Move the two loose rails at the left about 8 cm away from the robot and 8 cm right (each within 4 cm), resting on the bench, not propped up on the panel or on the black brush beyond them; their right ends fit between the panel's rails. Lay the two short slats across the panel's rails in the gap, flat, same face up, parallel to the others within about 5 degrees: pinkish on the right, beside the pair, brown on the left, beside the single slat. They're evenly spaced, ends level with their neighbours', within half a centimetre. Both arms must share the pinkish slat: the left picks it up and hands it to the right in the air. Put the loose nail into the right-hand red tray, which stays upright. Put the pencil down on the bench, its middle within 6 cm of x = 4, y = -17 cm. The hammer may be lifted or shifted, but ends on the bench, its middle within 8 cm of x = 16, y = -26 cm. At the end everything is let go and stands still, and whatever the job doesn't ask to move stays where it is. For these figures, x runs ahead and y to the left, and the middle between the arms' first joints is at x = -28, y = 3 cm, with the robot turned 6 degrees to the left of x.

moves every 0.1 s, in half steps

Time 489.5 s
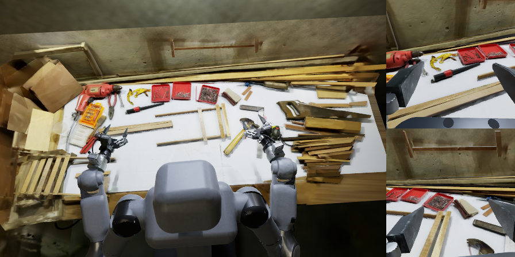C568 R569753368469525592594495534089e592768214 L402759357519528594598501480088e401769203

R494516515485504497460
R487532530469506493460
R474526541466504489460e691352579
R472542537463502484475
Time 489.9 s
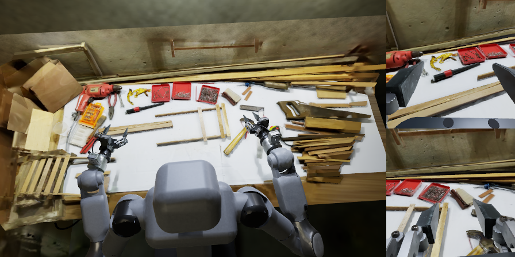C568 R567758374475543587596499528046e612753226 L402759357519528594598501480088e401769203

R473550532461502485486
R479546534461502485494e601346646
R483542539463502484500e573336658
R485534546464504485500
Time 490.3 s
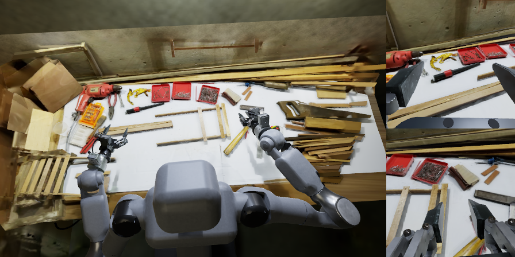C568 R562768381481567572597501525037e631721254 L402759357519528594598501480088e401769203

R488532545466506486500
R491530548467506484500
R491536552469506486500
R488544560473508486500
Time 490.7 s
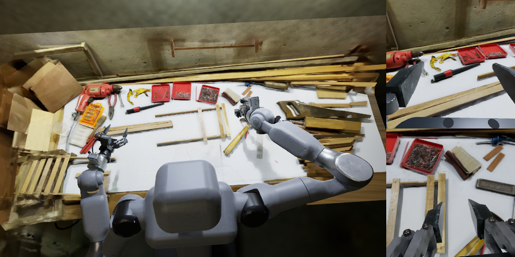C568 R558774389489583555598500520037e627685283 L402759357519528594598501480088e401769203

R492528540484506491500e439416592
R487528540493504495500e445448572
R484536547497508498500
R480544557495510497500
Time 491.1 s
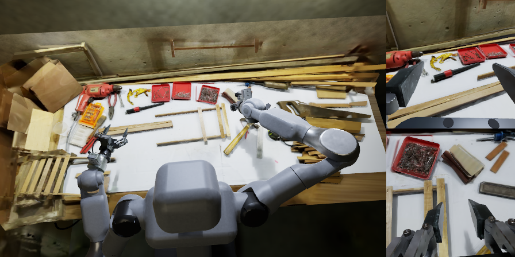C568 R555780398494586550599498515037e615674300 L402759357519528594598501480088e401769203

R484530537497506498500
R484526540497506498500
R479534551496508499500
R473538564497510498500
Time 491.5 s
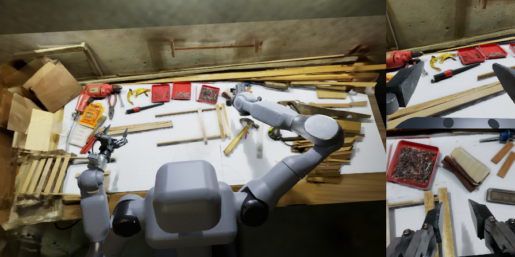C568 R551786407497588548600498510037e606673312 L402759357519528594598501480088e401769203

R482526541498506499500
R482526541498506499500
R479530551496510499500
R472534558496508499500
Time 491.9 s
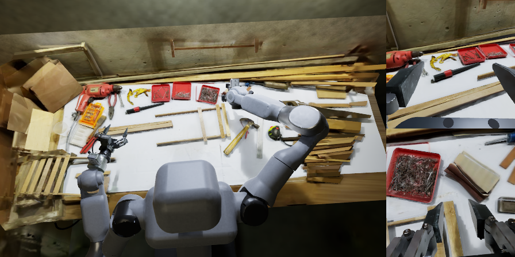C568 R547792416500589546600498504037e597676322 L402759357519528594598501480088e401769203

R480524542
R484522533498506499500e479534530
R486520531497506501500e482536526
R481520528496504502500
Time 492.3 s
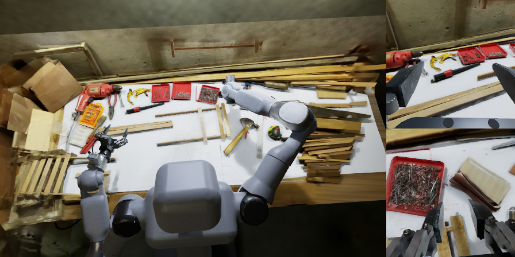C568 R544796423502589545600498500037e591681328 L402759357519528594598501480088e401769203

R487516525497504501500
R491514520
R491512516500502500500e496528512
R492510512e502530508
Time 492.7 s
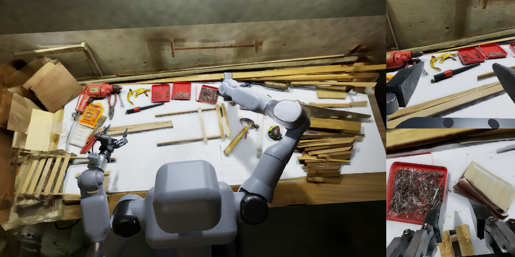C568 R542798427503590544600497499037e588684331 L402759357519528594598501480088e401769203

R490510510499504502500
R495510511
R494508513
R494506508
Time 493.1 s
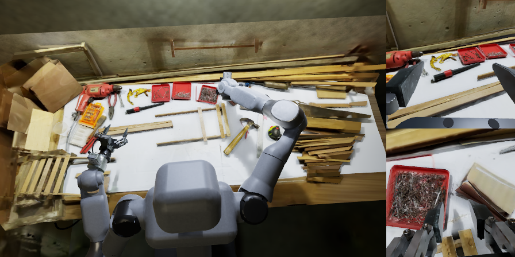C568 R542799429504590544600498497037e587687332 L402759357519528594598501480088e401769203

R495504504e502518504
R496502499e504516501
hold
hold
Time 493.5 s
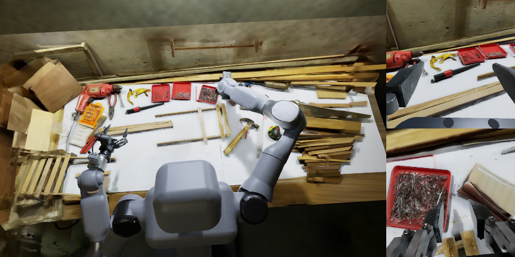C568 R541799430503590544600498497037e588689333 L402759357519528594598501480088e401769203

hold
hold
R500532500498500499472
R501554503498500499472
R500548500498500499480
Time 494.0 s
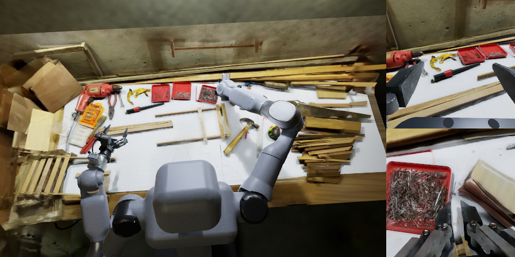C568 R541805430503590543600497497012e586692334 L402759357519528594598501480088e401769203

R501540506500502500494
R500534514e494534508
R499536512e494538508
R499530509
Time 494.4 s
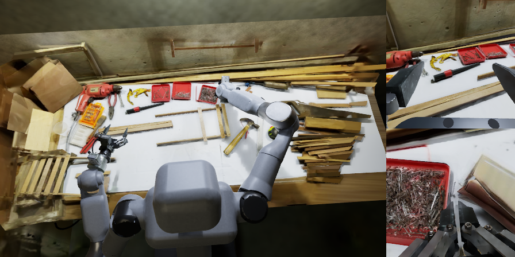C568 R541812432504590543600497496008e585697336 L402759357519528594598501480088e401769203

R498520506
R494512505
R493508507
R491510506
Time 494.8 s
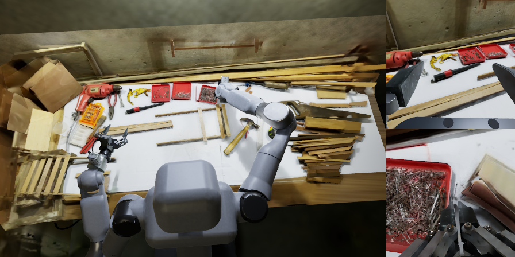C568 R541814433504590543600497496008e584699337 L402759357519528594598501480088e401769203

R491508506
R493508507
R494512505
R495512507
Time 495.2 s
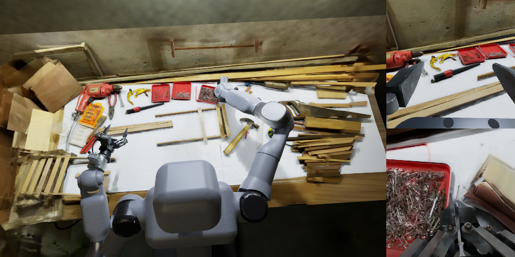C568 R540816434504590544600497496008e582700337 L402759357519528594598501480088e401769203

R498508503
R497506498
R498506496
R498506496
R498506496
R498506496
R498506496
R498506496
R498506496
R498506496
R498506496
R498506496
R498506496
R499506494
R499506494
R499506494
R499506494
R499506494
R497458491
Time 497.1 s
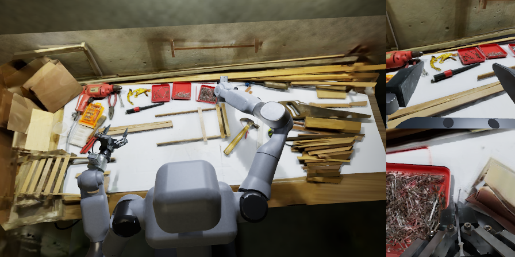C568 R540816434504590543600497496007e582700337 L402759357519528594598501480088e401769203

R497412486
R497418501
R499454512
R501490503
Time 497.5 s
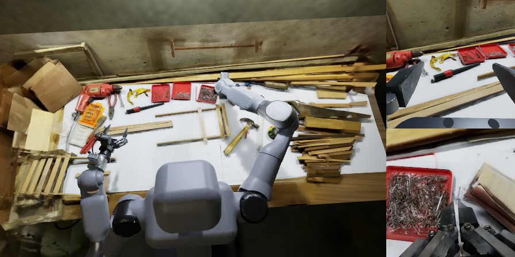C568 R539806433503590543600498497007e585695336 L402759357519528594598501480088e401769203

R502492504
R502492504
R504492505
R502492504
R502494504
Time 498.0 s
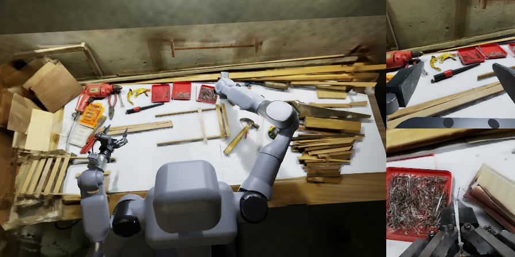C568 R539805433504590543600498497007e585695335 L402759357519528594598501480088e401769203

R502498501
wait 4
R501518498500500500507
R503534499500500500507
R505544496498500499506
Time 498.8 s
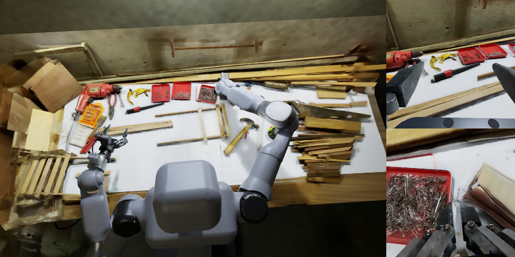C568 R540808433504590544600498497013e585696336 L402759357519528594598501480088e401769203

R503538495
R502530497
R502520497
R500518500
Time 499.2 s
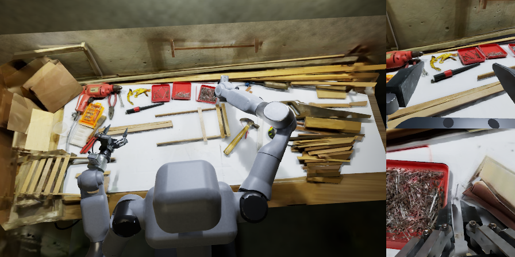C568 R540813433504590543600497497014e584699336 L402759357519528594598501480088e401769203

R497516505
R497516505
R498516506e499518502
R498518506e499520502
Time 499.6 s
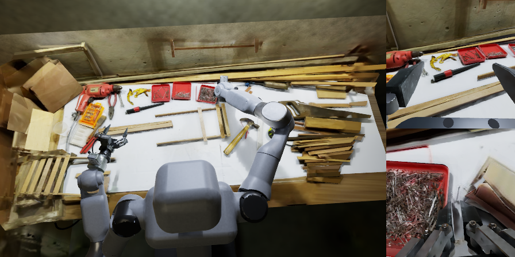C568 R540815434504590544600497497014e583700337 L402759357519528594598501480088e401769203

R496516502
R498508499
R498506496
R498506496
R498508496
R498508496
R498506496
R498506496
R498506496
R498506496
R498506496
R498506496
R499506494
R499506494
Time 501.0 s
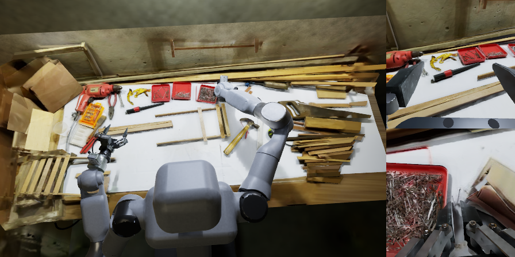C568 R540816435504590544600497496014e582702337 L402759357519528594598501480088e401769203

R499506494500500500491
R499506494500500500491
R499504494499498502494
hold
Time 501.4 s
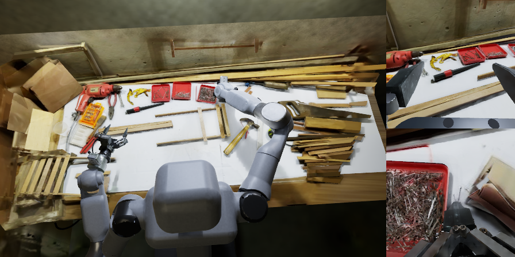C568 R540816435503590544600498497001e583702337 L402759357519528594598501480088e401769203

hold
hold
hold
R502454494
R501408488
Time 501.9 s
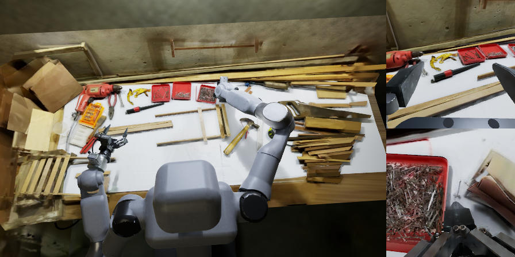C568 R540814432503591541600498497001e584701337 L402759357519528594598501480088e401769203

R501414506
R497450518
R502486508
R504488508
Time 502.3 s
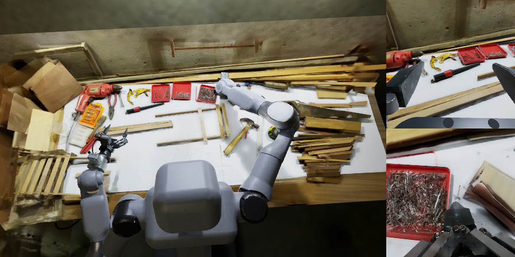C568 R539806432503590542600498498001e586696335 L402759357519528594598501480088e401769203

R504488508
R503488509
R503488509
R503492507
R501494506
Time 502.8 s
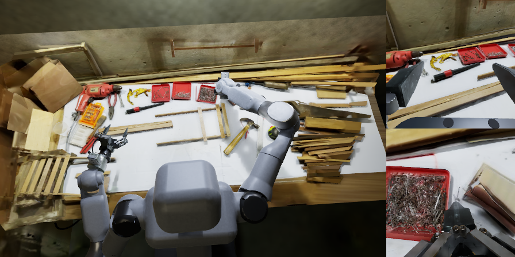C568 R540805433503590543600498497001e586696335 L402759357519528594598501480088e401769203

R501496503
hold
hold
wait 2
R471500507
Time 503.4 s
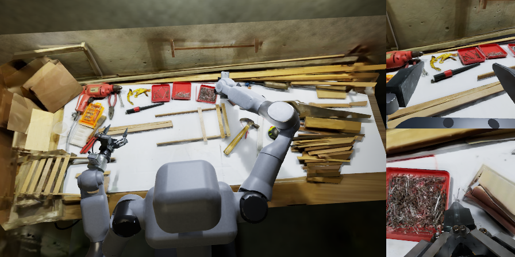C568 R539805433503590543600498497001e585696335 L402759357519528594598501480088e401769203

R446500511
R432502511
R452506506
R471518504
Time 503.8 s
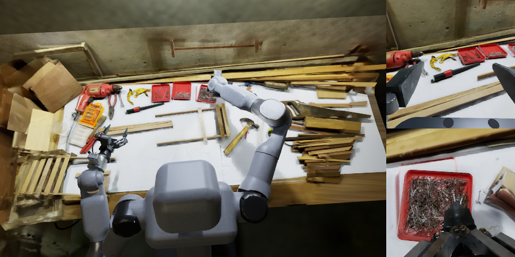C568 R530804436503590544600498497001e579697338 L402759357519528594598501480088e401769203

R480528501
R482532497e490534508
R487526498e494532505
R486522495
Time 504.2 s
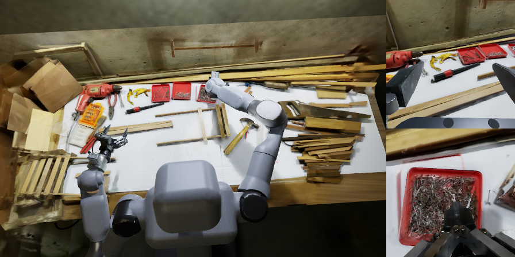C568 R527808436503590544600498497001e577701340 L402759357519528594598501480088e401769203

R490520498
R488518499
R488518499
R488518499
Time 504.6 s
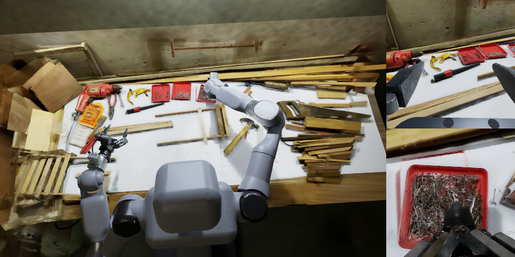C568 R525811437503590544600498497001e575703340 L402759357519528594598501480088e401769203

R491514499
R495508497
R498504496
R498504496
R497504498
R497504498
R499504497
R498504499
R498502499
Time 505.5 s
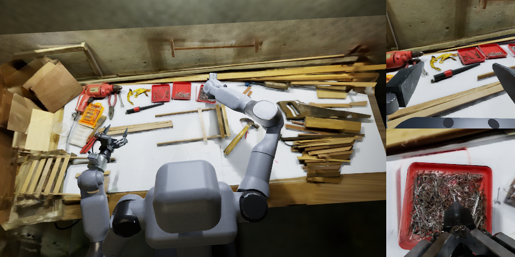C568 R525812436503590543600498497001e574704341 L402759357519528594598501480088e401769203

hold
hold
hold
R500500500500500500535
R500500500498500499535
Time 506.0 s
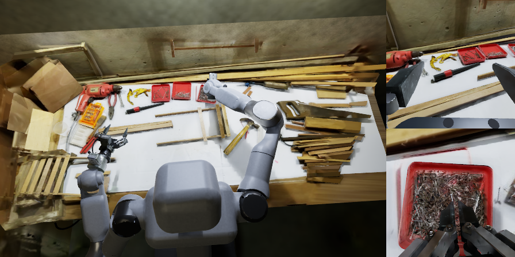C568 R525812436503590543600498497017e574704341 L402759357519528594598501480088e401769203

R500500500498500499527
R500500500500502500509
hold
hold
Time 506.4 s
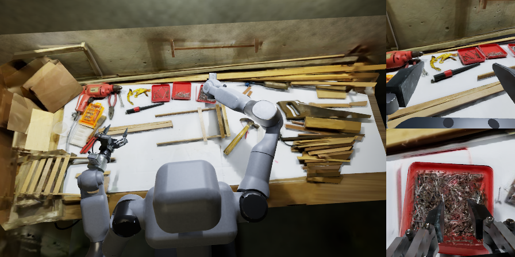C568 R524812436504590543600498497035e574704341 L402759357519528594598501480088e401769203

hold
hold
R502482501
R502464501
R510436485
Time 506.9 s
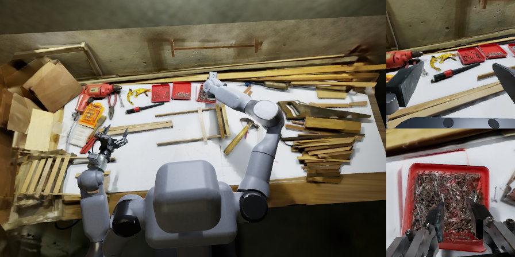C568 R525809435504590542600497496035e576702340 L402759357519528594598501480088e401769203

R520418468500502500500
R531444451500506500500
R533474445500506500500e566496468
R536500435497506501500e566510468
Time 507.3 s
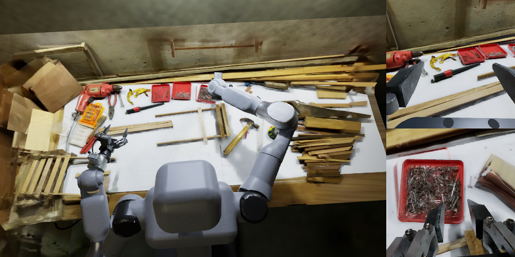C568 R532800426507591542600497492035e587697335 L402759357519528594598501480088e401769203

R533502435498506503500
R534502433498506503500
R537498436497506501500
R539500437497506501500
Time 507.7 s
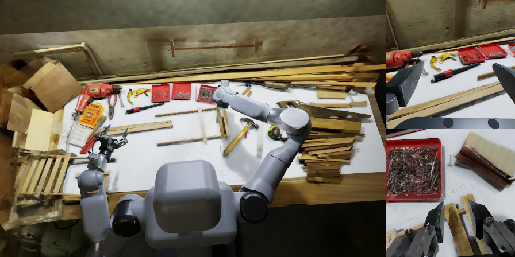C568 R539801413507591540599498487035e598697328 L402759357519528594598501480088e401769203

R539500437497506501500e555512460
R539500437497508501500e554518457
R534502436499508502500
R536502435499506502500
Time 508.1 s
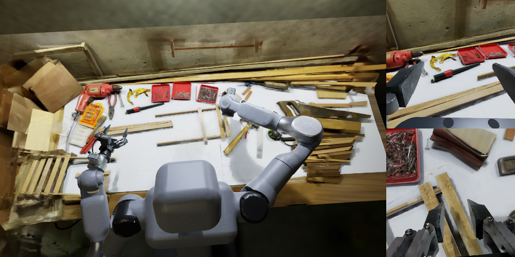C568 R547801401509592538598498482035e607699320 L402759357519528594598501480088e401769203

R537502436497506501500
R541500438497508501500
R539500437497508501500
R539500437497506501500
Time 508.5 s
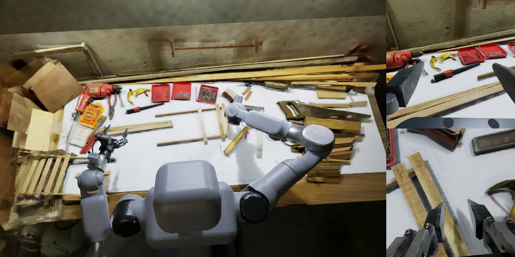C568 R555801388511593536597498477035e615700311 L402759357519528594598501480088e401769203

R537500436499506502500e542512444
R540500435499508502500e542514439
R537502436497508501500
R536502437497506501500
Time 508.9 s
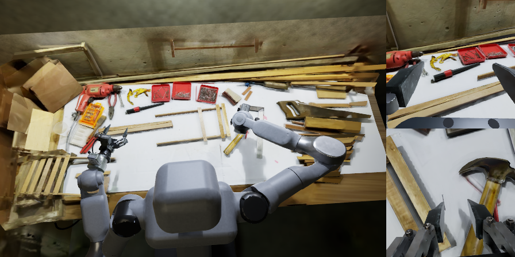C568 R563802376512593534596498472035e623701300 L402759357519528594598501480088e401769203

R537502436497506501500
R538500441499508502500
R523500463
R519500469
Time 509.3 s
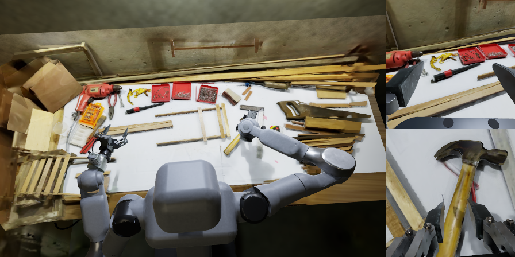C568 R569802366513594533595498468035e628703289 L402759357519528594598501480088e401769203

R518500471498502499500
R519500469497504501500
R513500477
R511500481
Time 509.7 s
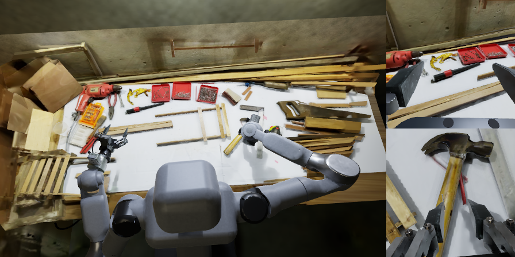C568 R573802361513594531594498467035e630704283 L402759357519528594598501480088e401769203

R509500484500502500500
R507500486
R509500487
R509500487
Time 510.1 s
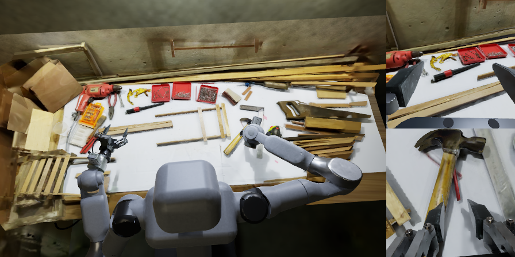C568 R574802358513594531594498466035e631704280 L402759357519528594598501480088e401769203

R506500487498502499500
R503498492
hold
hold
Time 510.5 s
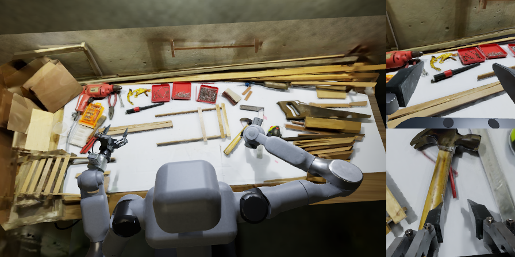C568 R575802357514594530594497465035e631704279 L402759357519528594598501480088e401769203

hold
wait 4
R504524505500494500480
R505540511500490500480
R509548504498490499485
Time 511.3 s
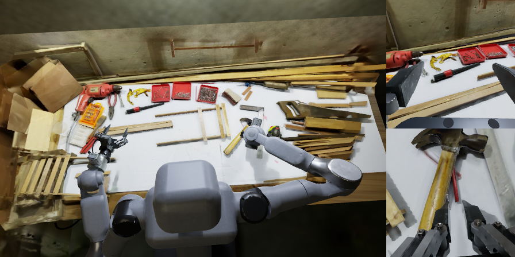C568 R575806359512594532595498469018e631705280 L402759357519528594598501480088e401769203

R507530500498494499495
R506526499
R503524507
R504526505
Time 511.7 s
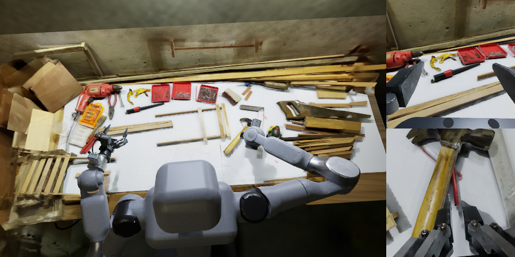C568 R576811360512594532596498471016e631705282 L402759357519528594598501480088e401769203

R504522505
R503518502
R505518503
R505518503
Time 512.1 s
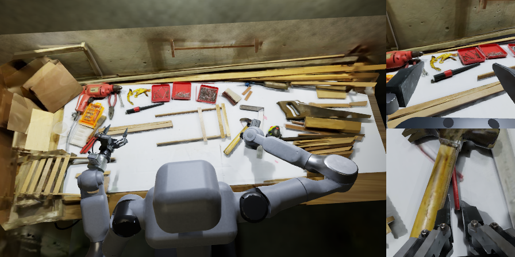C568 R576814361512594532596498471016e630705283 L402759357519528594598501480088e401769203

R505518503
R502512501
R502506501
hold
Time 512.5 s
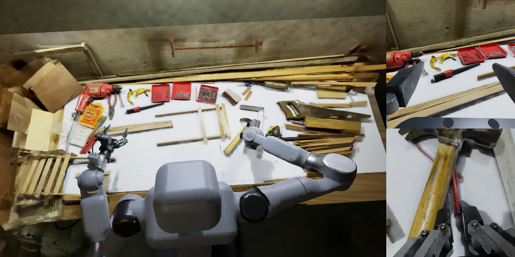C568 R576815361512594532596497471016e630705284 L402759357519528594598501480088e401769203

hold
hold
R501502498500500500484
R501502498500500500484
R500502500500500500491
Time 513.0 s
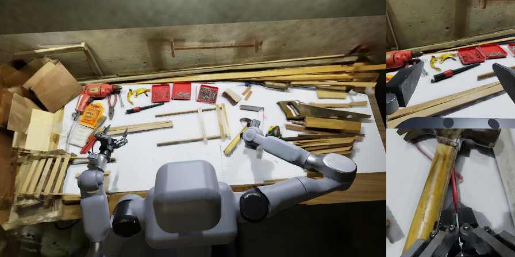C568 R576816361512594532596497471006e630705284 L402759357519528594598501480088e401769203

R500500500500500500495
R500500500500500500495
R500500500500500500495
R494500481
R489498463
R483486451
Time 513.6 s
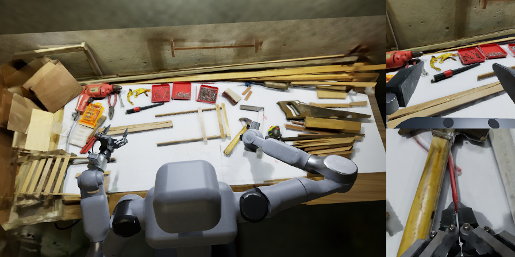C568 R575815357513594532596497471006e630705282 L402759357519528594598501480088e401769203

R484476453
R488446472
R492420490
R494438505
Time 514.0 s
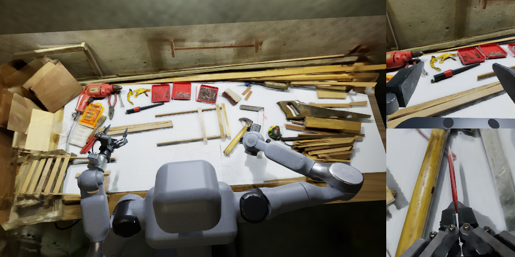C568 R574806351513594530596497471006e632705276 L402759357519528594598501480088e401769203

R496470509
R499492504
R499494504
R501496503
R501496503
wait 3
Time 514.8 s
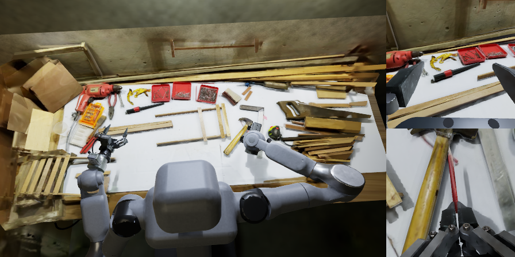C568 R574804352512594532596497471006e632705275 L402759357519528594598501480088e401769203

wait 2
R474500485
R448500469
R431502459
R431506455
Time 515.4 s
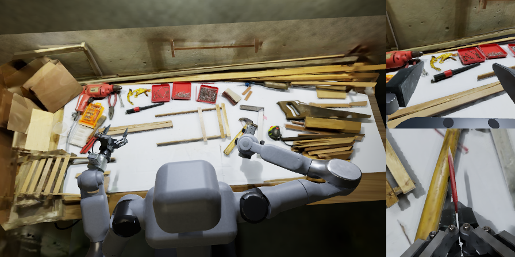C568 R565803347513594533595498470006e630705282 L402759357519528594598501480088e401769203

R431506455
R433506453
R434506454
R431506455
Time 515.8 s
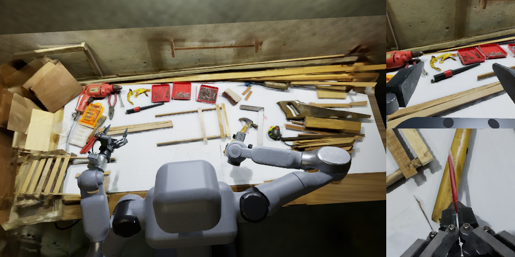C568 R552803340513594532595497470006e625704295 L402759357519528594598501480088e401769203

R432504458e452482591
R432506458e441480595
R437508461
R443510463
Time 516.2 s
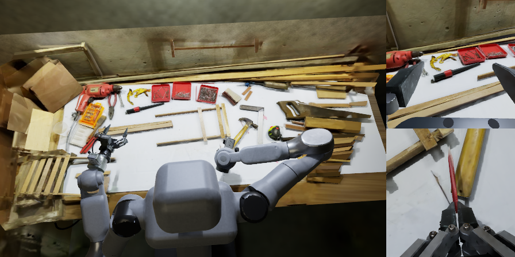C568 R540804332513594532595497470006e615702312 L402759357519528594598501480088e401769203

R461510473
R478522482e464492538
R490534490e470494530
R497534493
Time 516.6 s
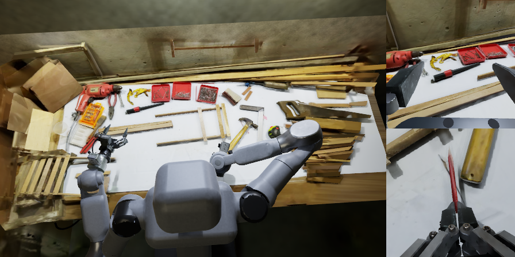C568 R535808330512594532596498471006e607702320 L402759357519528594598501480088e401769203

R498530496
R497526493
R499522494
R499520494
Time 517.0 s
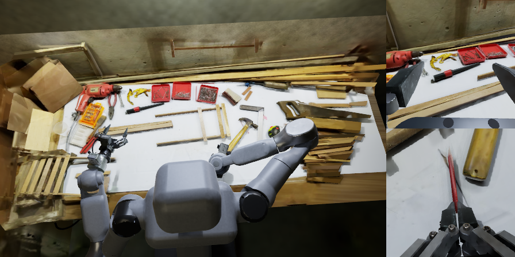C568 R534812329512594532596498471006e605704323 L402759357519528594598501480088e401769203

R499520494e488500511
R499520494e486500513
R501516496
R501510498
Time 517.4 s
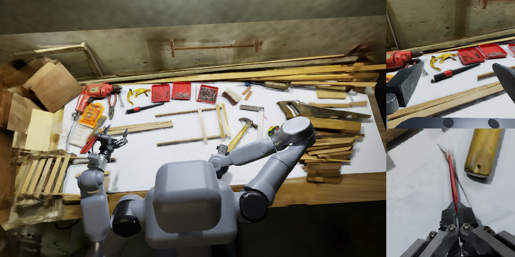C568 R534815329512594532596497471006e603704325 L402759357519528594598501480088e401769203

R501506498
R501504498
R501504498
R501504498
R501504498
hold
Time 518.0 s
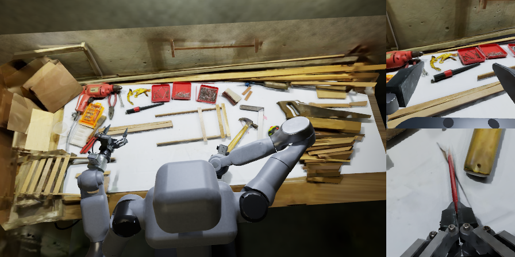C568 R534815329512594532596497471006e603705325 L402759357519528594598501480088e401769203

hold
R500500500500500500525
R500500500500500500525
R500500500500500500521
R500500500500500500507
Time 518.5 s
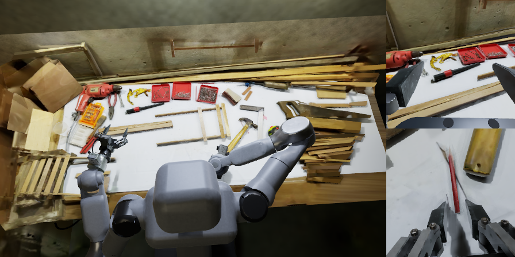C568 R534815328512594532596497471029e603705325 L402759357519528594598501480088e401769203

hold
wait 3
R499484502
R498468503
R494438515
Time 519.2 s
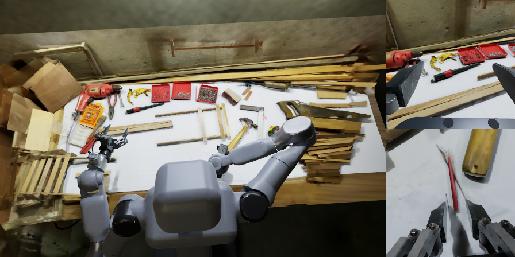C568 R534812328513594530596496471029e604703324 L402759357519528594598501480088e401769203

R494418523
R494440523
R494474515
R498494503
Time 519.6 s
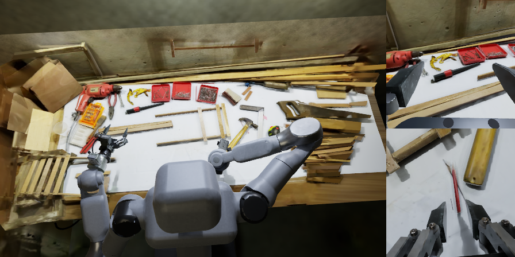C568 R534803331513594531596497471029e606698321 L402759357519528594598501480088e401769203

R499496502
hold
R492518490502494501483
R486534481503490499483
R491536472498492499487
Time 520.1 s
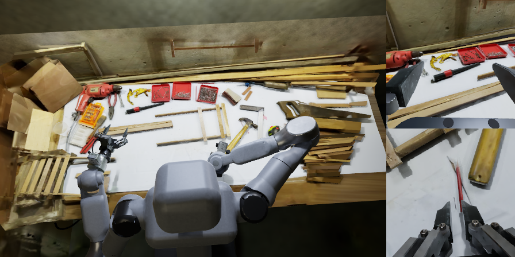C568 R532806330511593534597498474015e604700323 L402759357519528594598501480088e401769203

R495534482498494499495
R499532494
R502532497
R501526498e486504513
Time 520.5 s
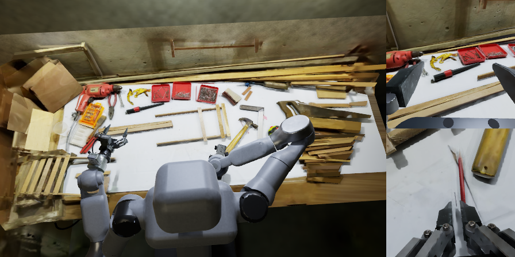C568 R531812329510593534597498476013e601703326 L402759357519528594598501480088e401769203

R500522500498498499500e488502511
R502514501
R502512504
R502514501
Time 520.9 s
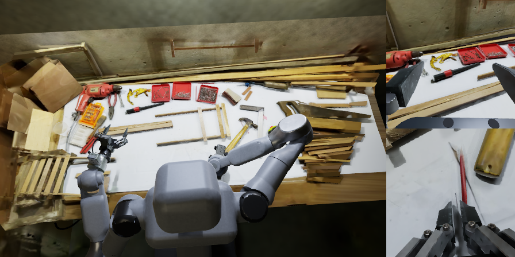C568 R531814329510594534597498477013e600703327 L402759357519528594598501480088e401769203

R503516502
R503514502
R502510501
R501506498
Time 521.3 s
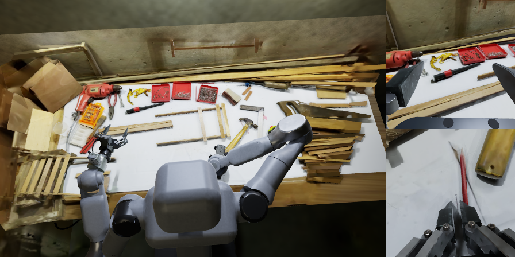C568 R531816330510593534597498477012e600704327 L402759357519528594598501480088e401769203

R501506498
R501506498
R501506498
R501506498
R501506498
R501506498
R501506498
R501506498
R501506498
R501506498
R501506498
R501506498500500500493
R501506498500500500493
R502504497
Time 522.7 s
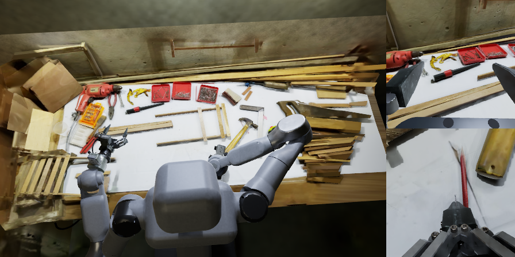C568 R531816330510593534597498477003e600704327 L402759357519528594598501480088e401769203

hold
hold
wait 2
R501474503
R501448506
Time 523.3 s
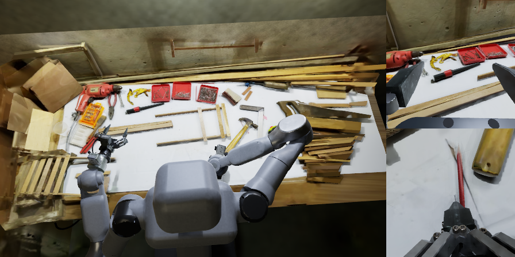C568 R532814329511594532597496477001e601703326 L402759357519528594598501480088e401769203

R497428522
R494426530
R495450525
R495476518
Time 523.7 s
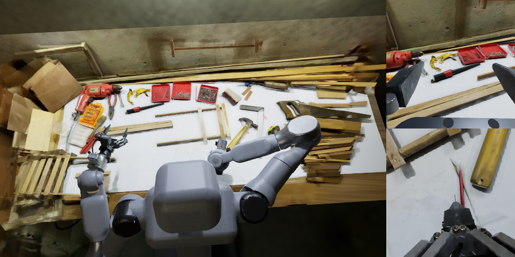C568 R532804332511594533597497477001e604697323 L402759357519528594598501480088e401769203

R498492506
R498494503
R498494503
R499494504
R498494506
R498496503
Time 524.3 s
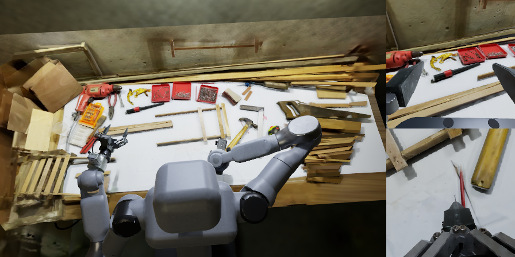C568 R532804333510594534597498477001e605696322 L402759357519528594598501480088e401769203

hold
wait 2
R497496529
R495492560500496500500
R495488581
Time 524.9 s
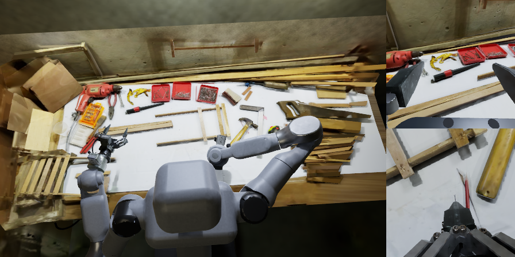C568 R531803339510594533598497480001e605695322 L402759357519528594598501480088e401769203

R497488581503500499500
R495488581503498499500
R495490581
R495492581502498501500
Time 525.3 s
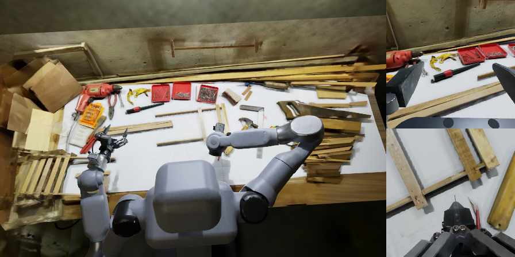C568 R530801354509594534598497482001e605694322 L402759357519528594598501480088e401769203

R495494581502496501500
R496494580
R494496579502498501500e493514510
R493498580e492520512
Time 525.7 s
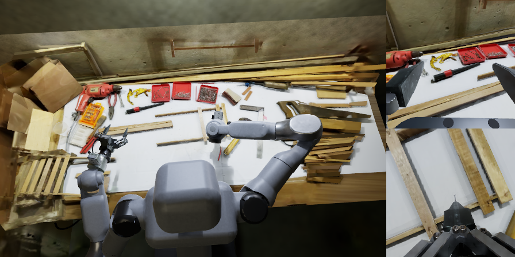C568 R528800369508593535599498485001e603694323 L402759357519528594598501480088e401769203

R494502576500498500500
R494502576
R494504576500496500500
R495504574e487524515
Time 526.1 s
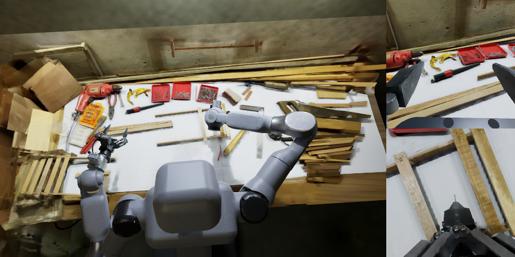C568 R527800384507593535599497488001e600696326 L402759357519528594598501480088e401769203

R496504575502498501500e487532515
R494506576502498501500
R495508574
R494506576500498500500
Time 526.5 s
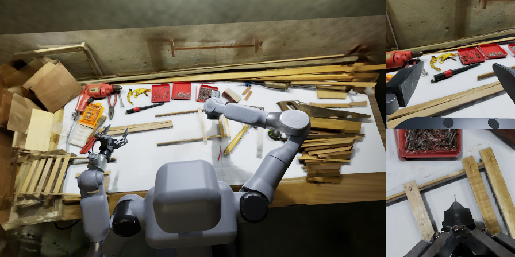C568 R525800398506593536600498490001e596699329 L402759357519528594598501480088e401769203

R494506576500496500500e474526521
R496504575e475530519
R494508571499498502500
R494506576
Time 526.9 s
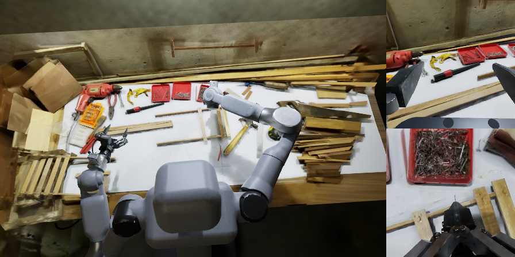C568 R524801411504593536600498494001e591703333 L402759357519528594598501480088e401769203

R496504575500498500500
R496508575501498498500
R498514574501498498500
R498516567500498500500
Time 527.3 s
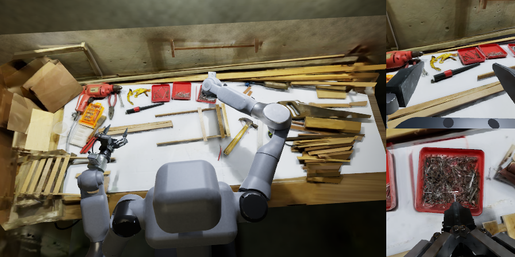C568 R522802427503593537600498497001e582705338 L402759357519528594598501480088e401769203

R501512544
R503524524
R501534513
R502540508
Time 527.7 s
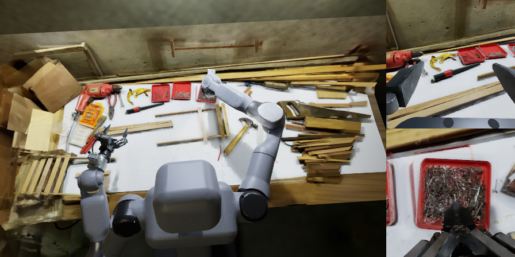C568 R522805433503593537600498497001e577707340 L402759357519528594598501480088e401769203

R504534508
R504528505
R503524502
R503522502e488494504
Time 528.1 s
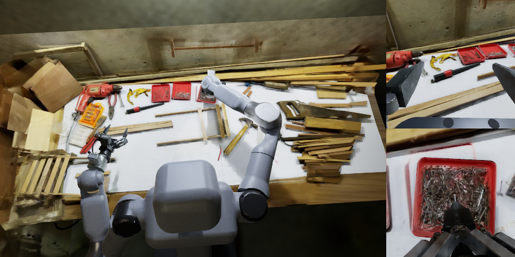C568 R522809434503593537600498496001e575709340 L402759357519528594598501480088e401769203

R503522502e487492505
R507516507
R506512509
R505510503
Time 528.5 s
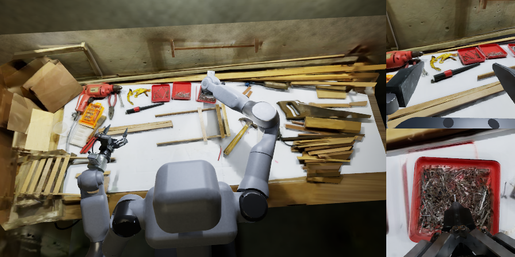C568 R522812435503593537600498496001e573709341 L402759357519528594598501480088e401769203

R504508498
R504506498
R503506499
R503506499
R501504498
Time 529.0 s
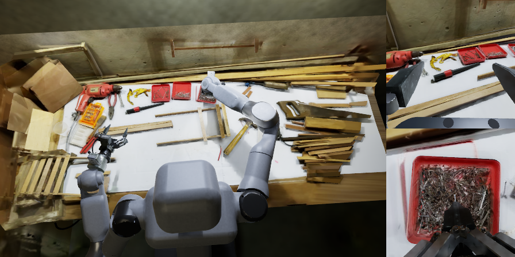C568 R522813435503593537600498496001e573709341 L402759357519528594598501480088e401769203

hold
hold
hold
R500502500500498500529
R500502500500498500529
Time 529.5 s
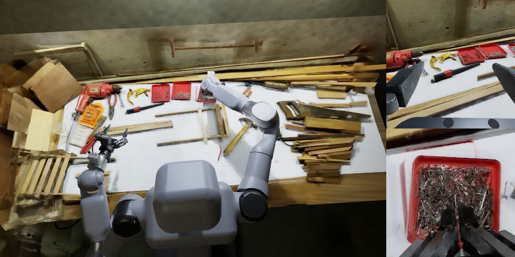C568 R522813435503593537600498497015e573709341 L402759357519528594598501480088e401769203

R501500498500500500522
R501500498500500500507
hold
hold
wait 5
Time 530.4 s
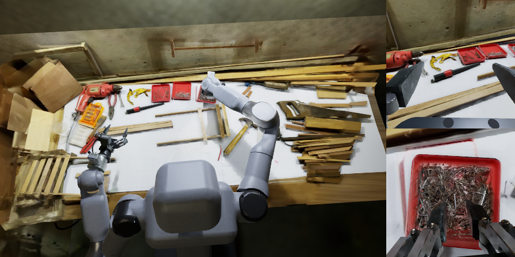C568 R522813435503593537600498497029e573709341 L402759357519528594598501480088e399768203

R500482500 L509512504492508509460
R499464497 L520522509482518519460
R503440485 L522522510481520521460e398428521
R504430473 L516518509486516517476e405420517
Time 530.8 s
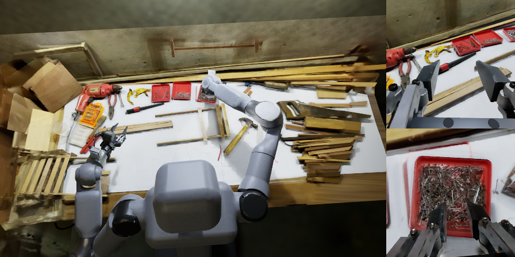C568 R523806432504593536600497497029e577705340 L406762359525540588595509469046e386760207

R504426466502496501500 L514524505484514516488
R507446454508490503500 L514522505484514516495
R512464440512486504500 L515518506484514516500e430426531
R516480424510484502500 L514518507487514515500e428414533
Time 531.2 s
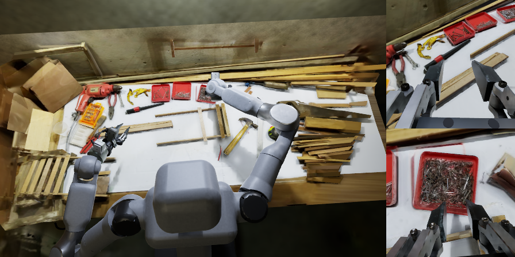C568 R525797423500591542600498503029e589699334 L409765360528551581590516459038e373747212

R508488450504488501500 L507516505490508510500
R508490450506488502500 L508516503490508510500
R513486443509486501500 L512518504488512514500e455428537
R519488423509486501500e564480447 L514516507487514515500e447412548
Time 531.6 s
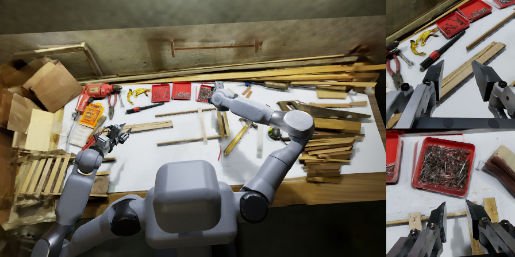C568 R528795412495588547599499512029e600698326 L411768361530560575585520451038e364735219

R510492451506490502500e538482466 L505514503490508510500
R511492449506490502500 L505514503489508509500
R517486441509488501500 L511518505486512513500
R519488423510484502500 L514518507487514515500e469430559
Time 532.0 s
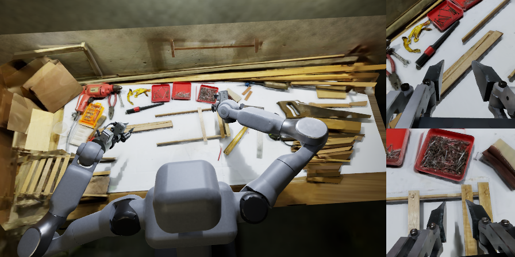C568 R531792402490585552598499520029e610696317 L413771362530568567579522443038e358724228

R510492451506490502500 L508512503492508509500e482448536
R511494449503492502500 L507514505490508510500
R514486441509488501500 L511516505488512514500
R521488424510484502500 L514516507487514515500
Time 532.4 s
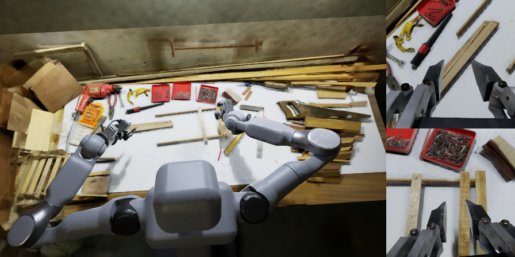C568 R533790391485581556596498529029e618697306 L416773363529575560572524435038e354713237

R511494449505490503500 L507512505492508509500
R514494449503492502500 L508514503489508509500
R514488441509488501500 L510520502486512513500
R519490423510486502500 L514518507485514514500
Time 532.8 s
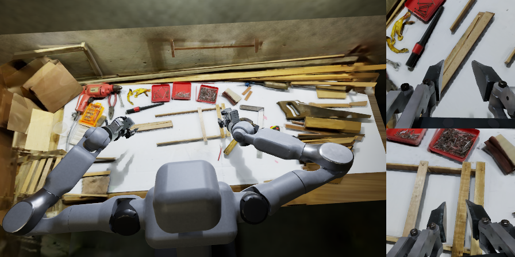C568 R536788380479578560593497536029e626699293 L418776364527582551565524428038e353704248

R512496448506490502500 L505516503490508510500
R506500477 L507514507488510514500
L514524507482518519500
L518524513480522525500
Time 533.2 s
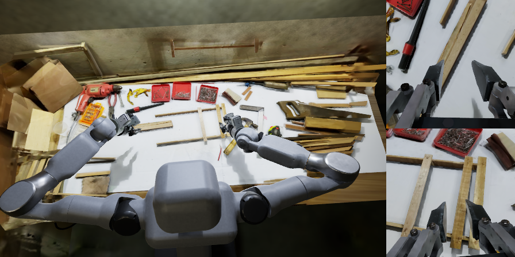C568 R537788376477576560592497539029e629701286 L421780365522589540554523419038e356690263

L516526511478520524500
Re497490505 L519528511477520523500e564400615
Re497490505 L517526514478520524500e580400613
L511526515480520525500
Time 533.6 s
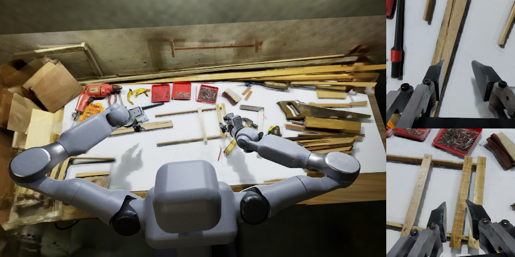C568 R537788376477577560592497539029e629700286 L426785367511597522538517409038e369672286

L515526513478520524500
L516526511481518521500e600442594
L515520513485516519500e600446577
L502516511487512518500
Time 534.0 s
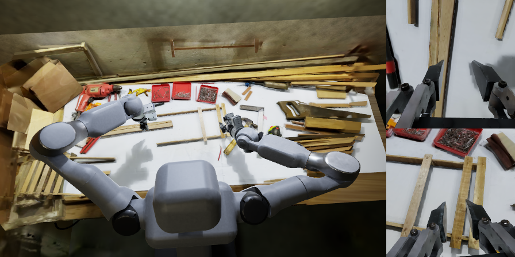C568 R537788376477577560592497539029e629700286 L430789369499600509524509403038e387662303

L502510508493506510500
L502510504494506505500e557474527
L505510503493508507500e572468530
L502506508492508512500
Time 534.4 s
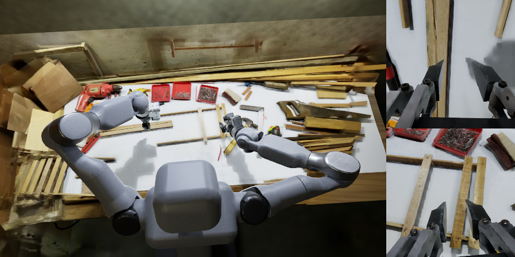C568 R537788376477577560592497539029e629700286 L431791370494600503518504402038e398658309

L502508508492508512500
L505512506492508509500e564490530
L505508503495504504500e548490519
L495502504
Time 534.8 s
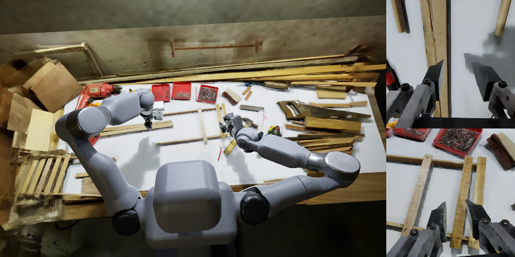C568 R537788376477577560592497539029e629700286 L433793370490599499514501401038e408656314

L495498504
hold
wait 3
L491518523
L486532544500502500500
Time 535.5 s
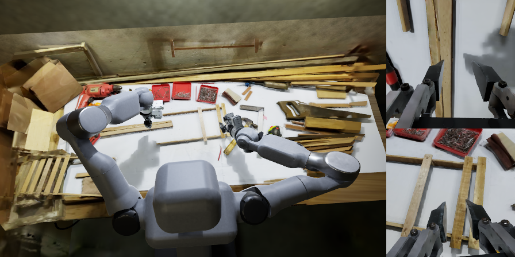C568 R537788376477577560592497539029e629700286 L432794374490600500514501401038e408657315

L481540548
L489526529
L491522523
L491520523
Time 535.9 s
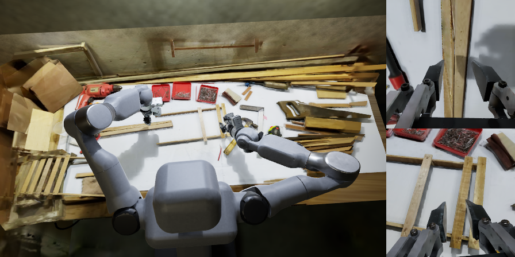C568 R537788376477577560592497539029e629700286 L429799380490599500513501401038e410663320

L491522523
L492518519
L494516515
L494514513499502502500
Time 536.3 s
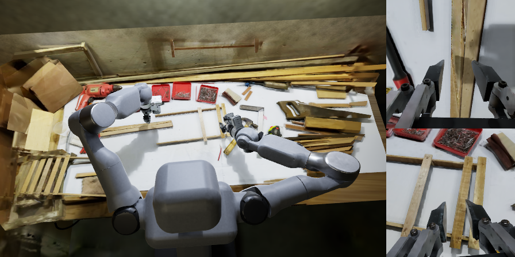C568 R537788376477577560592497539029e629700286 L428802384490599500513501401038e411666322

L495512511
L498512510
L496512509
L497510508e489516505
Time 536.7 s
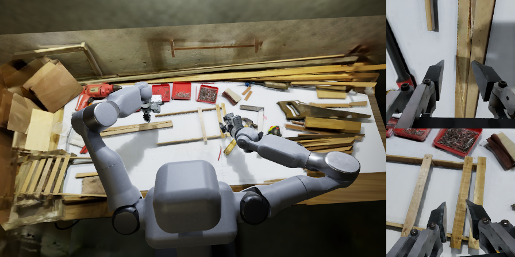C568 R537788376477577560592497539029e629700286 L427803386489599499513501401038e412668324

L498508503e489512502
L503504499
hold
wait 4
L500528500
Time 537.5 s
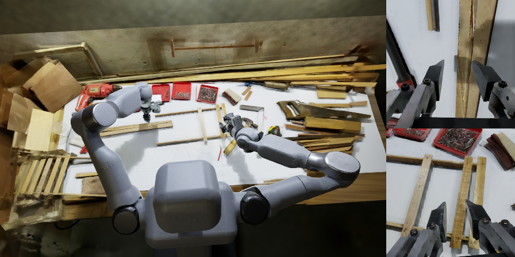C568 R537788376477577560592497539029e629700286 L427805387489599499513501401038e410670324

L501546503
L499550502500498500500
L499538504
L501520498
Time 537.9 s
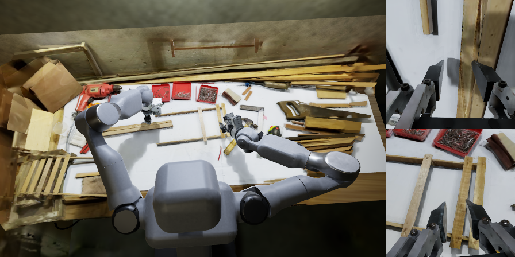C568 R537788376477577560592497539029e629700286 L427813387489599499514501401038e410675327

L504506491
L505498486
L504498483
L501504491
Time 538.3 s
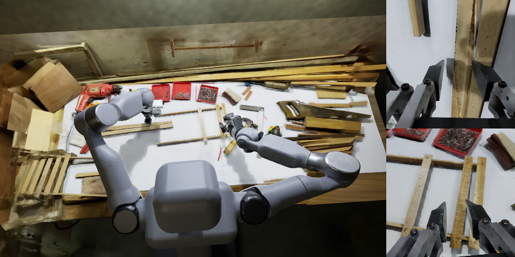C568 R537788376477577560592497539029e629700286 L427813384489599499513501401038e410675327

L501510496
L500510500
L500512500
L499514502
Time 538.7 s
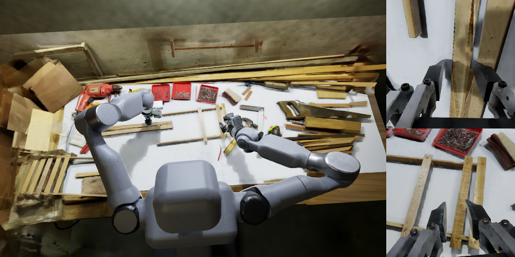C568 R537788376477577560592497539029e629700286 L427816384489599499514501401037e410676327

L502512501
L502504501
L501504498
L501504498
L501504498
L501504498
L501504498
L501504498
L501504498
L501504498
L501504498
L501504498
L501504498
L501504498
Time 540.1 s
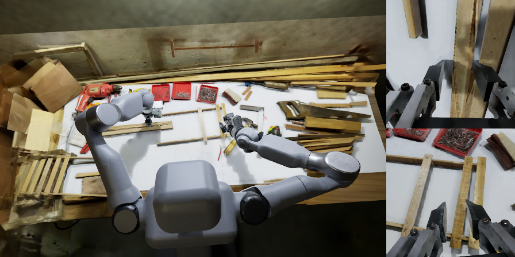C568 R537788376477577560592497539029e629700286 L427816384489599500514501401037e410677327

L501504498500500500463
L501504498500500500463
L501504498500500500473
L501502498500500500478
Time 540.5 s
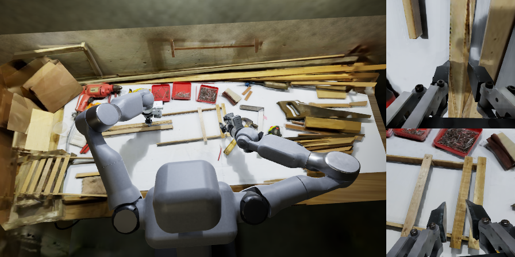C568 R537788376477577560592497539029e629700286 L427816384489599500514501401023e410676327

L501502498500500500478
L501502498500500500478
L500464507
L500426514
L498436520
L499470516
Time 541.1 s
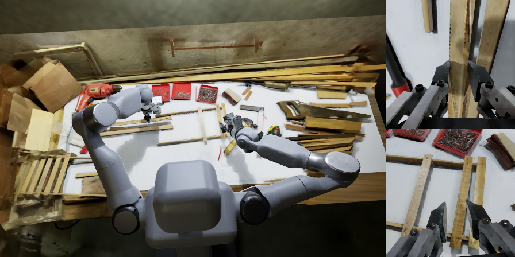C568 R537788376477577560592497539029e629700286 L427808386490599500514501401023e410672325

L499496502
L499496502
L499496502
L499496502
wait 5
L530496506498508499490
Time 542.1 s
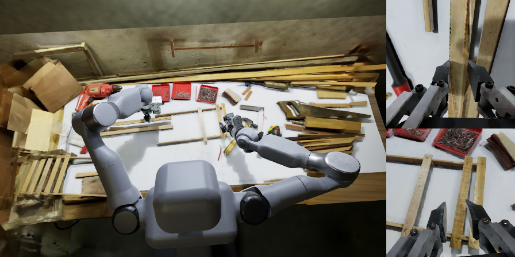C568 R537788376477577560592497539029e629700286 L428807386489599499513501401023e411671325

L558494511498516499490
L566494514501516498490
L565500511501514498490
L568502511499514497490e513522514
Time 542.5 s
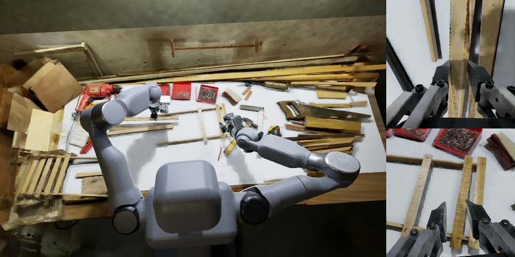C568 R537788376477577560592497539029e629700286 L440806389489599501502501400023e417672327

L568504511499514497490e507526515
L550518508501508496490
L533530506499506497490
L523532502498506499490
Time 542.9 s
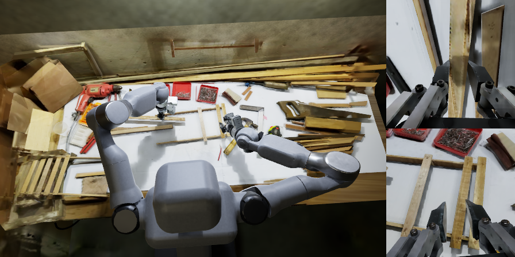C568 R537788376477577560592497539029e629700286 L449809390491600501495501400023e418677330

L520526502
L518520503501502498490e490530508
L515516503e484530506
L510510500
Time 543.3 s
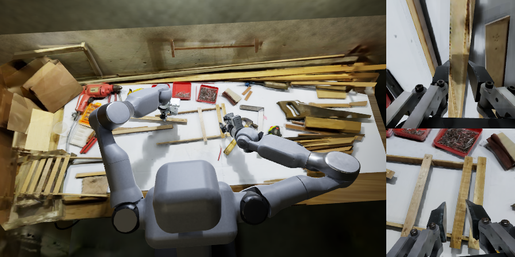C568 R537788376477577560592497539029e629700286 L452813391491600502493501400023e418681332

L506510502
L501514506
L501518506
L501516506e491526506
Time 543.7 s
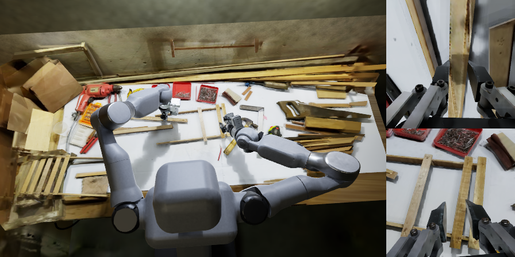C568 R537788376477577560592497539029e629700286 L452815392491600502493501400023e418683332

L499510504e488522504
L503506499
hold
hold
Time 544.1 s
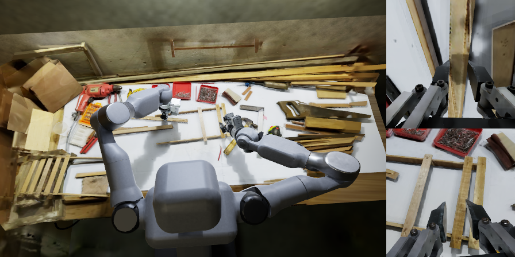C568 R537788376477577560592497539029e629700286 L452816392492600502493501400023e417685333

hold
hold
hold
hold
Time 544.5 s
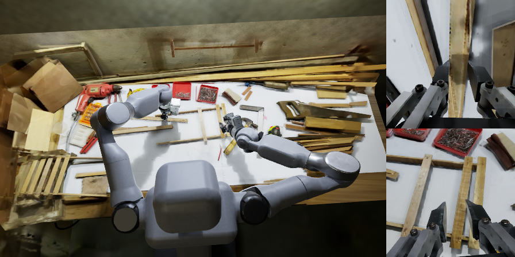C568 R537788376477577560592497539029e629700286 L452816392492600501494501400023e417685333

hold
hold
hold
hold
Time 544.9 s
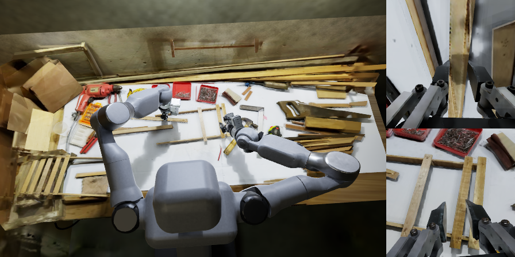C568 R537788376477577560592497539029e629700286 L452816392492600501494501400023e417685333

hold
hold
hold
hold
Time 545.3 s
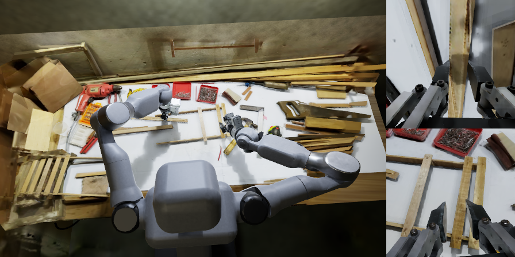C568 R537788376477577560592497539029e629700286 L452816392492600501494501400023e417685333

hold
hold
L500500500500502500515
L500500500500502500515
L500500500500502500513
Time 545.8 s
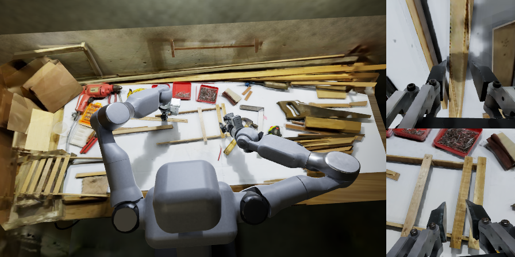C568 R537788376477577560592497539029e629700286 L452816392492600502493501400033e417685333

L500500500500500500505
hold
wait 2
L500482500
L500464500
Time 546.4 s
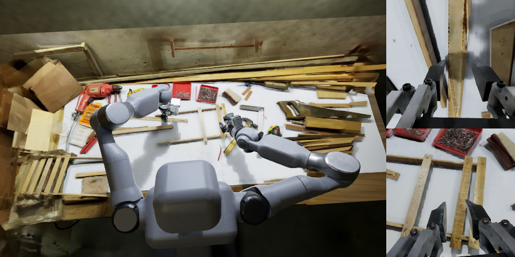C568 R537788376477577560592497539029e629700286 L452814391492600501493501400036e416684332

L477446487500494500500
L454438471502488501500
L441460459501486503500
L443484456499486502500
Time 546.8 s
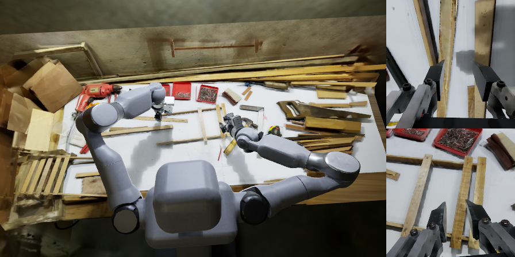C568 R537788376477577560592497539029e629700286 L443805386491600501502501400036e409676327

L448498456499488502500
L467496474499492502500
L476496478499494502500e496476488
L475496480500494500500e502472487
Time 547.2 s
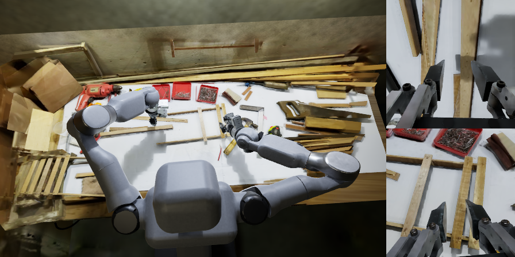C568 R537788376477577560592497539029e629700286 L436805380491600500508500400036e404673323

L469496481501494503500
L475496483
L482498487500496500500
L485498490e512478494
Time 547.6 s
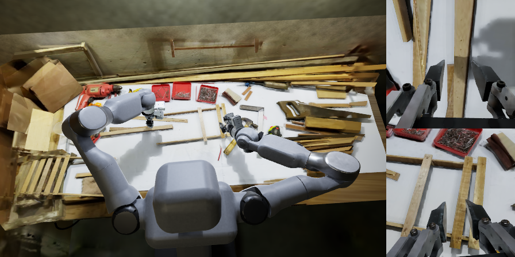C568 R537788376477577560592497539029e629700286 L432805377490600499511500401036e402670321

L487498491502496501500e519474496
L483496493
L484498491499498502500
L487498491
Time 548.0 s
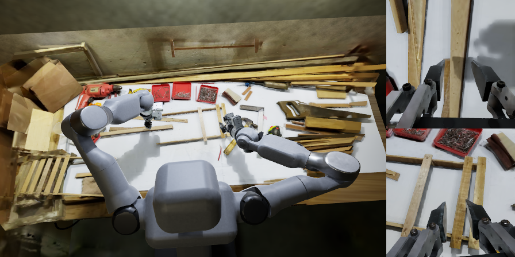C568 R537788376477577560592497539029e629700286 L429804376490599499513500401036e404667320

L492498497e513486499
Le514488500
L498498503
hold
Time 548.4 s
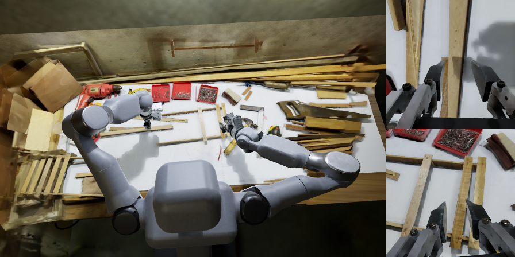C568 R537788376477577560592497539029e629700286 L429804375490599499513500401036e405666320

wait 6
L500516500
L500530500
L500538493
L502532494
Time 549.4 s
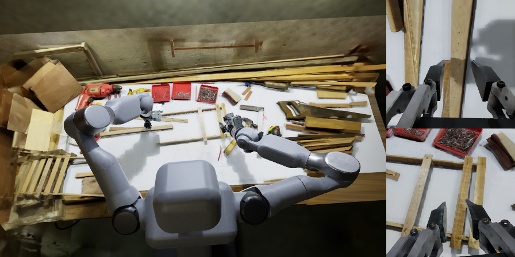C568 R537788376477577560592497539029e629700286 L429809376489599500513501401036e406669322

L501526496e516508511
L499520497e518504510
L498518496
L499518497
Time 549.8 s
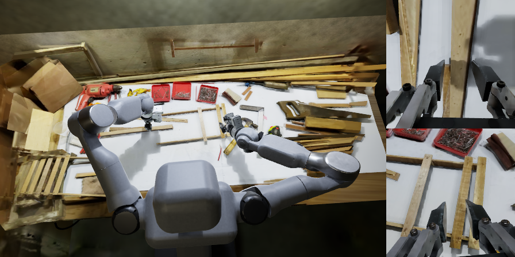C568 R537788376477577560592497539029e629700286 L428812376489599500513501401036e408670323

L501520496
L501518496500502500500
L501512496
L502506494
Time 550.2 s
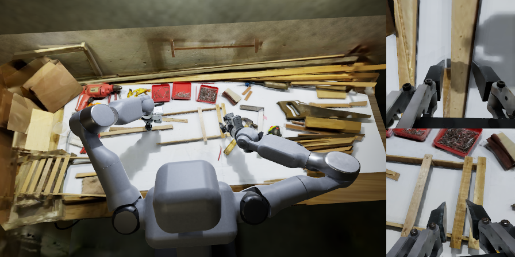C568 R537788376477577560592497539029e629700286 L428814376489599500512502401036e408671324

L502504494
L502504494
L502504497
hold
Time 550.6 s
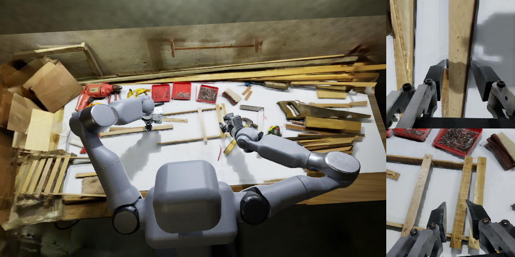C568 R537788376477577560592497539029e629700286 L429815375489599500512501401036e408672324

hold
hold
hold
L500500500500500500464
L500500500500500500464
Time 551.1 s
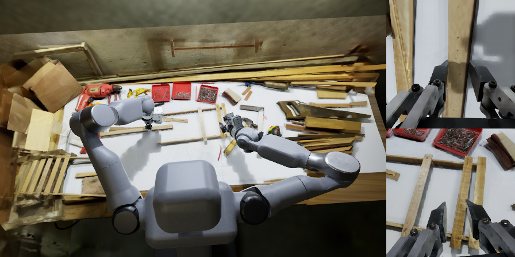C568 R537788376477577560592497539029e629700286 L429815375489599500512501401026e408671324

L500500500500500500474
L500500500500500500475
L500500500500500500475
L500500500500500500475
L500464500
L500428500
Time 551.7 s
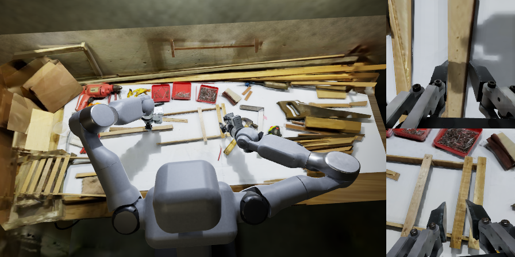C568 R537788376477577560592497539029e629700286 L429811374489599499512500401026e408670323

L498438506
L498476506
hold
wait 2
L525498510498508499490
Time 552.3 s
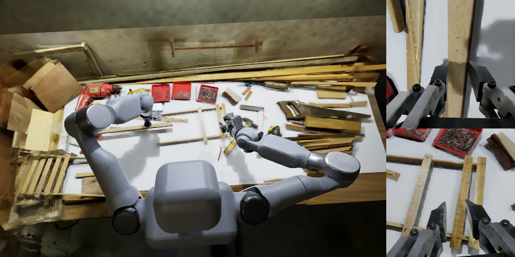C568 R537788376477577560592497539029e629700286 L429806375489599499511501401026e409666321

L552494524499516497490
L562494531502518497490
L560500532501516498490
L558506528499516497490
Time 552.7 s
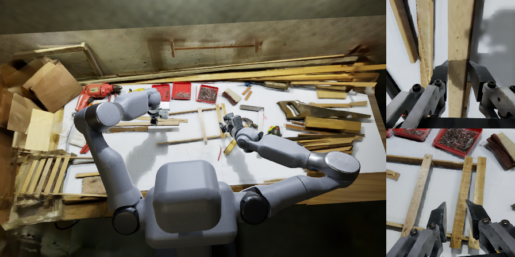C568 R537788376477577560592497539029e629700286 L440806380491600500500500400026e414667325

L556506529501514498490e512530521
L531504519501508498490e495526511
L523516509
L510524507
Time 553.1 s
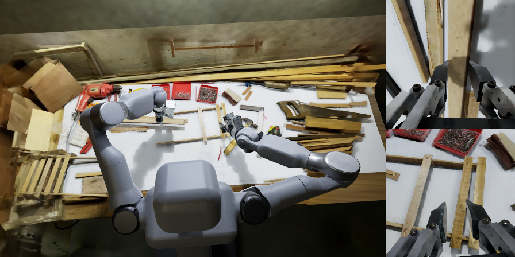C568 R537788376477577560592497539029e629700286 L446808384492600501495501400026e416672327

L508528506500502500490
L508522506e492528509
L507516505e485526507
L509514501
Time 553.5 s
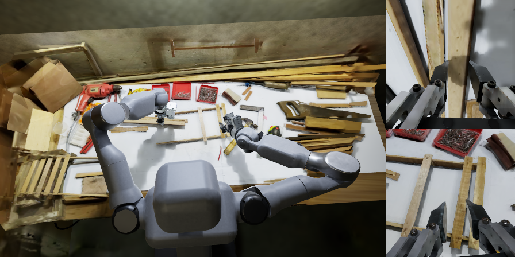C568 R537788376477577560592497539029e629700286 L448812384492600501494500400026e415677329

L508514503500502500490
L505514503
L505514503
L503508502e489516502
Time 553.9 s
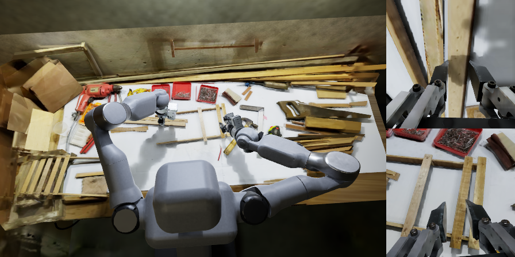C568 R537788376477577560592497539029e629700286 L448815384491600501493500400026e415679330

L502504504e487512501
L503500502
hold
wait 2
L502500501501500498514
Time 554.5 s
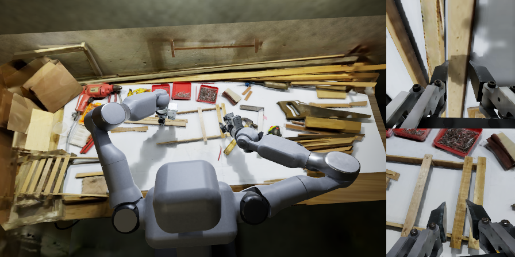C568 R537788376477577560592497539029e629700286 L449815385492600501493501400026e414680330

L502500501501500498509
L500500500500500500507
hold
hold
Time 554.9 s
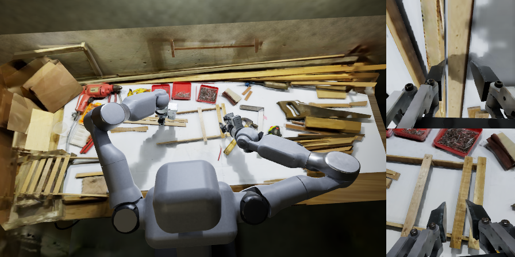C568 R537788376477577560592497539029e629700286 L448815385492600501493501400033e414680330

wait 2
L500482500
L500464500
L470446498
L440440492
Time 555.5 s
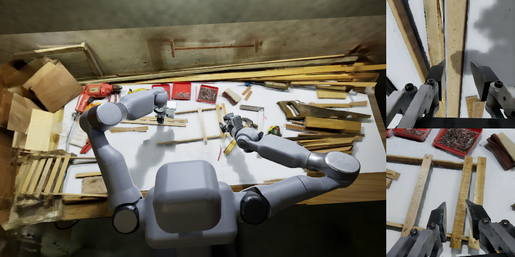C568 R537788376477577560592497539029e629700286 L445808384492600501493501400033e411676327

L419462490502496501500
L423486488500494500500
L425498485
L425496489499496502500
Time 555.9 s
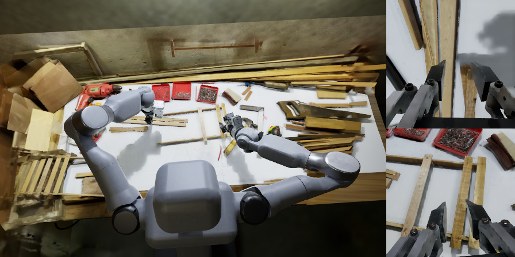C568 R537788376477577560592497539029e629700286 L430805382492600501495501400033e402672321

L425496489
L425496489501496503500
L423496488502494501500
L426496488
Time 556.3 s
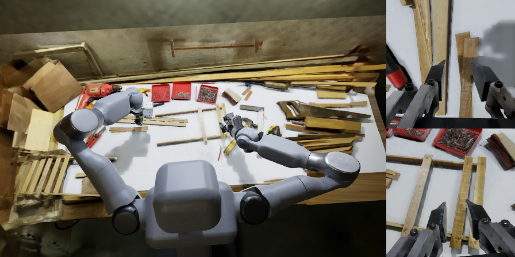C568 R537788376477577560592497539029e629700286 L416804380491600502497501400033e396671317

L425496489500496500500
L425496489499494502500
L424494491e461506473
L424494491e460508470
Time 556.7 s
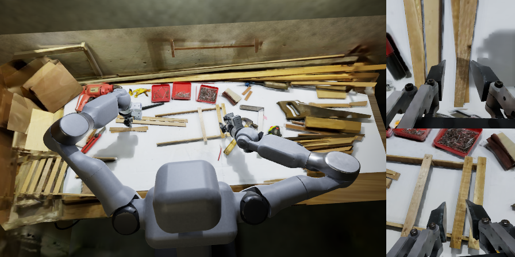C568 R537788376477577560592497539029e629700286 L401804378490599501499501400033e389671311

L426496490500494500500
L425496492500494500500
L428496491
L452496496
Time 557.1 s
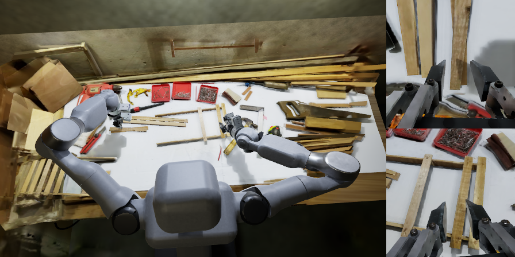C568 R537788376477577560592497539029e629700286 L388803376490600500502500400033e383672307

L462496495502496501500
L463496497
L462498495
L469498496
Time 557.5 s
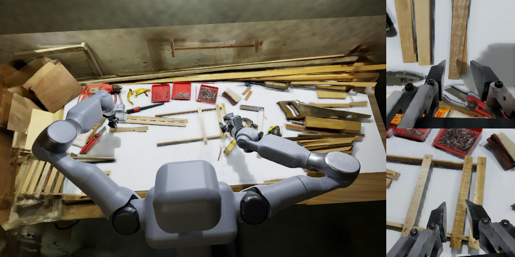C568 R537788376477577560592497539029e629700286 L381803375490599501502501400033e381672305

L475498497
L478498497500496500500
L482498497
L482498497
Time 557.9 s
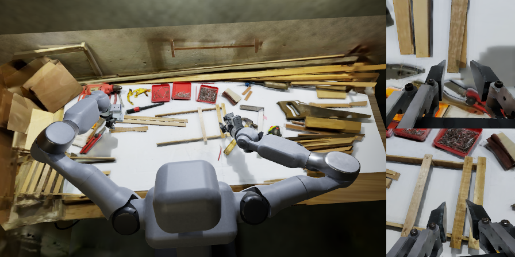C568 R537788376477577560592497539029e629700286 L378803375490599501504501400033e380672304

L482498497
L481498499
L487498498
L494498498
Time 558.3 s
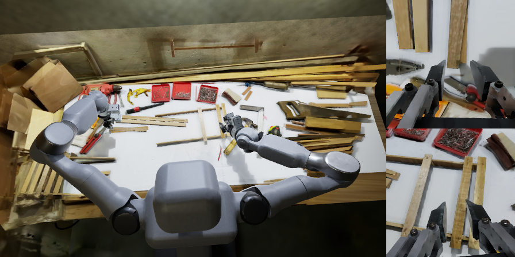C568 R537788376477577560592497539029e629700286 L376803375490599501504501400033e379673303

hold
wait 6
L493520503500506500505
L488534506500510500505
L489542505499510502500
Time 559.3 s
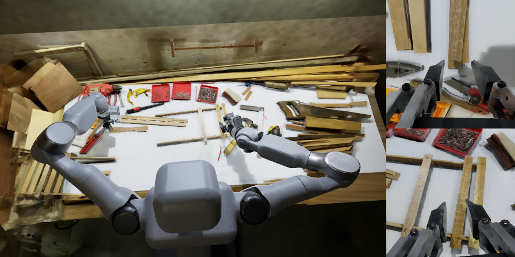C568 R537788376477577560592497539029e629700286 L374806375490599501500501400037e379674304

L495524504
L501520503
L501520503
L502524501
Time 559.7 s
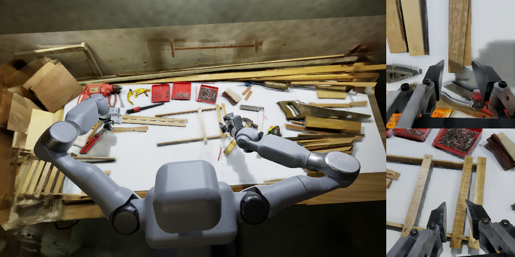C568 R537788376477577560592497539029e629700286 L373811375489599501498501400038e379677306

L502518501
L502516504
L502516504
L503518502
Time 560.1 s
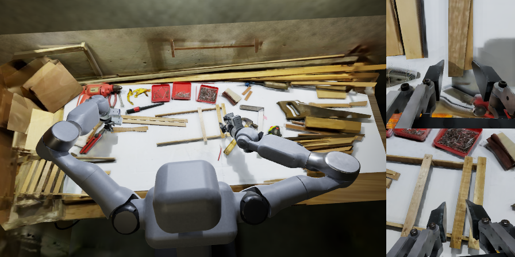C568 R537788376477577560592497539029e629700286 L373814375489599501498501400038e380679307

L503514502
L503508502
L504502505
L505500503
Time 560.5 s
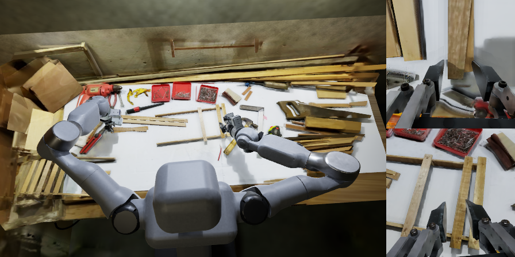C568 R537788376477577560592497539029e629700286 L373815375489599501498501400038e380679308

L503500502
hold
hold
L502502501500500500462
L502502501500500500462
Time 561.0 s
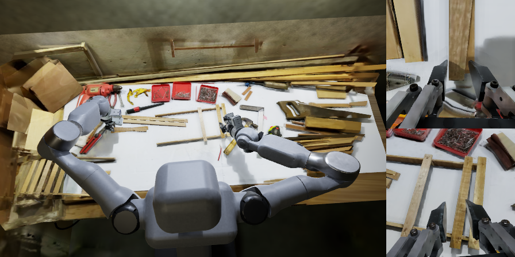C568 R537788376477577560592497539029e629700286 L373815376489599501498501400025e380679308

L500500500500500500472
L500500500500500500479
L500500500500500500479
L500500500500500500479
L500480514
L501460530
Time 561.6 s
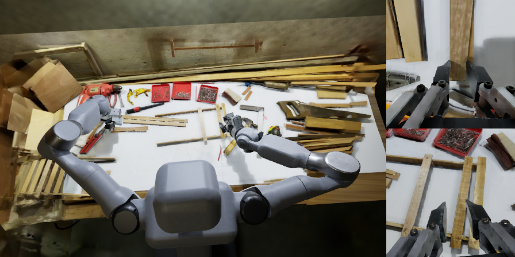C568 R537788376477577560592497539029e629700286 L373813377489599500498500400021e380679308

L501444544
L500442546
L498466530
L499486516
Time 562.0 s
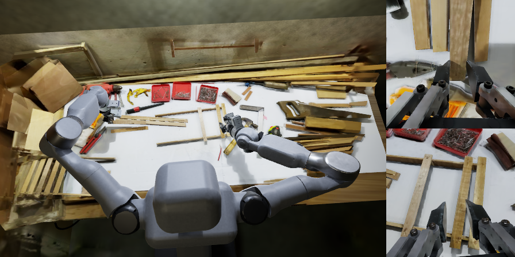C568 R537788376477577560592497539029e629700286 L374805383489599501498501400021e383677310

hold
hold
hold
R483498496498496499517 L528490502500506500490
R467494492498492499517 L556480507500512500490
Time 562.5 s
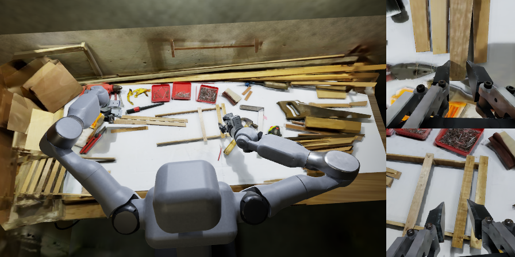C568 R535788375476577559591497540037e628700287 L377804384489599501496501400021e383676310

R458490490500488500513 L575472511500516500490
R471492492502490501500 L548482509500512500490
R471492492502490501500 L545484505500512500490
R464492492500490500500 L554482506500514500490
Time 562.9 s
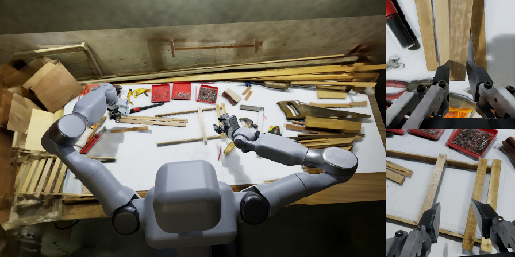C568 R529786374472577558589498546045e627698291 L388801385489599502487500401021e387673311

R456490489500488500500 L575476511500516500490
R469492493500492500500 L548482509500510500490
R470492491500492500500 L547486506500510500490
R464490492500488500500 L558484508500514500490
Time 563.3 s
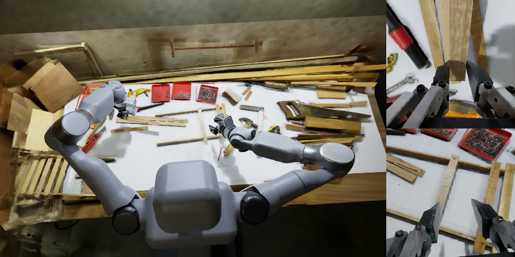C568 R523785372468577555585498552045e625697295 L399798387490599502478500402021e391670313

R456488489500486500500 L577480512501518498490
R472490495501492498500e486480520 L548486509503512499490e509494504
R472492495500492500500e485480521 L545490505502510501490
R465492490502490501500 L559490507500512500490
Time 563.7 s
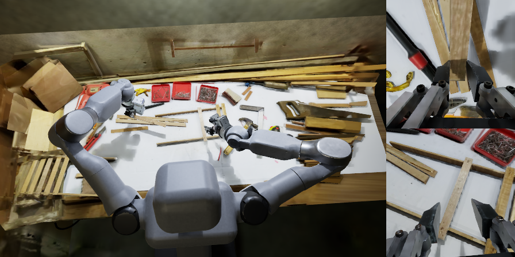C568 R516784371465577553582498558045e622694299 L410795388490599504470501405021e395668315

R461492490502488501500 L578486510500518500490
R473494493500492500500 L549492507500512500490
R487496498 L548496504500510500490
L559494507500512500490
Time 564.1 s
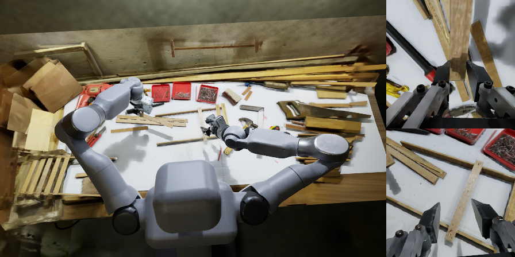C568 R511783369462577551579498561045e621693302 L422793390490599505461501408021e400667318

L578494510500518500490
L550496505500512500490
L545498505500510500490
Re496488502 L558498508500512500490e519512515
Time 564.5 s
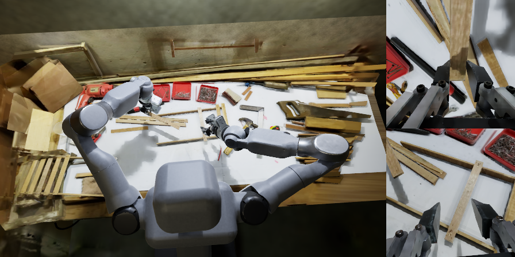C568 R511783370462577552579498561045e620693302 L433792392491599506453501412021e406667321

Re496486502 L578498510500516500490e527516521
L551500506500510500490
L549500507500510500490
L556498510500512500490
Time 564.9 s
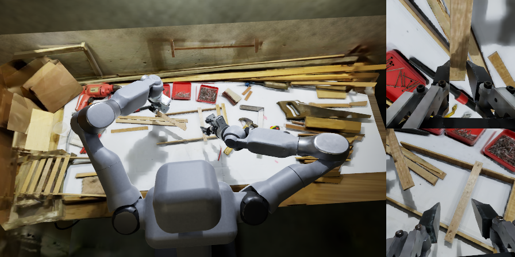C568 R511783370462577552579497561045e620691302 L445792393491599506446501416021e410669324

L575498511500518500490
L548498509500510500490e508520513
L546500507500510500490e504526515
L559500509501512498490
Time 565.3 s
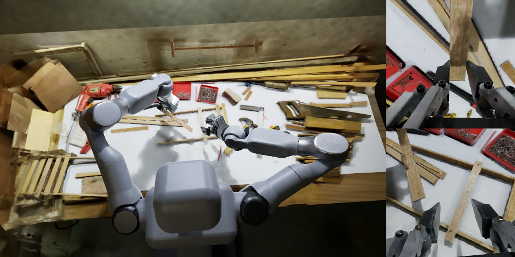C568 R511783370462577552579498561045e620691302 L456792395492599507438500421021e415672327

L578498510501516498490
L551498506500510500490
L546498507500510500490e511528515
L558498511500514500490e515536517
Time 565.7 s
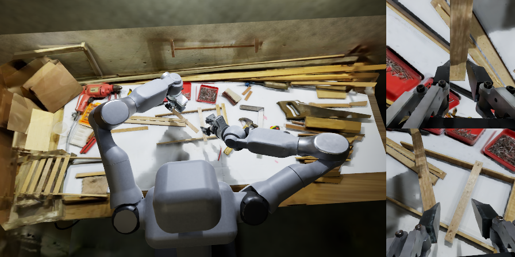C568 R511783370462577552579498561045e620691302 L468791396492599508431500428021e421675330

L575500508499514497490
Re496488502 L551498506501510498490
Re496488502 L539498507500508500490
L535498510500506500490e509528511
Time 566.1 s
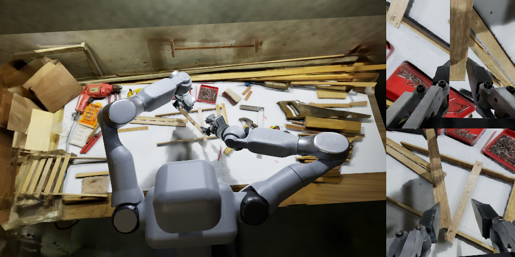C568 R511783370462577552579498561045e619690303 L478791398493599508426500433021e426679333

L537500506500508500490e506534512
L532500503
L524500504501504498490
L519498504
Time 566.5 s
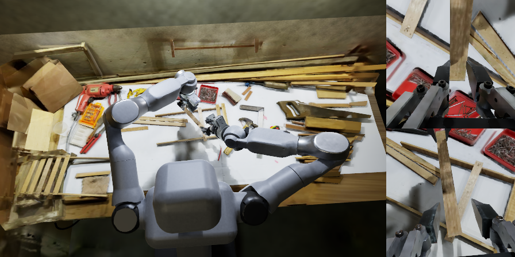C568 R511783370462577552579498561045e619690303 L484791398494599509424501436021e428683334

L515500503500504500490
L518500503e501522506
L517500504500504500490e498524506
L519502501
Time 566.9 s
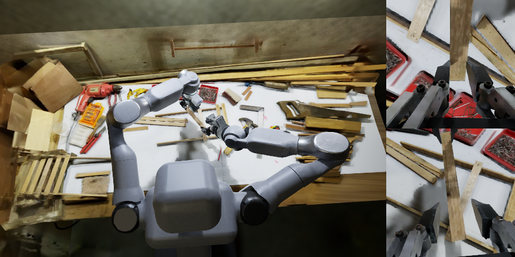C568 R511783370462577552579498561045e619690303 L487791399494599509422501438021e429686335

L508500503
hold
hold
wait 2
R493514510
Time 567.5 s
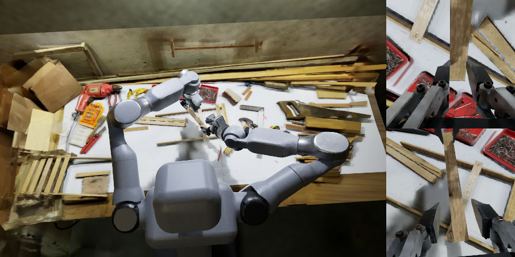C568 R511783370462577552579498561045e619690303 L488791399494599509422501438021e429686335

R487526518500498500500
R487532518
R495522511
R494518508
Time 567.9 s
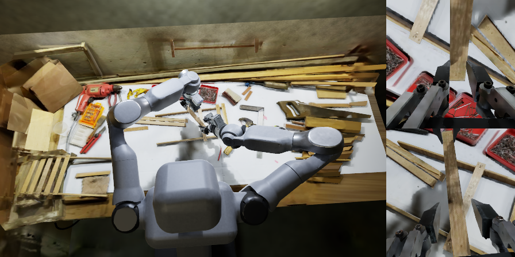C568 R509787373462577552579498562045e616690308 L488791399494599509422501438021e429686335

R492516509
R493518507
R493514507
R493514507
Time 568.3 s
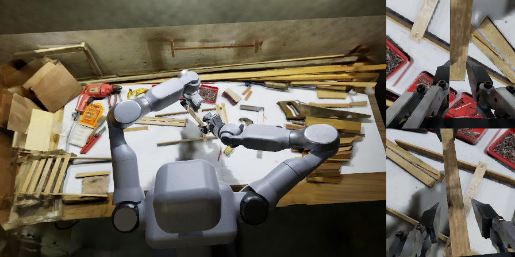C568 R508790375462577551579498562045e614690311 L488791399494599509422501438021e429686335

R493512507
R493512507
R497508505
R499504502
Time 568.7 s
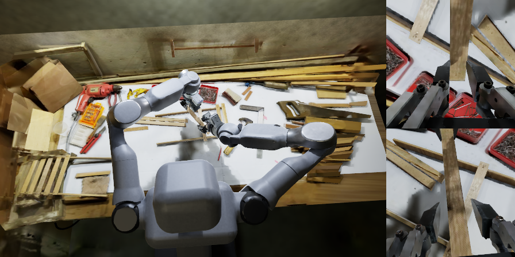C568 R507792376462577551579498562045e612691313 L488791399494599509422501438021e429686335

hold
hold
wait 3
R499500502500498500460
R500500500500498500460
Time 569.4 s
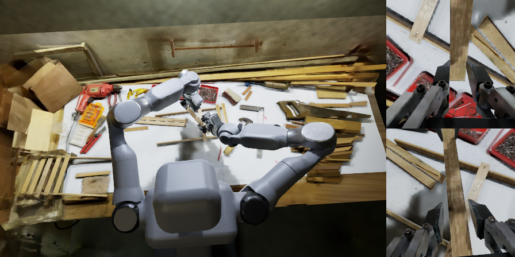C568 R506792376461577551578498562029e612691313 L488791399494599509422501438021e429686335

R502500501500500500464
R501500498500500500479
R501500498500500500479
R500502500500500500478
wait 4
L500500500500500500516
L500500500500500500516
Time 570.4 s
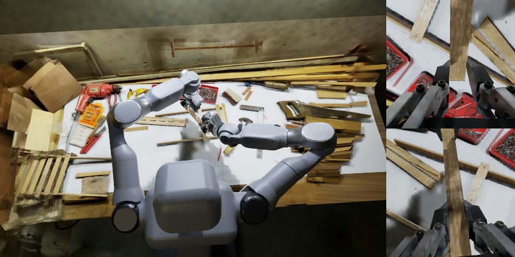C568 R507792376461577551578498562022e613691313 L488791399494599509422501438026e429686335

L500500500500500500514
L500500500500500500506
hold
hold
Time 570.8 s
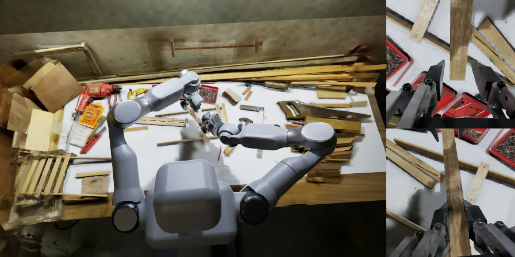C568 R507792376461577551578498562022e612691313 L488791399494599509422501438036e429686335

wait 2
R500506500 L500482500
R500514500 L500464500
R519522501500512500490 L473462493501490498500
R536524501498524499490 L445476484501478498500
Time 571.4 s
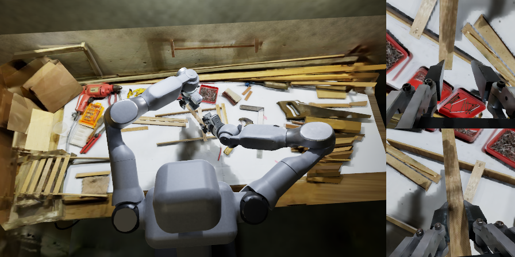C568 R509794377465577554582497558022e612692313 L484786398494599509425501434036e426683334

R534520497498524499490 L441488483500478500500
R531518497500522500490 L446504480500480500500
R536520498499526502490 L440514478500478500500
R534520497499524502490 L437518478499478502500
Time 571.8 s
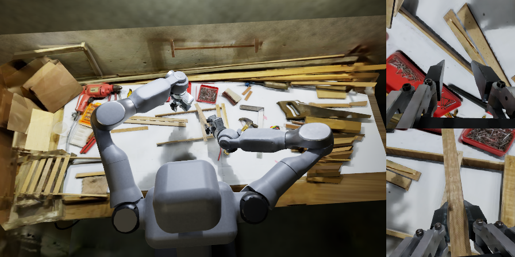C568 R517798378475577559591497542022e613695314 L472787394492599508437501422036e415681331

R533518498499524502490 L439516479499478502500
R534518500499526502490 L439518479500476500500
R532516500500522500490 L438518481500478500500
R530518499498522499490 L439518479500478500500
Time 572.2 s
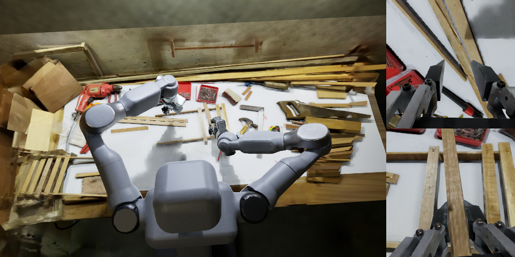C568 R525802378486577563597497525022e612698315 L459791391491599506451501413036e406682328

R534518500500526500490 L437518478500476500500
R530516502500524500490 L440516481500478500500
R516510499499512502490 L440516481498478499500
L437518478498476499500
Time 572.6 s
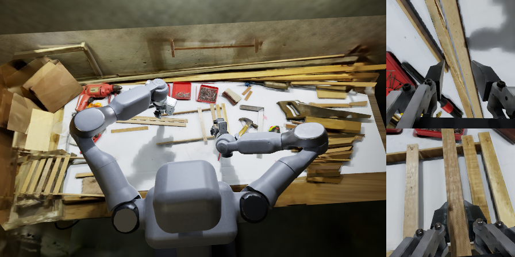C568 R530805378494577563599497513022e611700316 L447794387490599505466501406036e398683324

L439518482500476500500
L442520479500478500500
L438520477500476500500
L438520477497478501500e472496478
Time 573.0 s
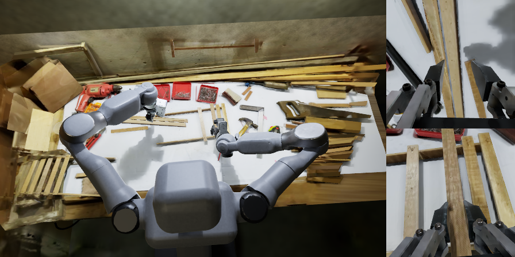C568 R530804378494577564599497513022e611700316 L434798383490599503483501402036e389684318

L442520479497478501500e476494478
L437516483502476501500
L439516482502478501500
L466510486500488500500
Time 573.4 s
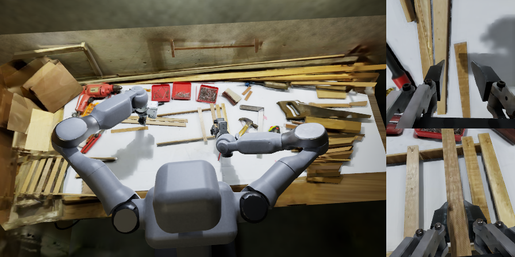C568 R530804378494577564599498513022e611700316 L422801380489599502497501400036e384684314

L475508490498490499500
L474508492498488499500e496486492
L470510491500488500500e498484492
L472504495502492501500
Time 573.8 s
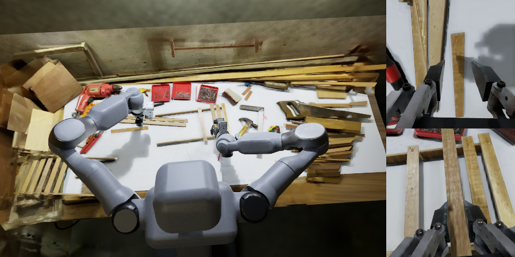C568 R530804378494577564599498513022e611700316 L418803378490599500505501400036e383683313

L480504494500494500500
L482504495500494500500
L485504497500494500500e506486499
L485504497500494500500e507482500
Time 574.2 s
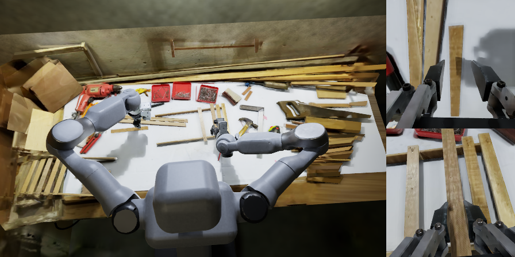C568 R530804378493577564599498513022e611700316 L414804377490600500509500400036e382682311

L482502497501496503500
L488500499
L496500499
hold
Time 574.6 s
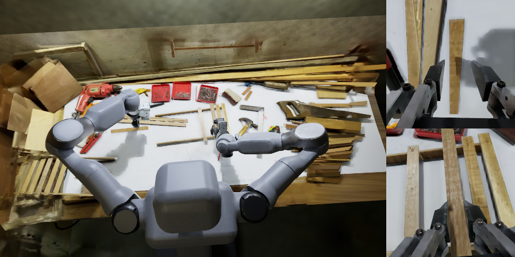C568 R530804378493577564599498513022e611701316 L413804377489599500510501401036e382681311

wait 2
R500512500
R502520501
R504524498
R506522499
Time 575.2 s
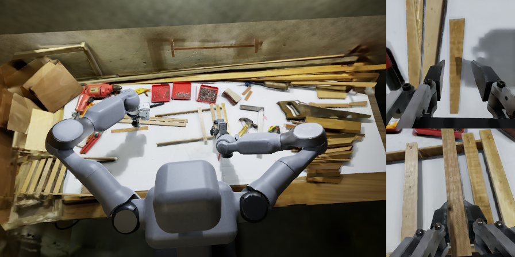C568 R530807378493577564599498513022e611702317 L413804377489599500510501401036e382681311

R504520498
R504518501
R504518498
R504516501
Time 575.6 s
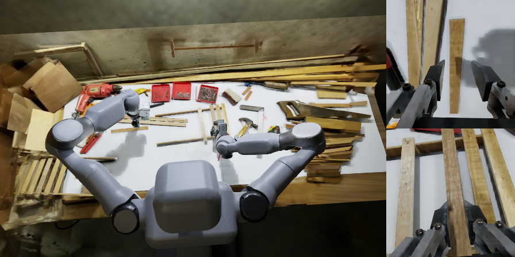C568 R530810378493577564599498513022e610703317 L413804377489599500510501401036e382681311

R503512499
R503506499
hold
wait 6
R502500501500498500514
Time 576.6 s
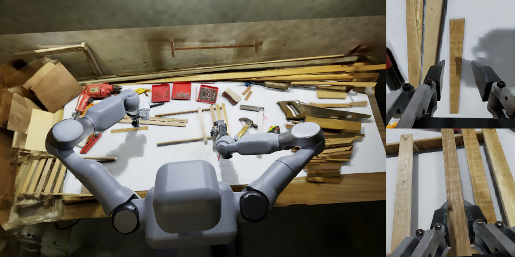C568 R530811378493577564599498513022e610703318 L413804377489599500510501401036e382681311

R502500501500498500511
R502500501498500499510
hold
R498496503
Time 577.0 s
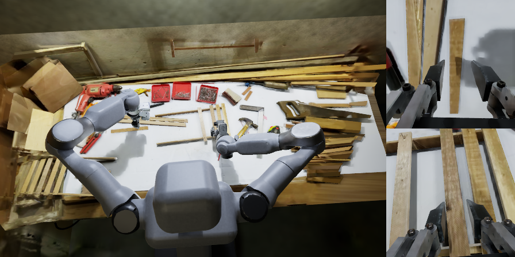C568 R531811378493577563599497513032e610703318 L413804377489599500510501401036e382681311

hold
hold
R500482500 L497524501500498500500
R500464500 L497548501
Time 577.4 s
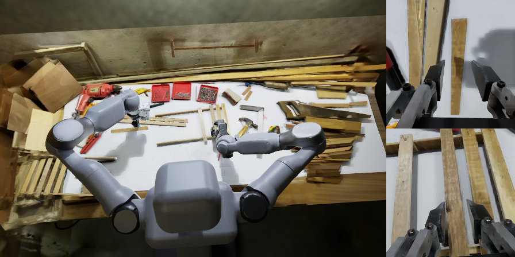C568 R531809378493577563599497514032e611702316 L412807377489599500511502401036e382682312

R513444502 L498556496
R529436503500498500500 L501548496
R537432506 L503542499e518506520
R550446508497498501500 L503528499e522494518
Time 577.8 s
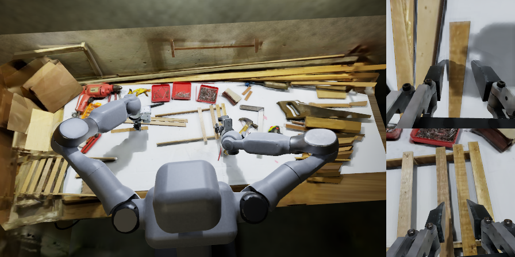C568 R536798378493578562599497516032e618697308 L413815377490599500512501401036e384686315

R560460508497496501500 L498510499
R500500500 L500500500
R500500500500500500500 L500500500
R497504491496494499500
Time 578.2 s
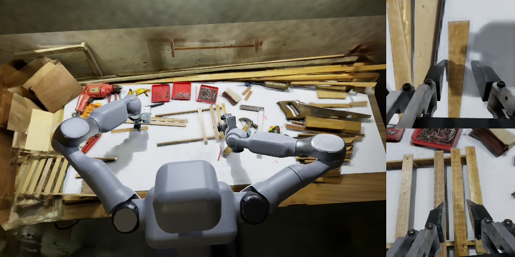C568 R539795379491579561598497518032e621696302 L412816376489599500512501401036e384686315

R518496503
hold
hold
hold
R527490499
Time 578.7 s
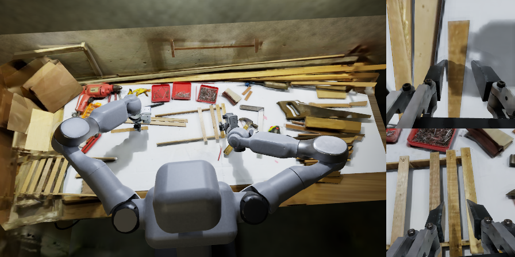C568 R540795379491579561598497517032e622696300 L412816376489599500511501401036e384686315

R554478503498496499500 L502500501
R565472508497498501500 L502502501
R566470510 L502502501
R568468511498500499500 L502502501e516484509
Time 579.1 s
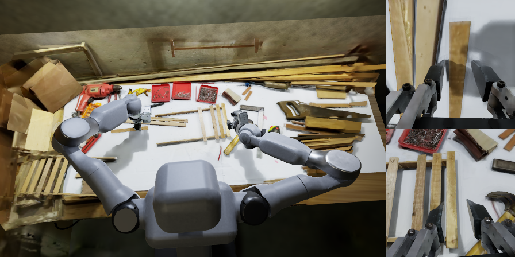C568 R552790380490581558598497521032e629698285 L413816377489599500511501401036e385686315

R562472509 Le519482508
R539480510 L493500503
R530484506499502502500
R528484505
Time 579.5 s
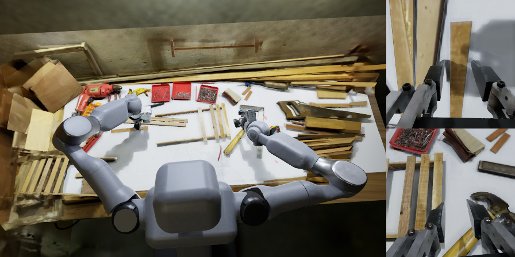C568 R560787380490582557598497521032e632701277 L412816377489599500511501401036e387684316

R533482508500500500500 Le517482507
R525486505 Le519480508
R521488505
R517490504
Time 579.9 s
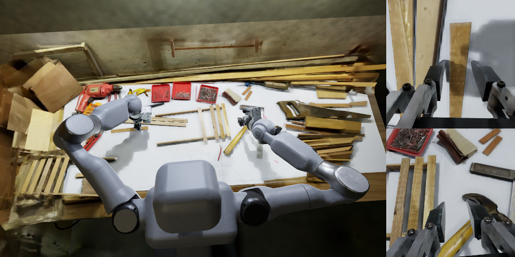C568 R565785381490582557598497522032e633703272 L413816377489599500511501401036e389682317

R515490506500500500500
R514490505
R517490504 Le517482507
R512492504 Le520480506
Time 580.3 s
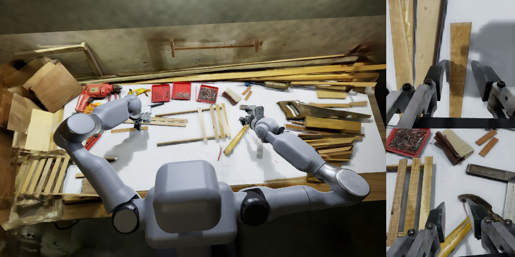C568 R567783381490582556597497522032e633704270 L413816377489599500511501401036e390681318

R508496503
hold
hold
hold
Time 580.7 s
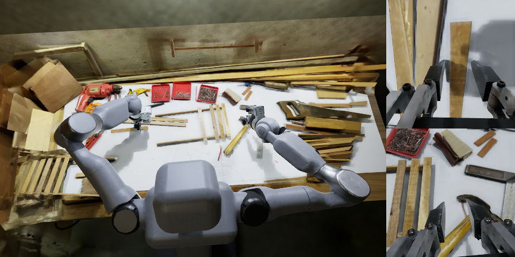C568 R568783381490582556598497522032e633704270 L412816377489599500511501401036e391680318

hold
L503500499500500500464
L503500499501500498464
L502500501501500498473
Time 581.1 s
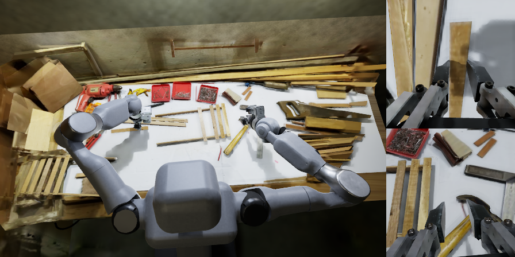C568 R568783382490582557598497522032e633704269 L413816377489599500511501401022e391680318

L500498500498500499478
L500498500500500500478
L499500502500500500478
L500456500
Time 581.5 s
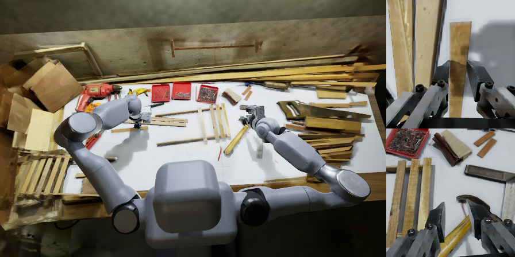C568 R568783382490582557598497522032e633704269 L413815376490599499511500401022e391679317

L499410502
L502426508
L499474504
L499502494
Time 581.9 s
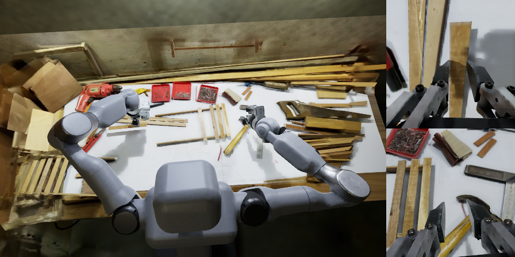C568 R568783382490582557598497522032e633704269 L413804377490599500511501401022e391673314

hold
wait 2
L529498496500512500490
L558492494501524498490
L569490495501528498490
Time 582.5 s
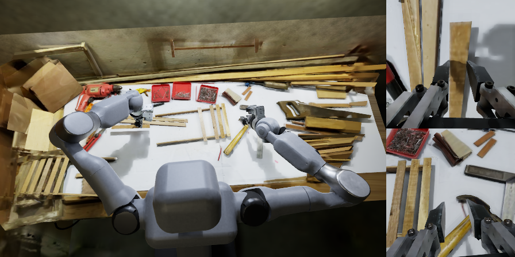C568 R568783382490582557598497522032e633704269 L419804376490599500501500400022e393672315

L569488499503526499490
L573488497503528499490
L570488497502526497490
L568490496502526497490
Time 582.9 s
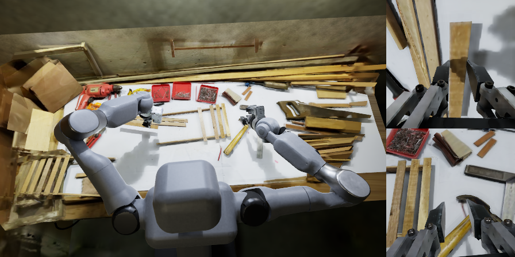C568 R568783382490582557598497522032e633704269 L432803375491600503484502401022e398670317

L573492497503530499490e539484515
L570490497503528499490e539484515
L568490496501526498490
L570492497501528498490
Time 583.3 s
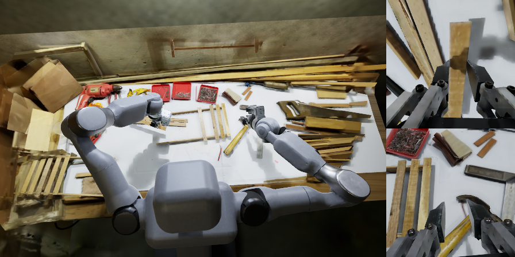C568 R568783382490582557598497522032e633704269 L443802375492600506468503405022e403668320

L568494496501526498490
L567496495503526499490
L572496494503528499490
L571496493501526498490e516514516
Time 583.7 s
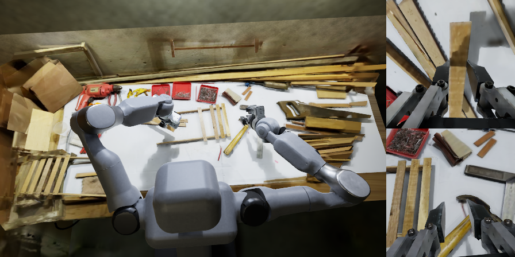C568 R568783382490582557598497522032e633704269 L459800374494599509448504415022e411667323

L568498493501526498490e510522517
L573500492499526497490
L571498493499526497490
L568500496501526498490
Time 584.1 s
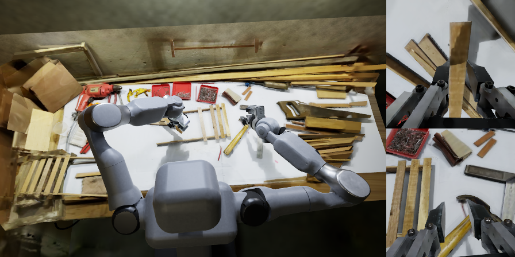C568 R568783382490582557598497522032e633704269 L472800373497599510434505425022e415670326

L571502496503528499490e519526518
L569500495501526498490e511534520
L572502491501524496490
L574502495502526497490
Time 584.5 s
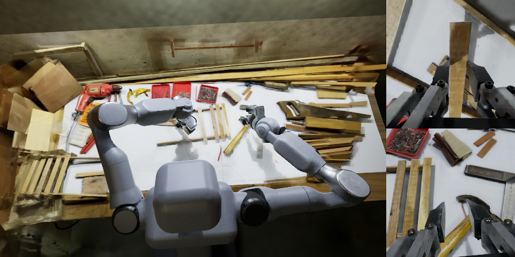C568 R568783382490582557598497522032e633704269 L485801372499599511421506439022e420674329

L571502493501526498490
L568502496501526498490e520538521
L573504497501528498490e517550521
L572506491498524496490
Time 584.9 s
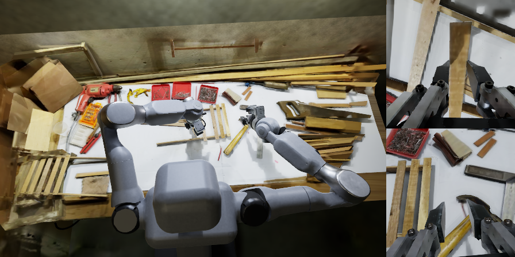C568 R568783382490582557598497522032e633704269 L498801371502599512411507455022e425680333

L572504494499524497490
L568504496502524497490e527538517
L567504495502524497490e520548516
L542504492499514497490
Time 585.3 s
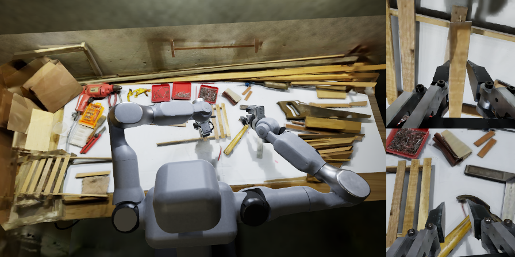C568 R568783382490582557598497522032e633704269 L510802370505599512405509470022e430686336

L537502496500510500490
L533502498500512500490e509536508
L536502498501512498490e503546509
L531504494498508496490
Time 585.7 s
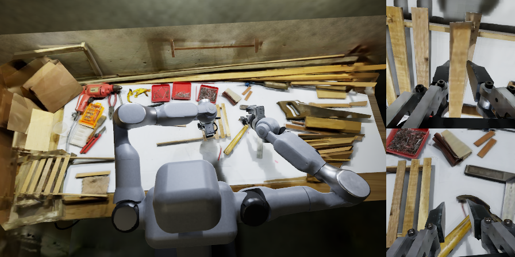C568 R568783382490582557598497522032e633704269 L516803369506599512403509477022e432692337

L525500495499508497490
L522500500501508498490
L520500499500506500490e501538506
L520500499500506500490e497546508
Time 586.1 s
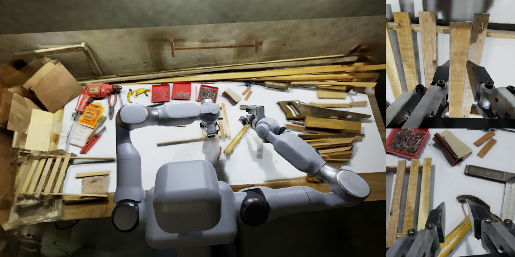C568 R568783382490582557598497522032e633704269 L519803369506599512402508482022e433695338

L525502493498506496490
L517500497
L507500500
L506500499e499516502
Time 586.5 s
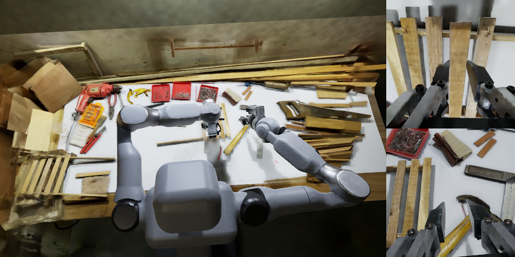C568 R568783382490582557598497522032e633704269 L521803369507599512402509484022e433699338

L506500499e499516502
L504500498
hold
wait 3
L502510501
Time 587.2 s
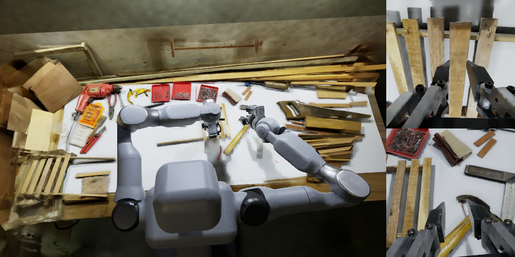C568 R568783382490582557598497522032e633704269 L522804369508599512402510484022e433701338

L500520500
L499524497
L501522496e499536502
L502520497e496540502
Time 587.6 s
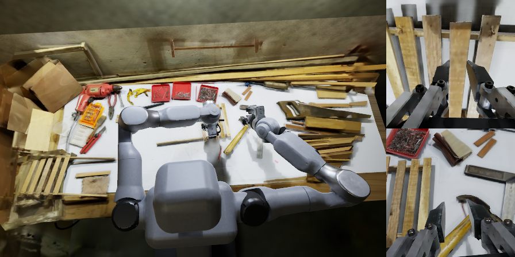C568 R568783382490582557598497522032e633704269 L521807369508599512402510485022e433704338

L505518493
L501516498
L500516500
L499512497
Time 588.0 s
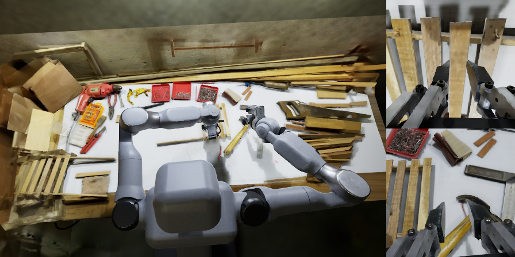C568 R568783382490582557598497522032e633704269 L522810369508599512402510484022e433707339

L501506496e500514500
Le500512500
L502502497
hold
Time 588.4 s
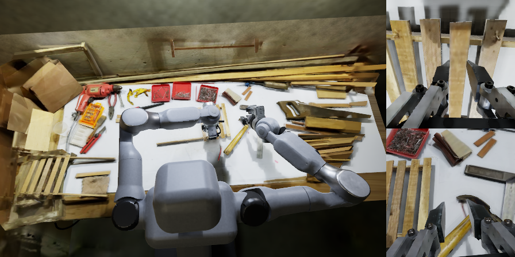C568 R568783382490582557598497522032e633704269 L522810369508599512402510484022e432709339

hold
L499502497
L499500494
L499500494
L501500496
hold
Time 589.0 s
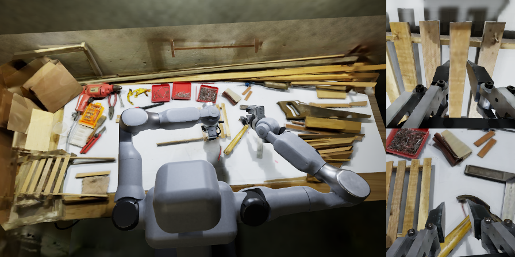C568 R568783382490582557598497522032e633704269 L522810368508599512402510484022e432709339

hold
L501500498500502500514
L500500500500502500512
L500500500500502500511
hold
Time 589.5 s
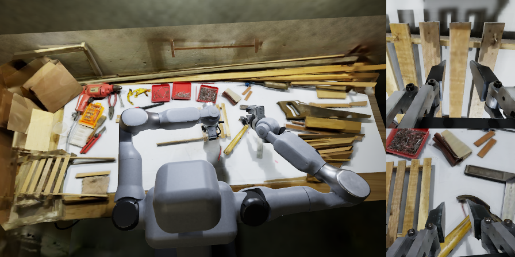C568 R568783382490582557598497522032e633704269 L522810368508599512402510485033e432709339

hold
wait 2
L500482500
L500464500
L488432504
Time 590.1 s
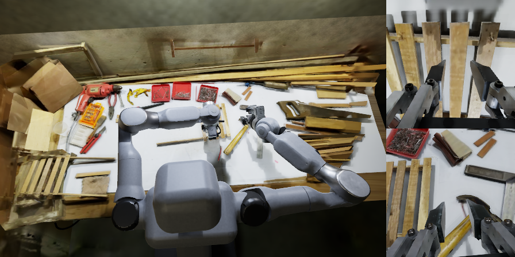C568 R568783382490582557598497522032e633704269 L521806368508599511402509485033e431706338

L472414505
L451430507
L440456502
L438474498
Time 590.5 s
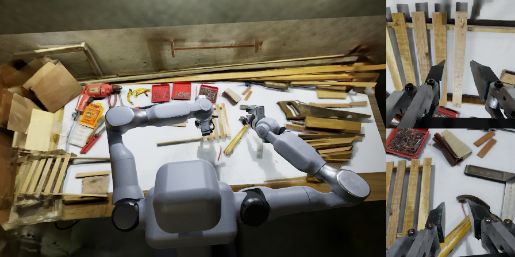C568 R568783382490582557598497522032e633704269 L511794369508599512402510485033e421699336

L440474499e449460482
L440472499e452454479
L438476506
L463486501
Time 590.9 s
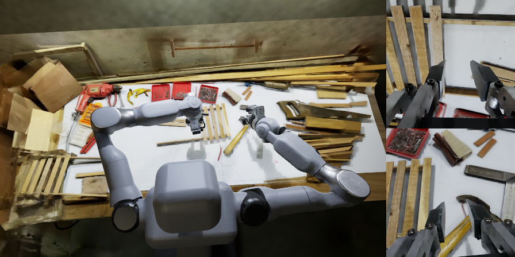C568 R568783382490582557598497522032e633704269 L500790369508599512402510485033e411693332

L471490499
L472488498
L467488502e480472486
L476490500e486470488
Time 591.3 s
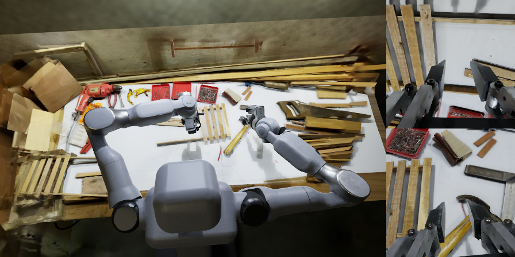C568 R568783382490582557598497522032e633704269 L495788369508599511402510485033e407691330

L477490501
L483492500
L486494500
L484494501
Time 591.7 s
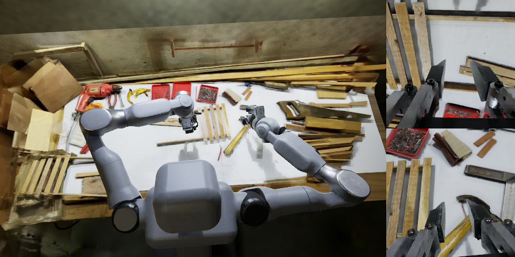C568 R568783382490582557598497522032e633704269 L491786369508599512402510485033e404688329

L483494500e494480491
L486496500e497478493
L492496502
hold
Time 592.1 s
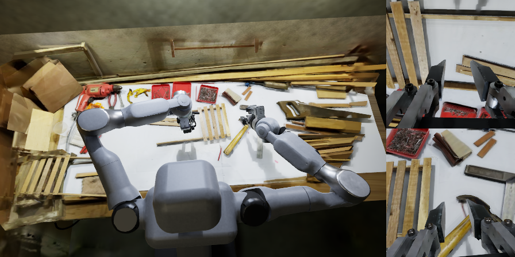C568 R568783382490582557598497522032e633704269 L489786370508599512402510485033e403686328

hold
hold
hold
hold
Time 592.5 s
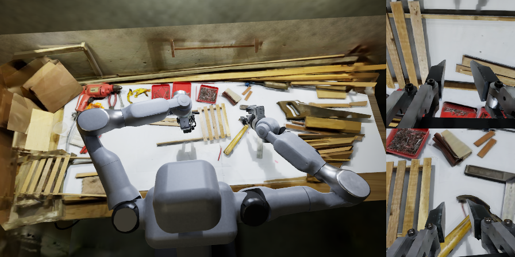C568 R568783382490582557598497522032e633704269 L489786370508599512402510485033e403686327

hold
hold
hold
hold
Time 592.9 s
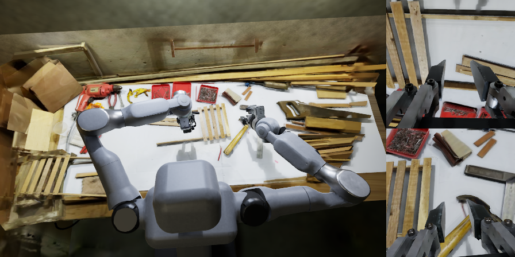C568 R568783382490582557598497522032e633704269 L489786370508599512402510485033e403685327

hold
hold
hold
hold
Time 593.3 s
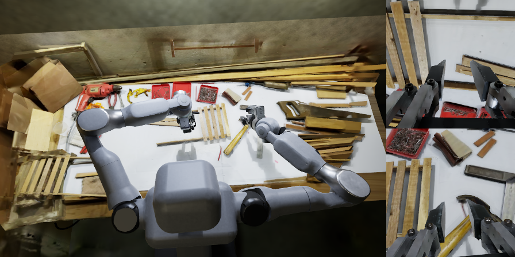C568 R568783382490582557598497522032e633704269 L489786370508599512402510485033e403685327

done
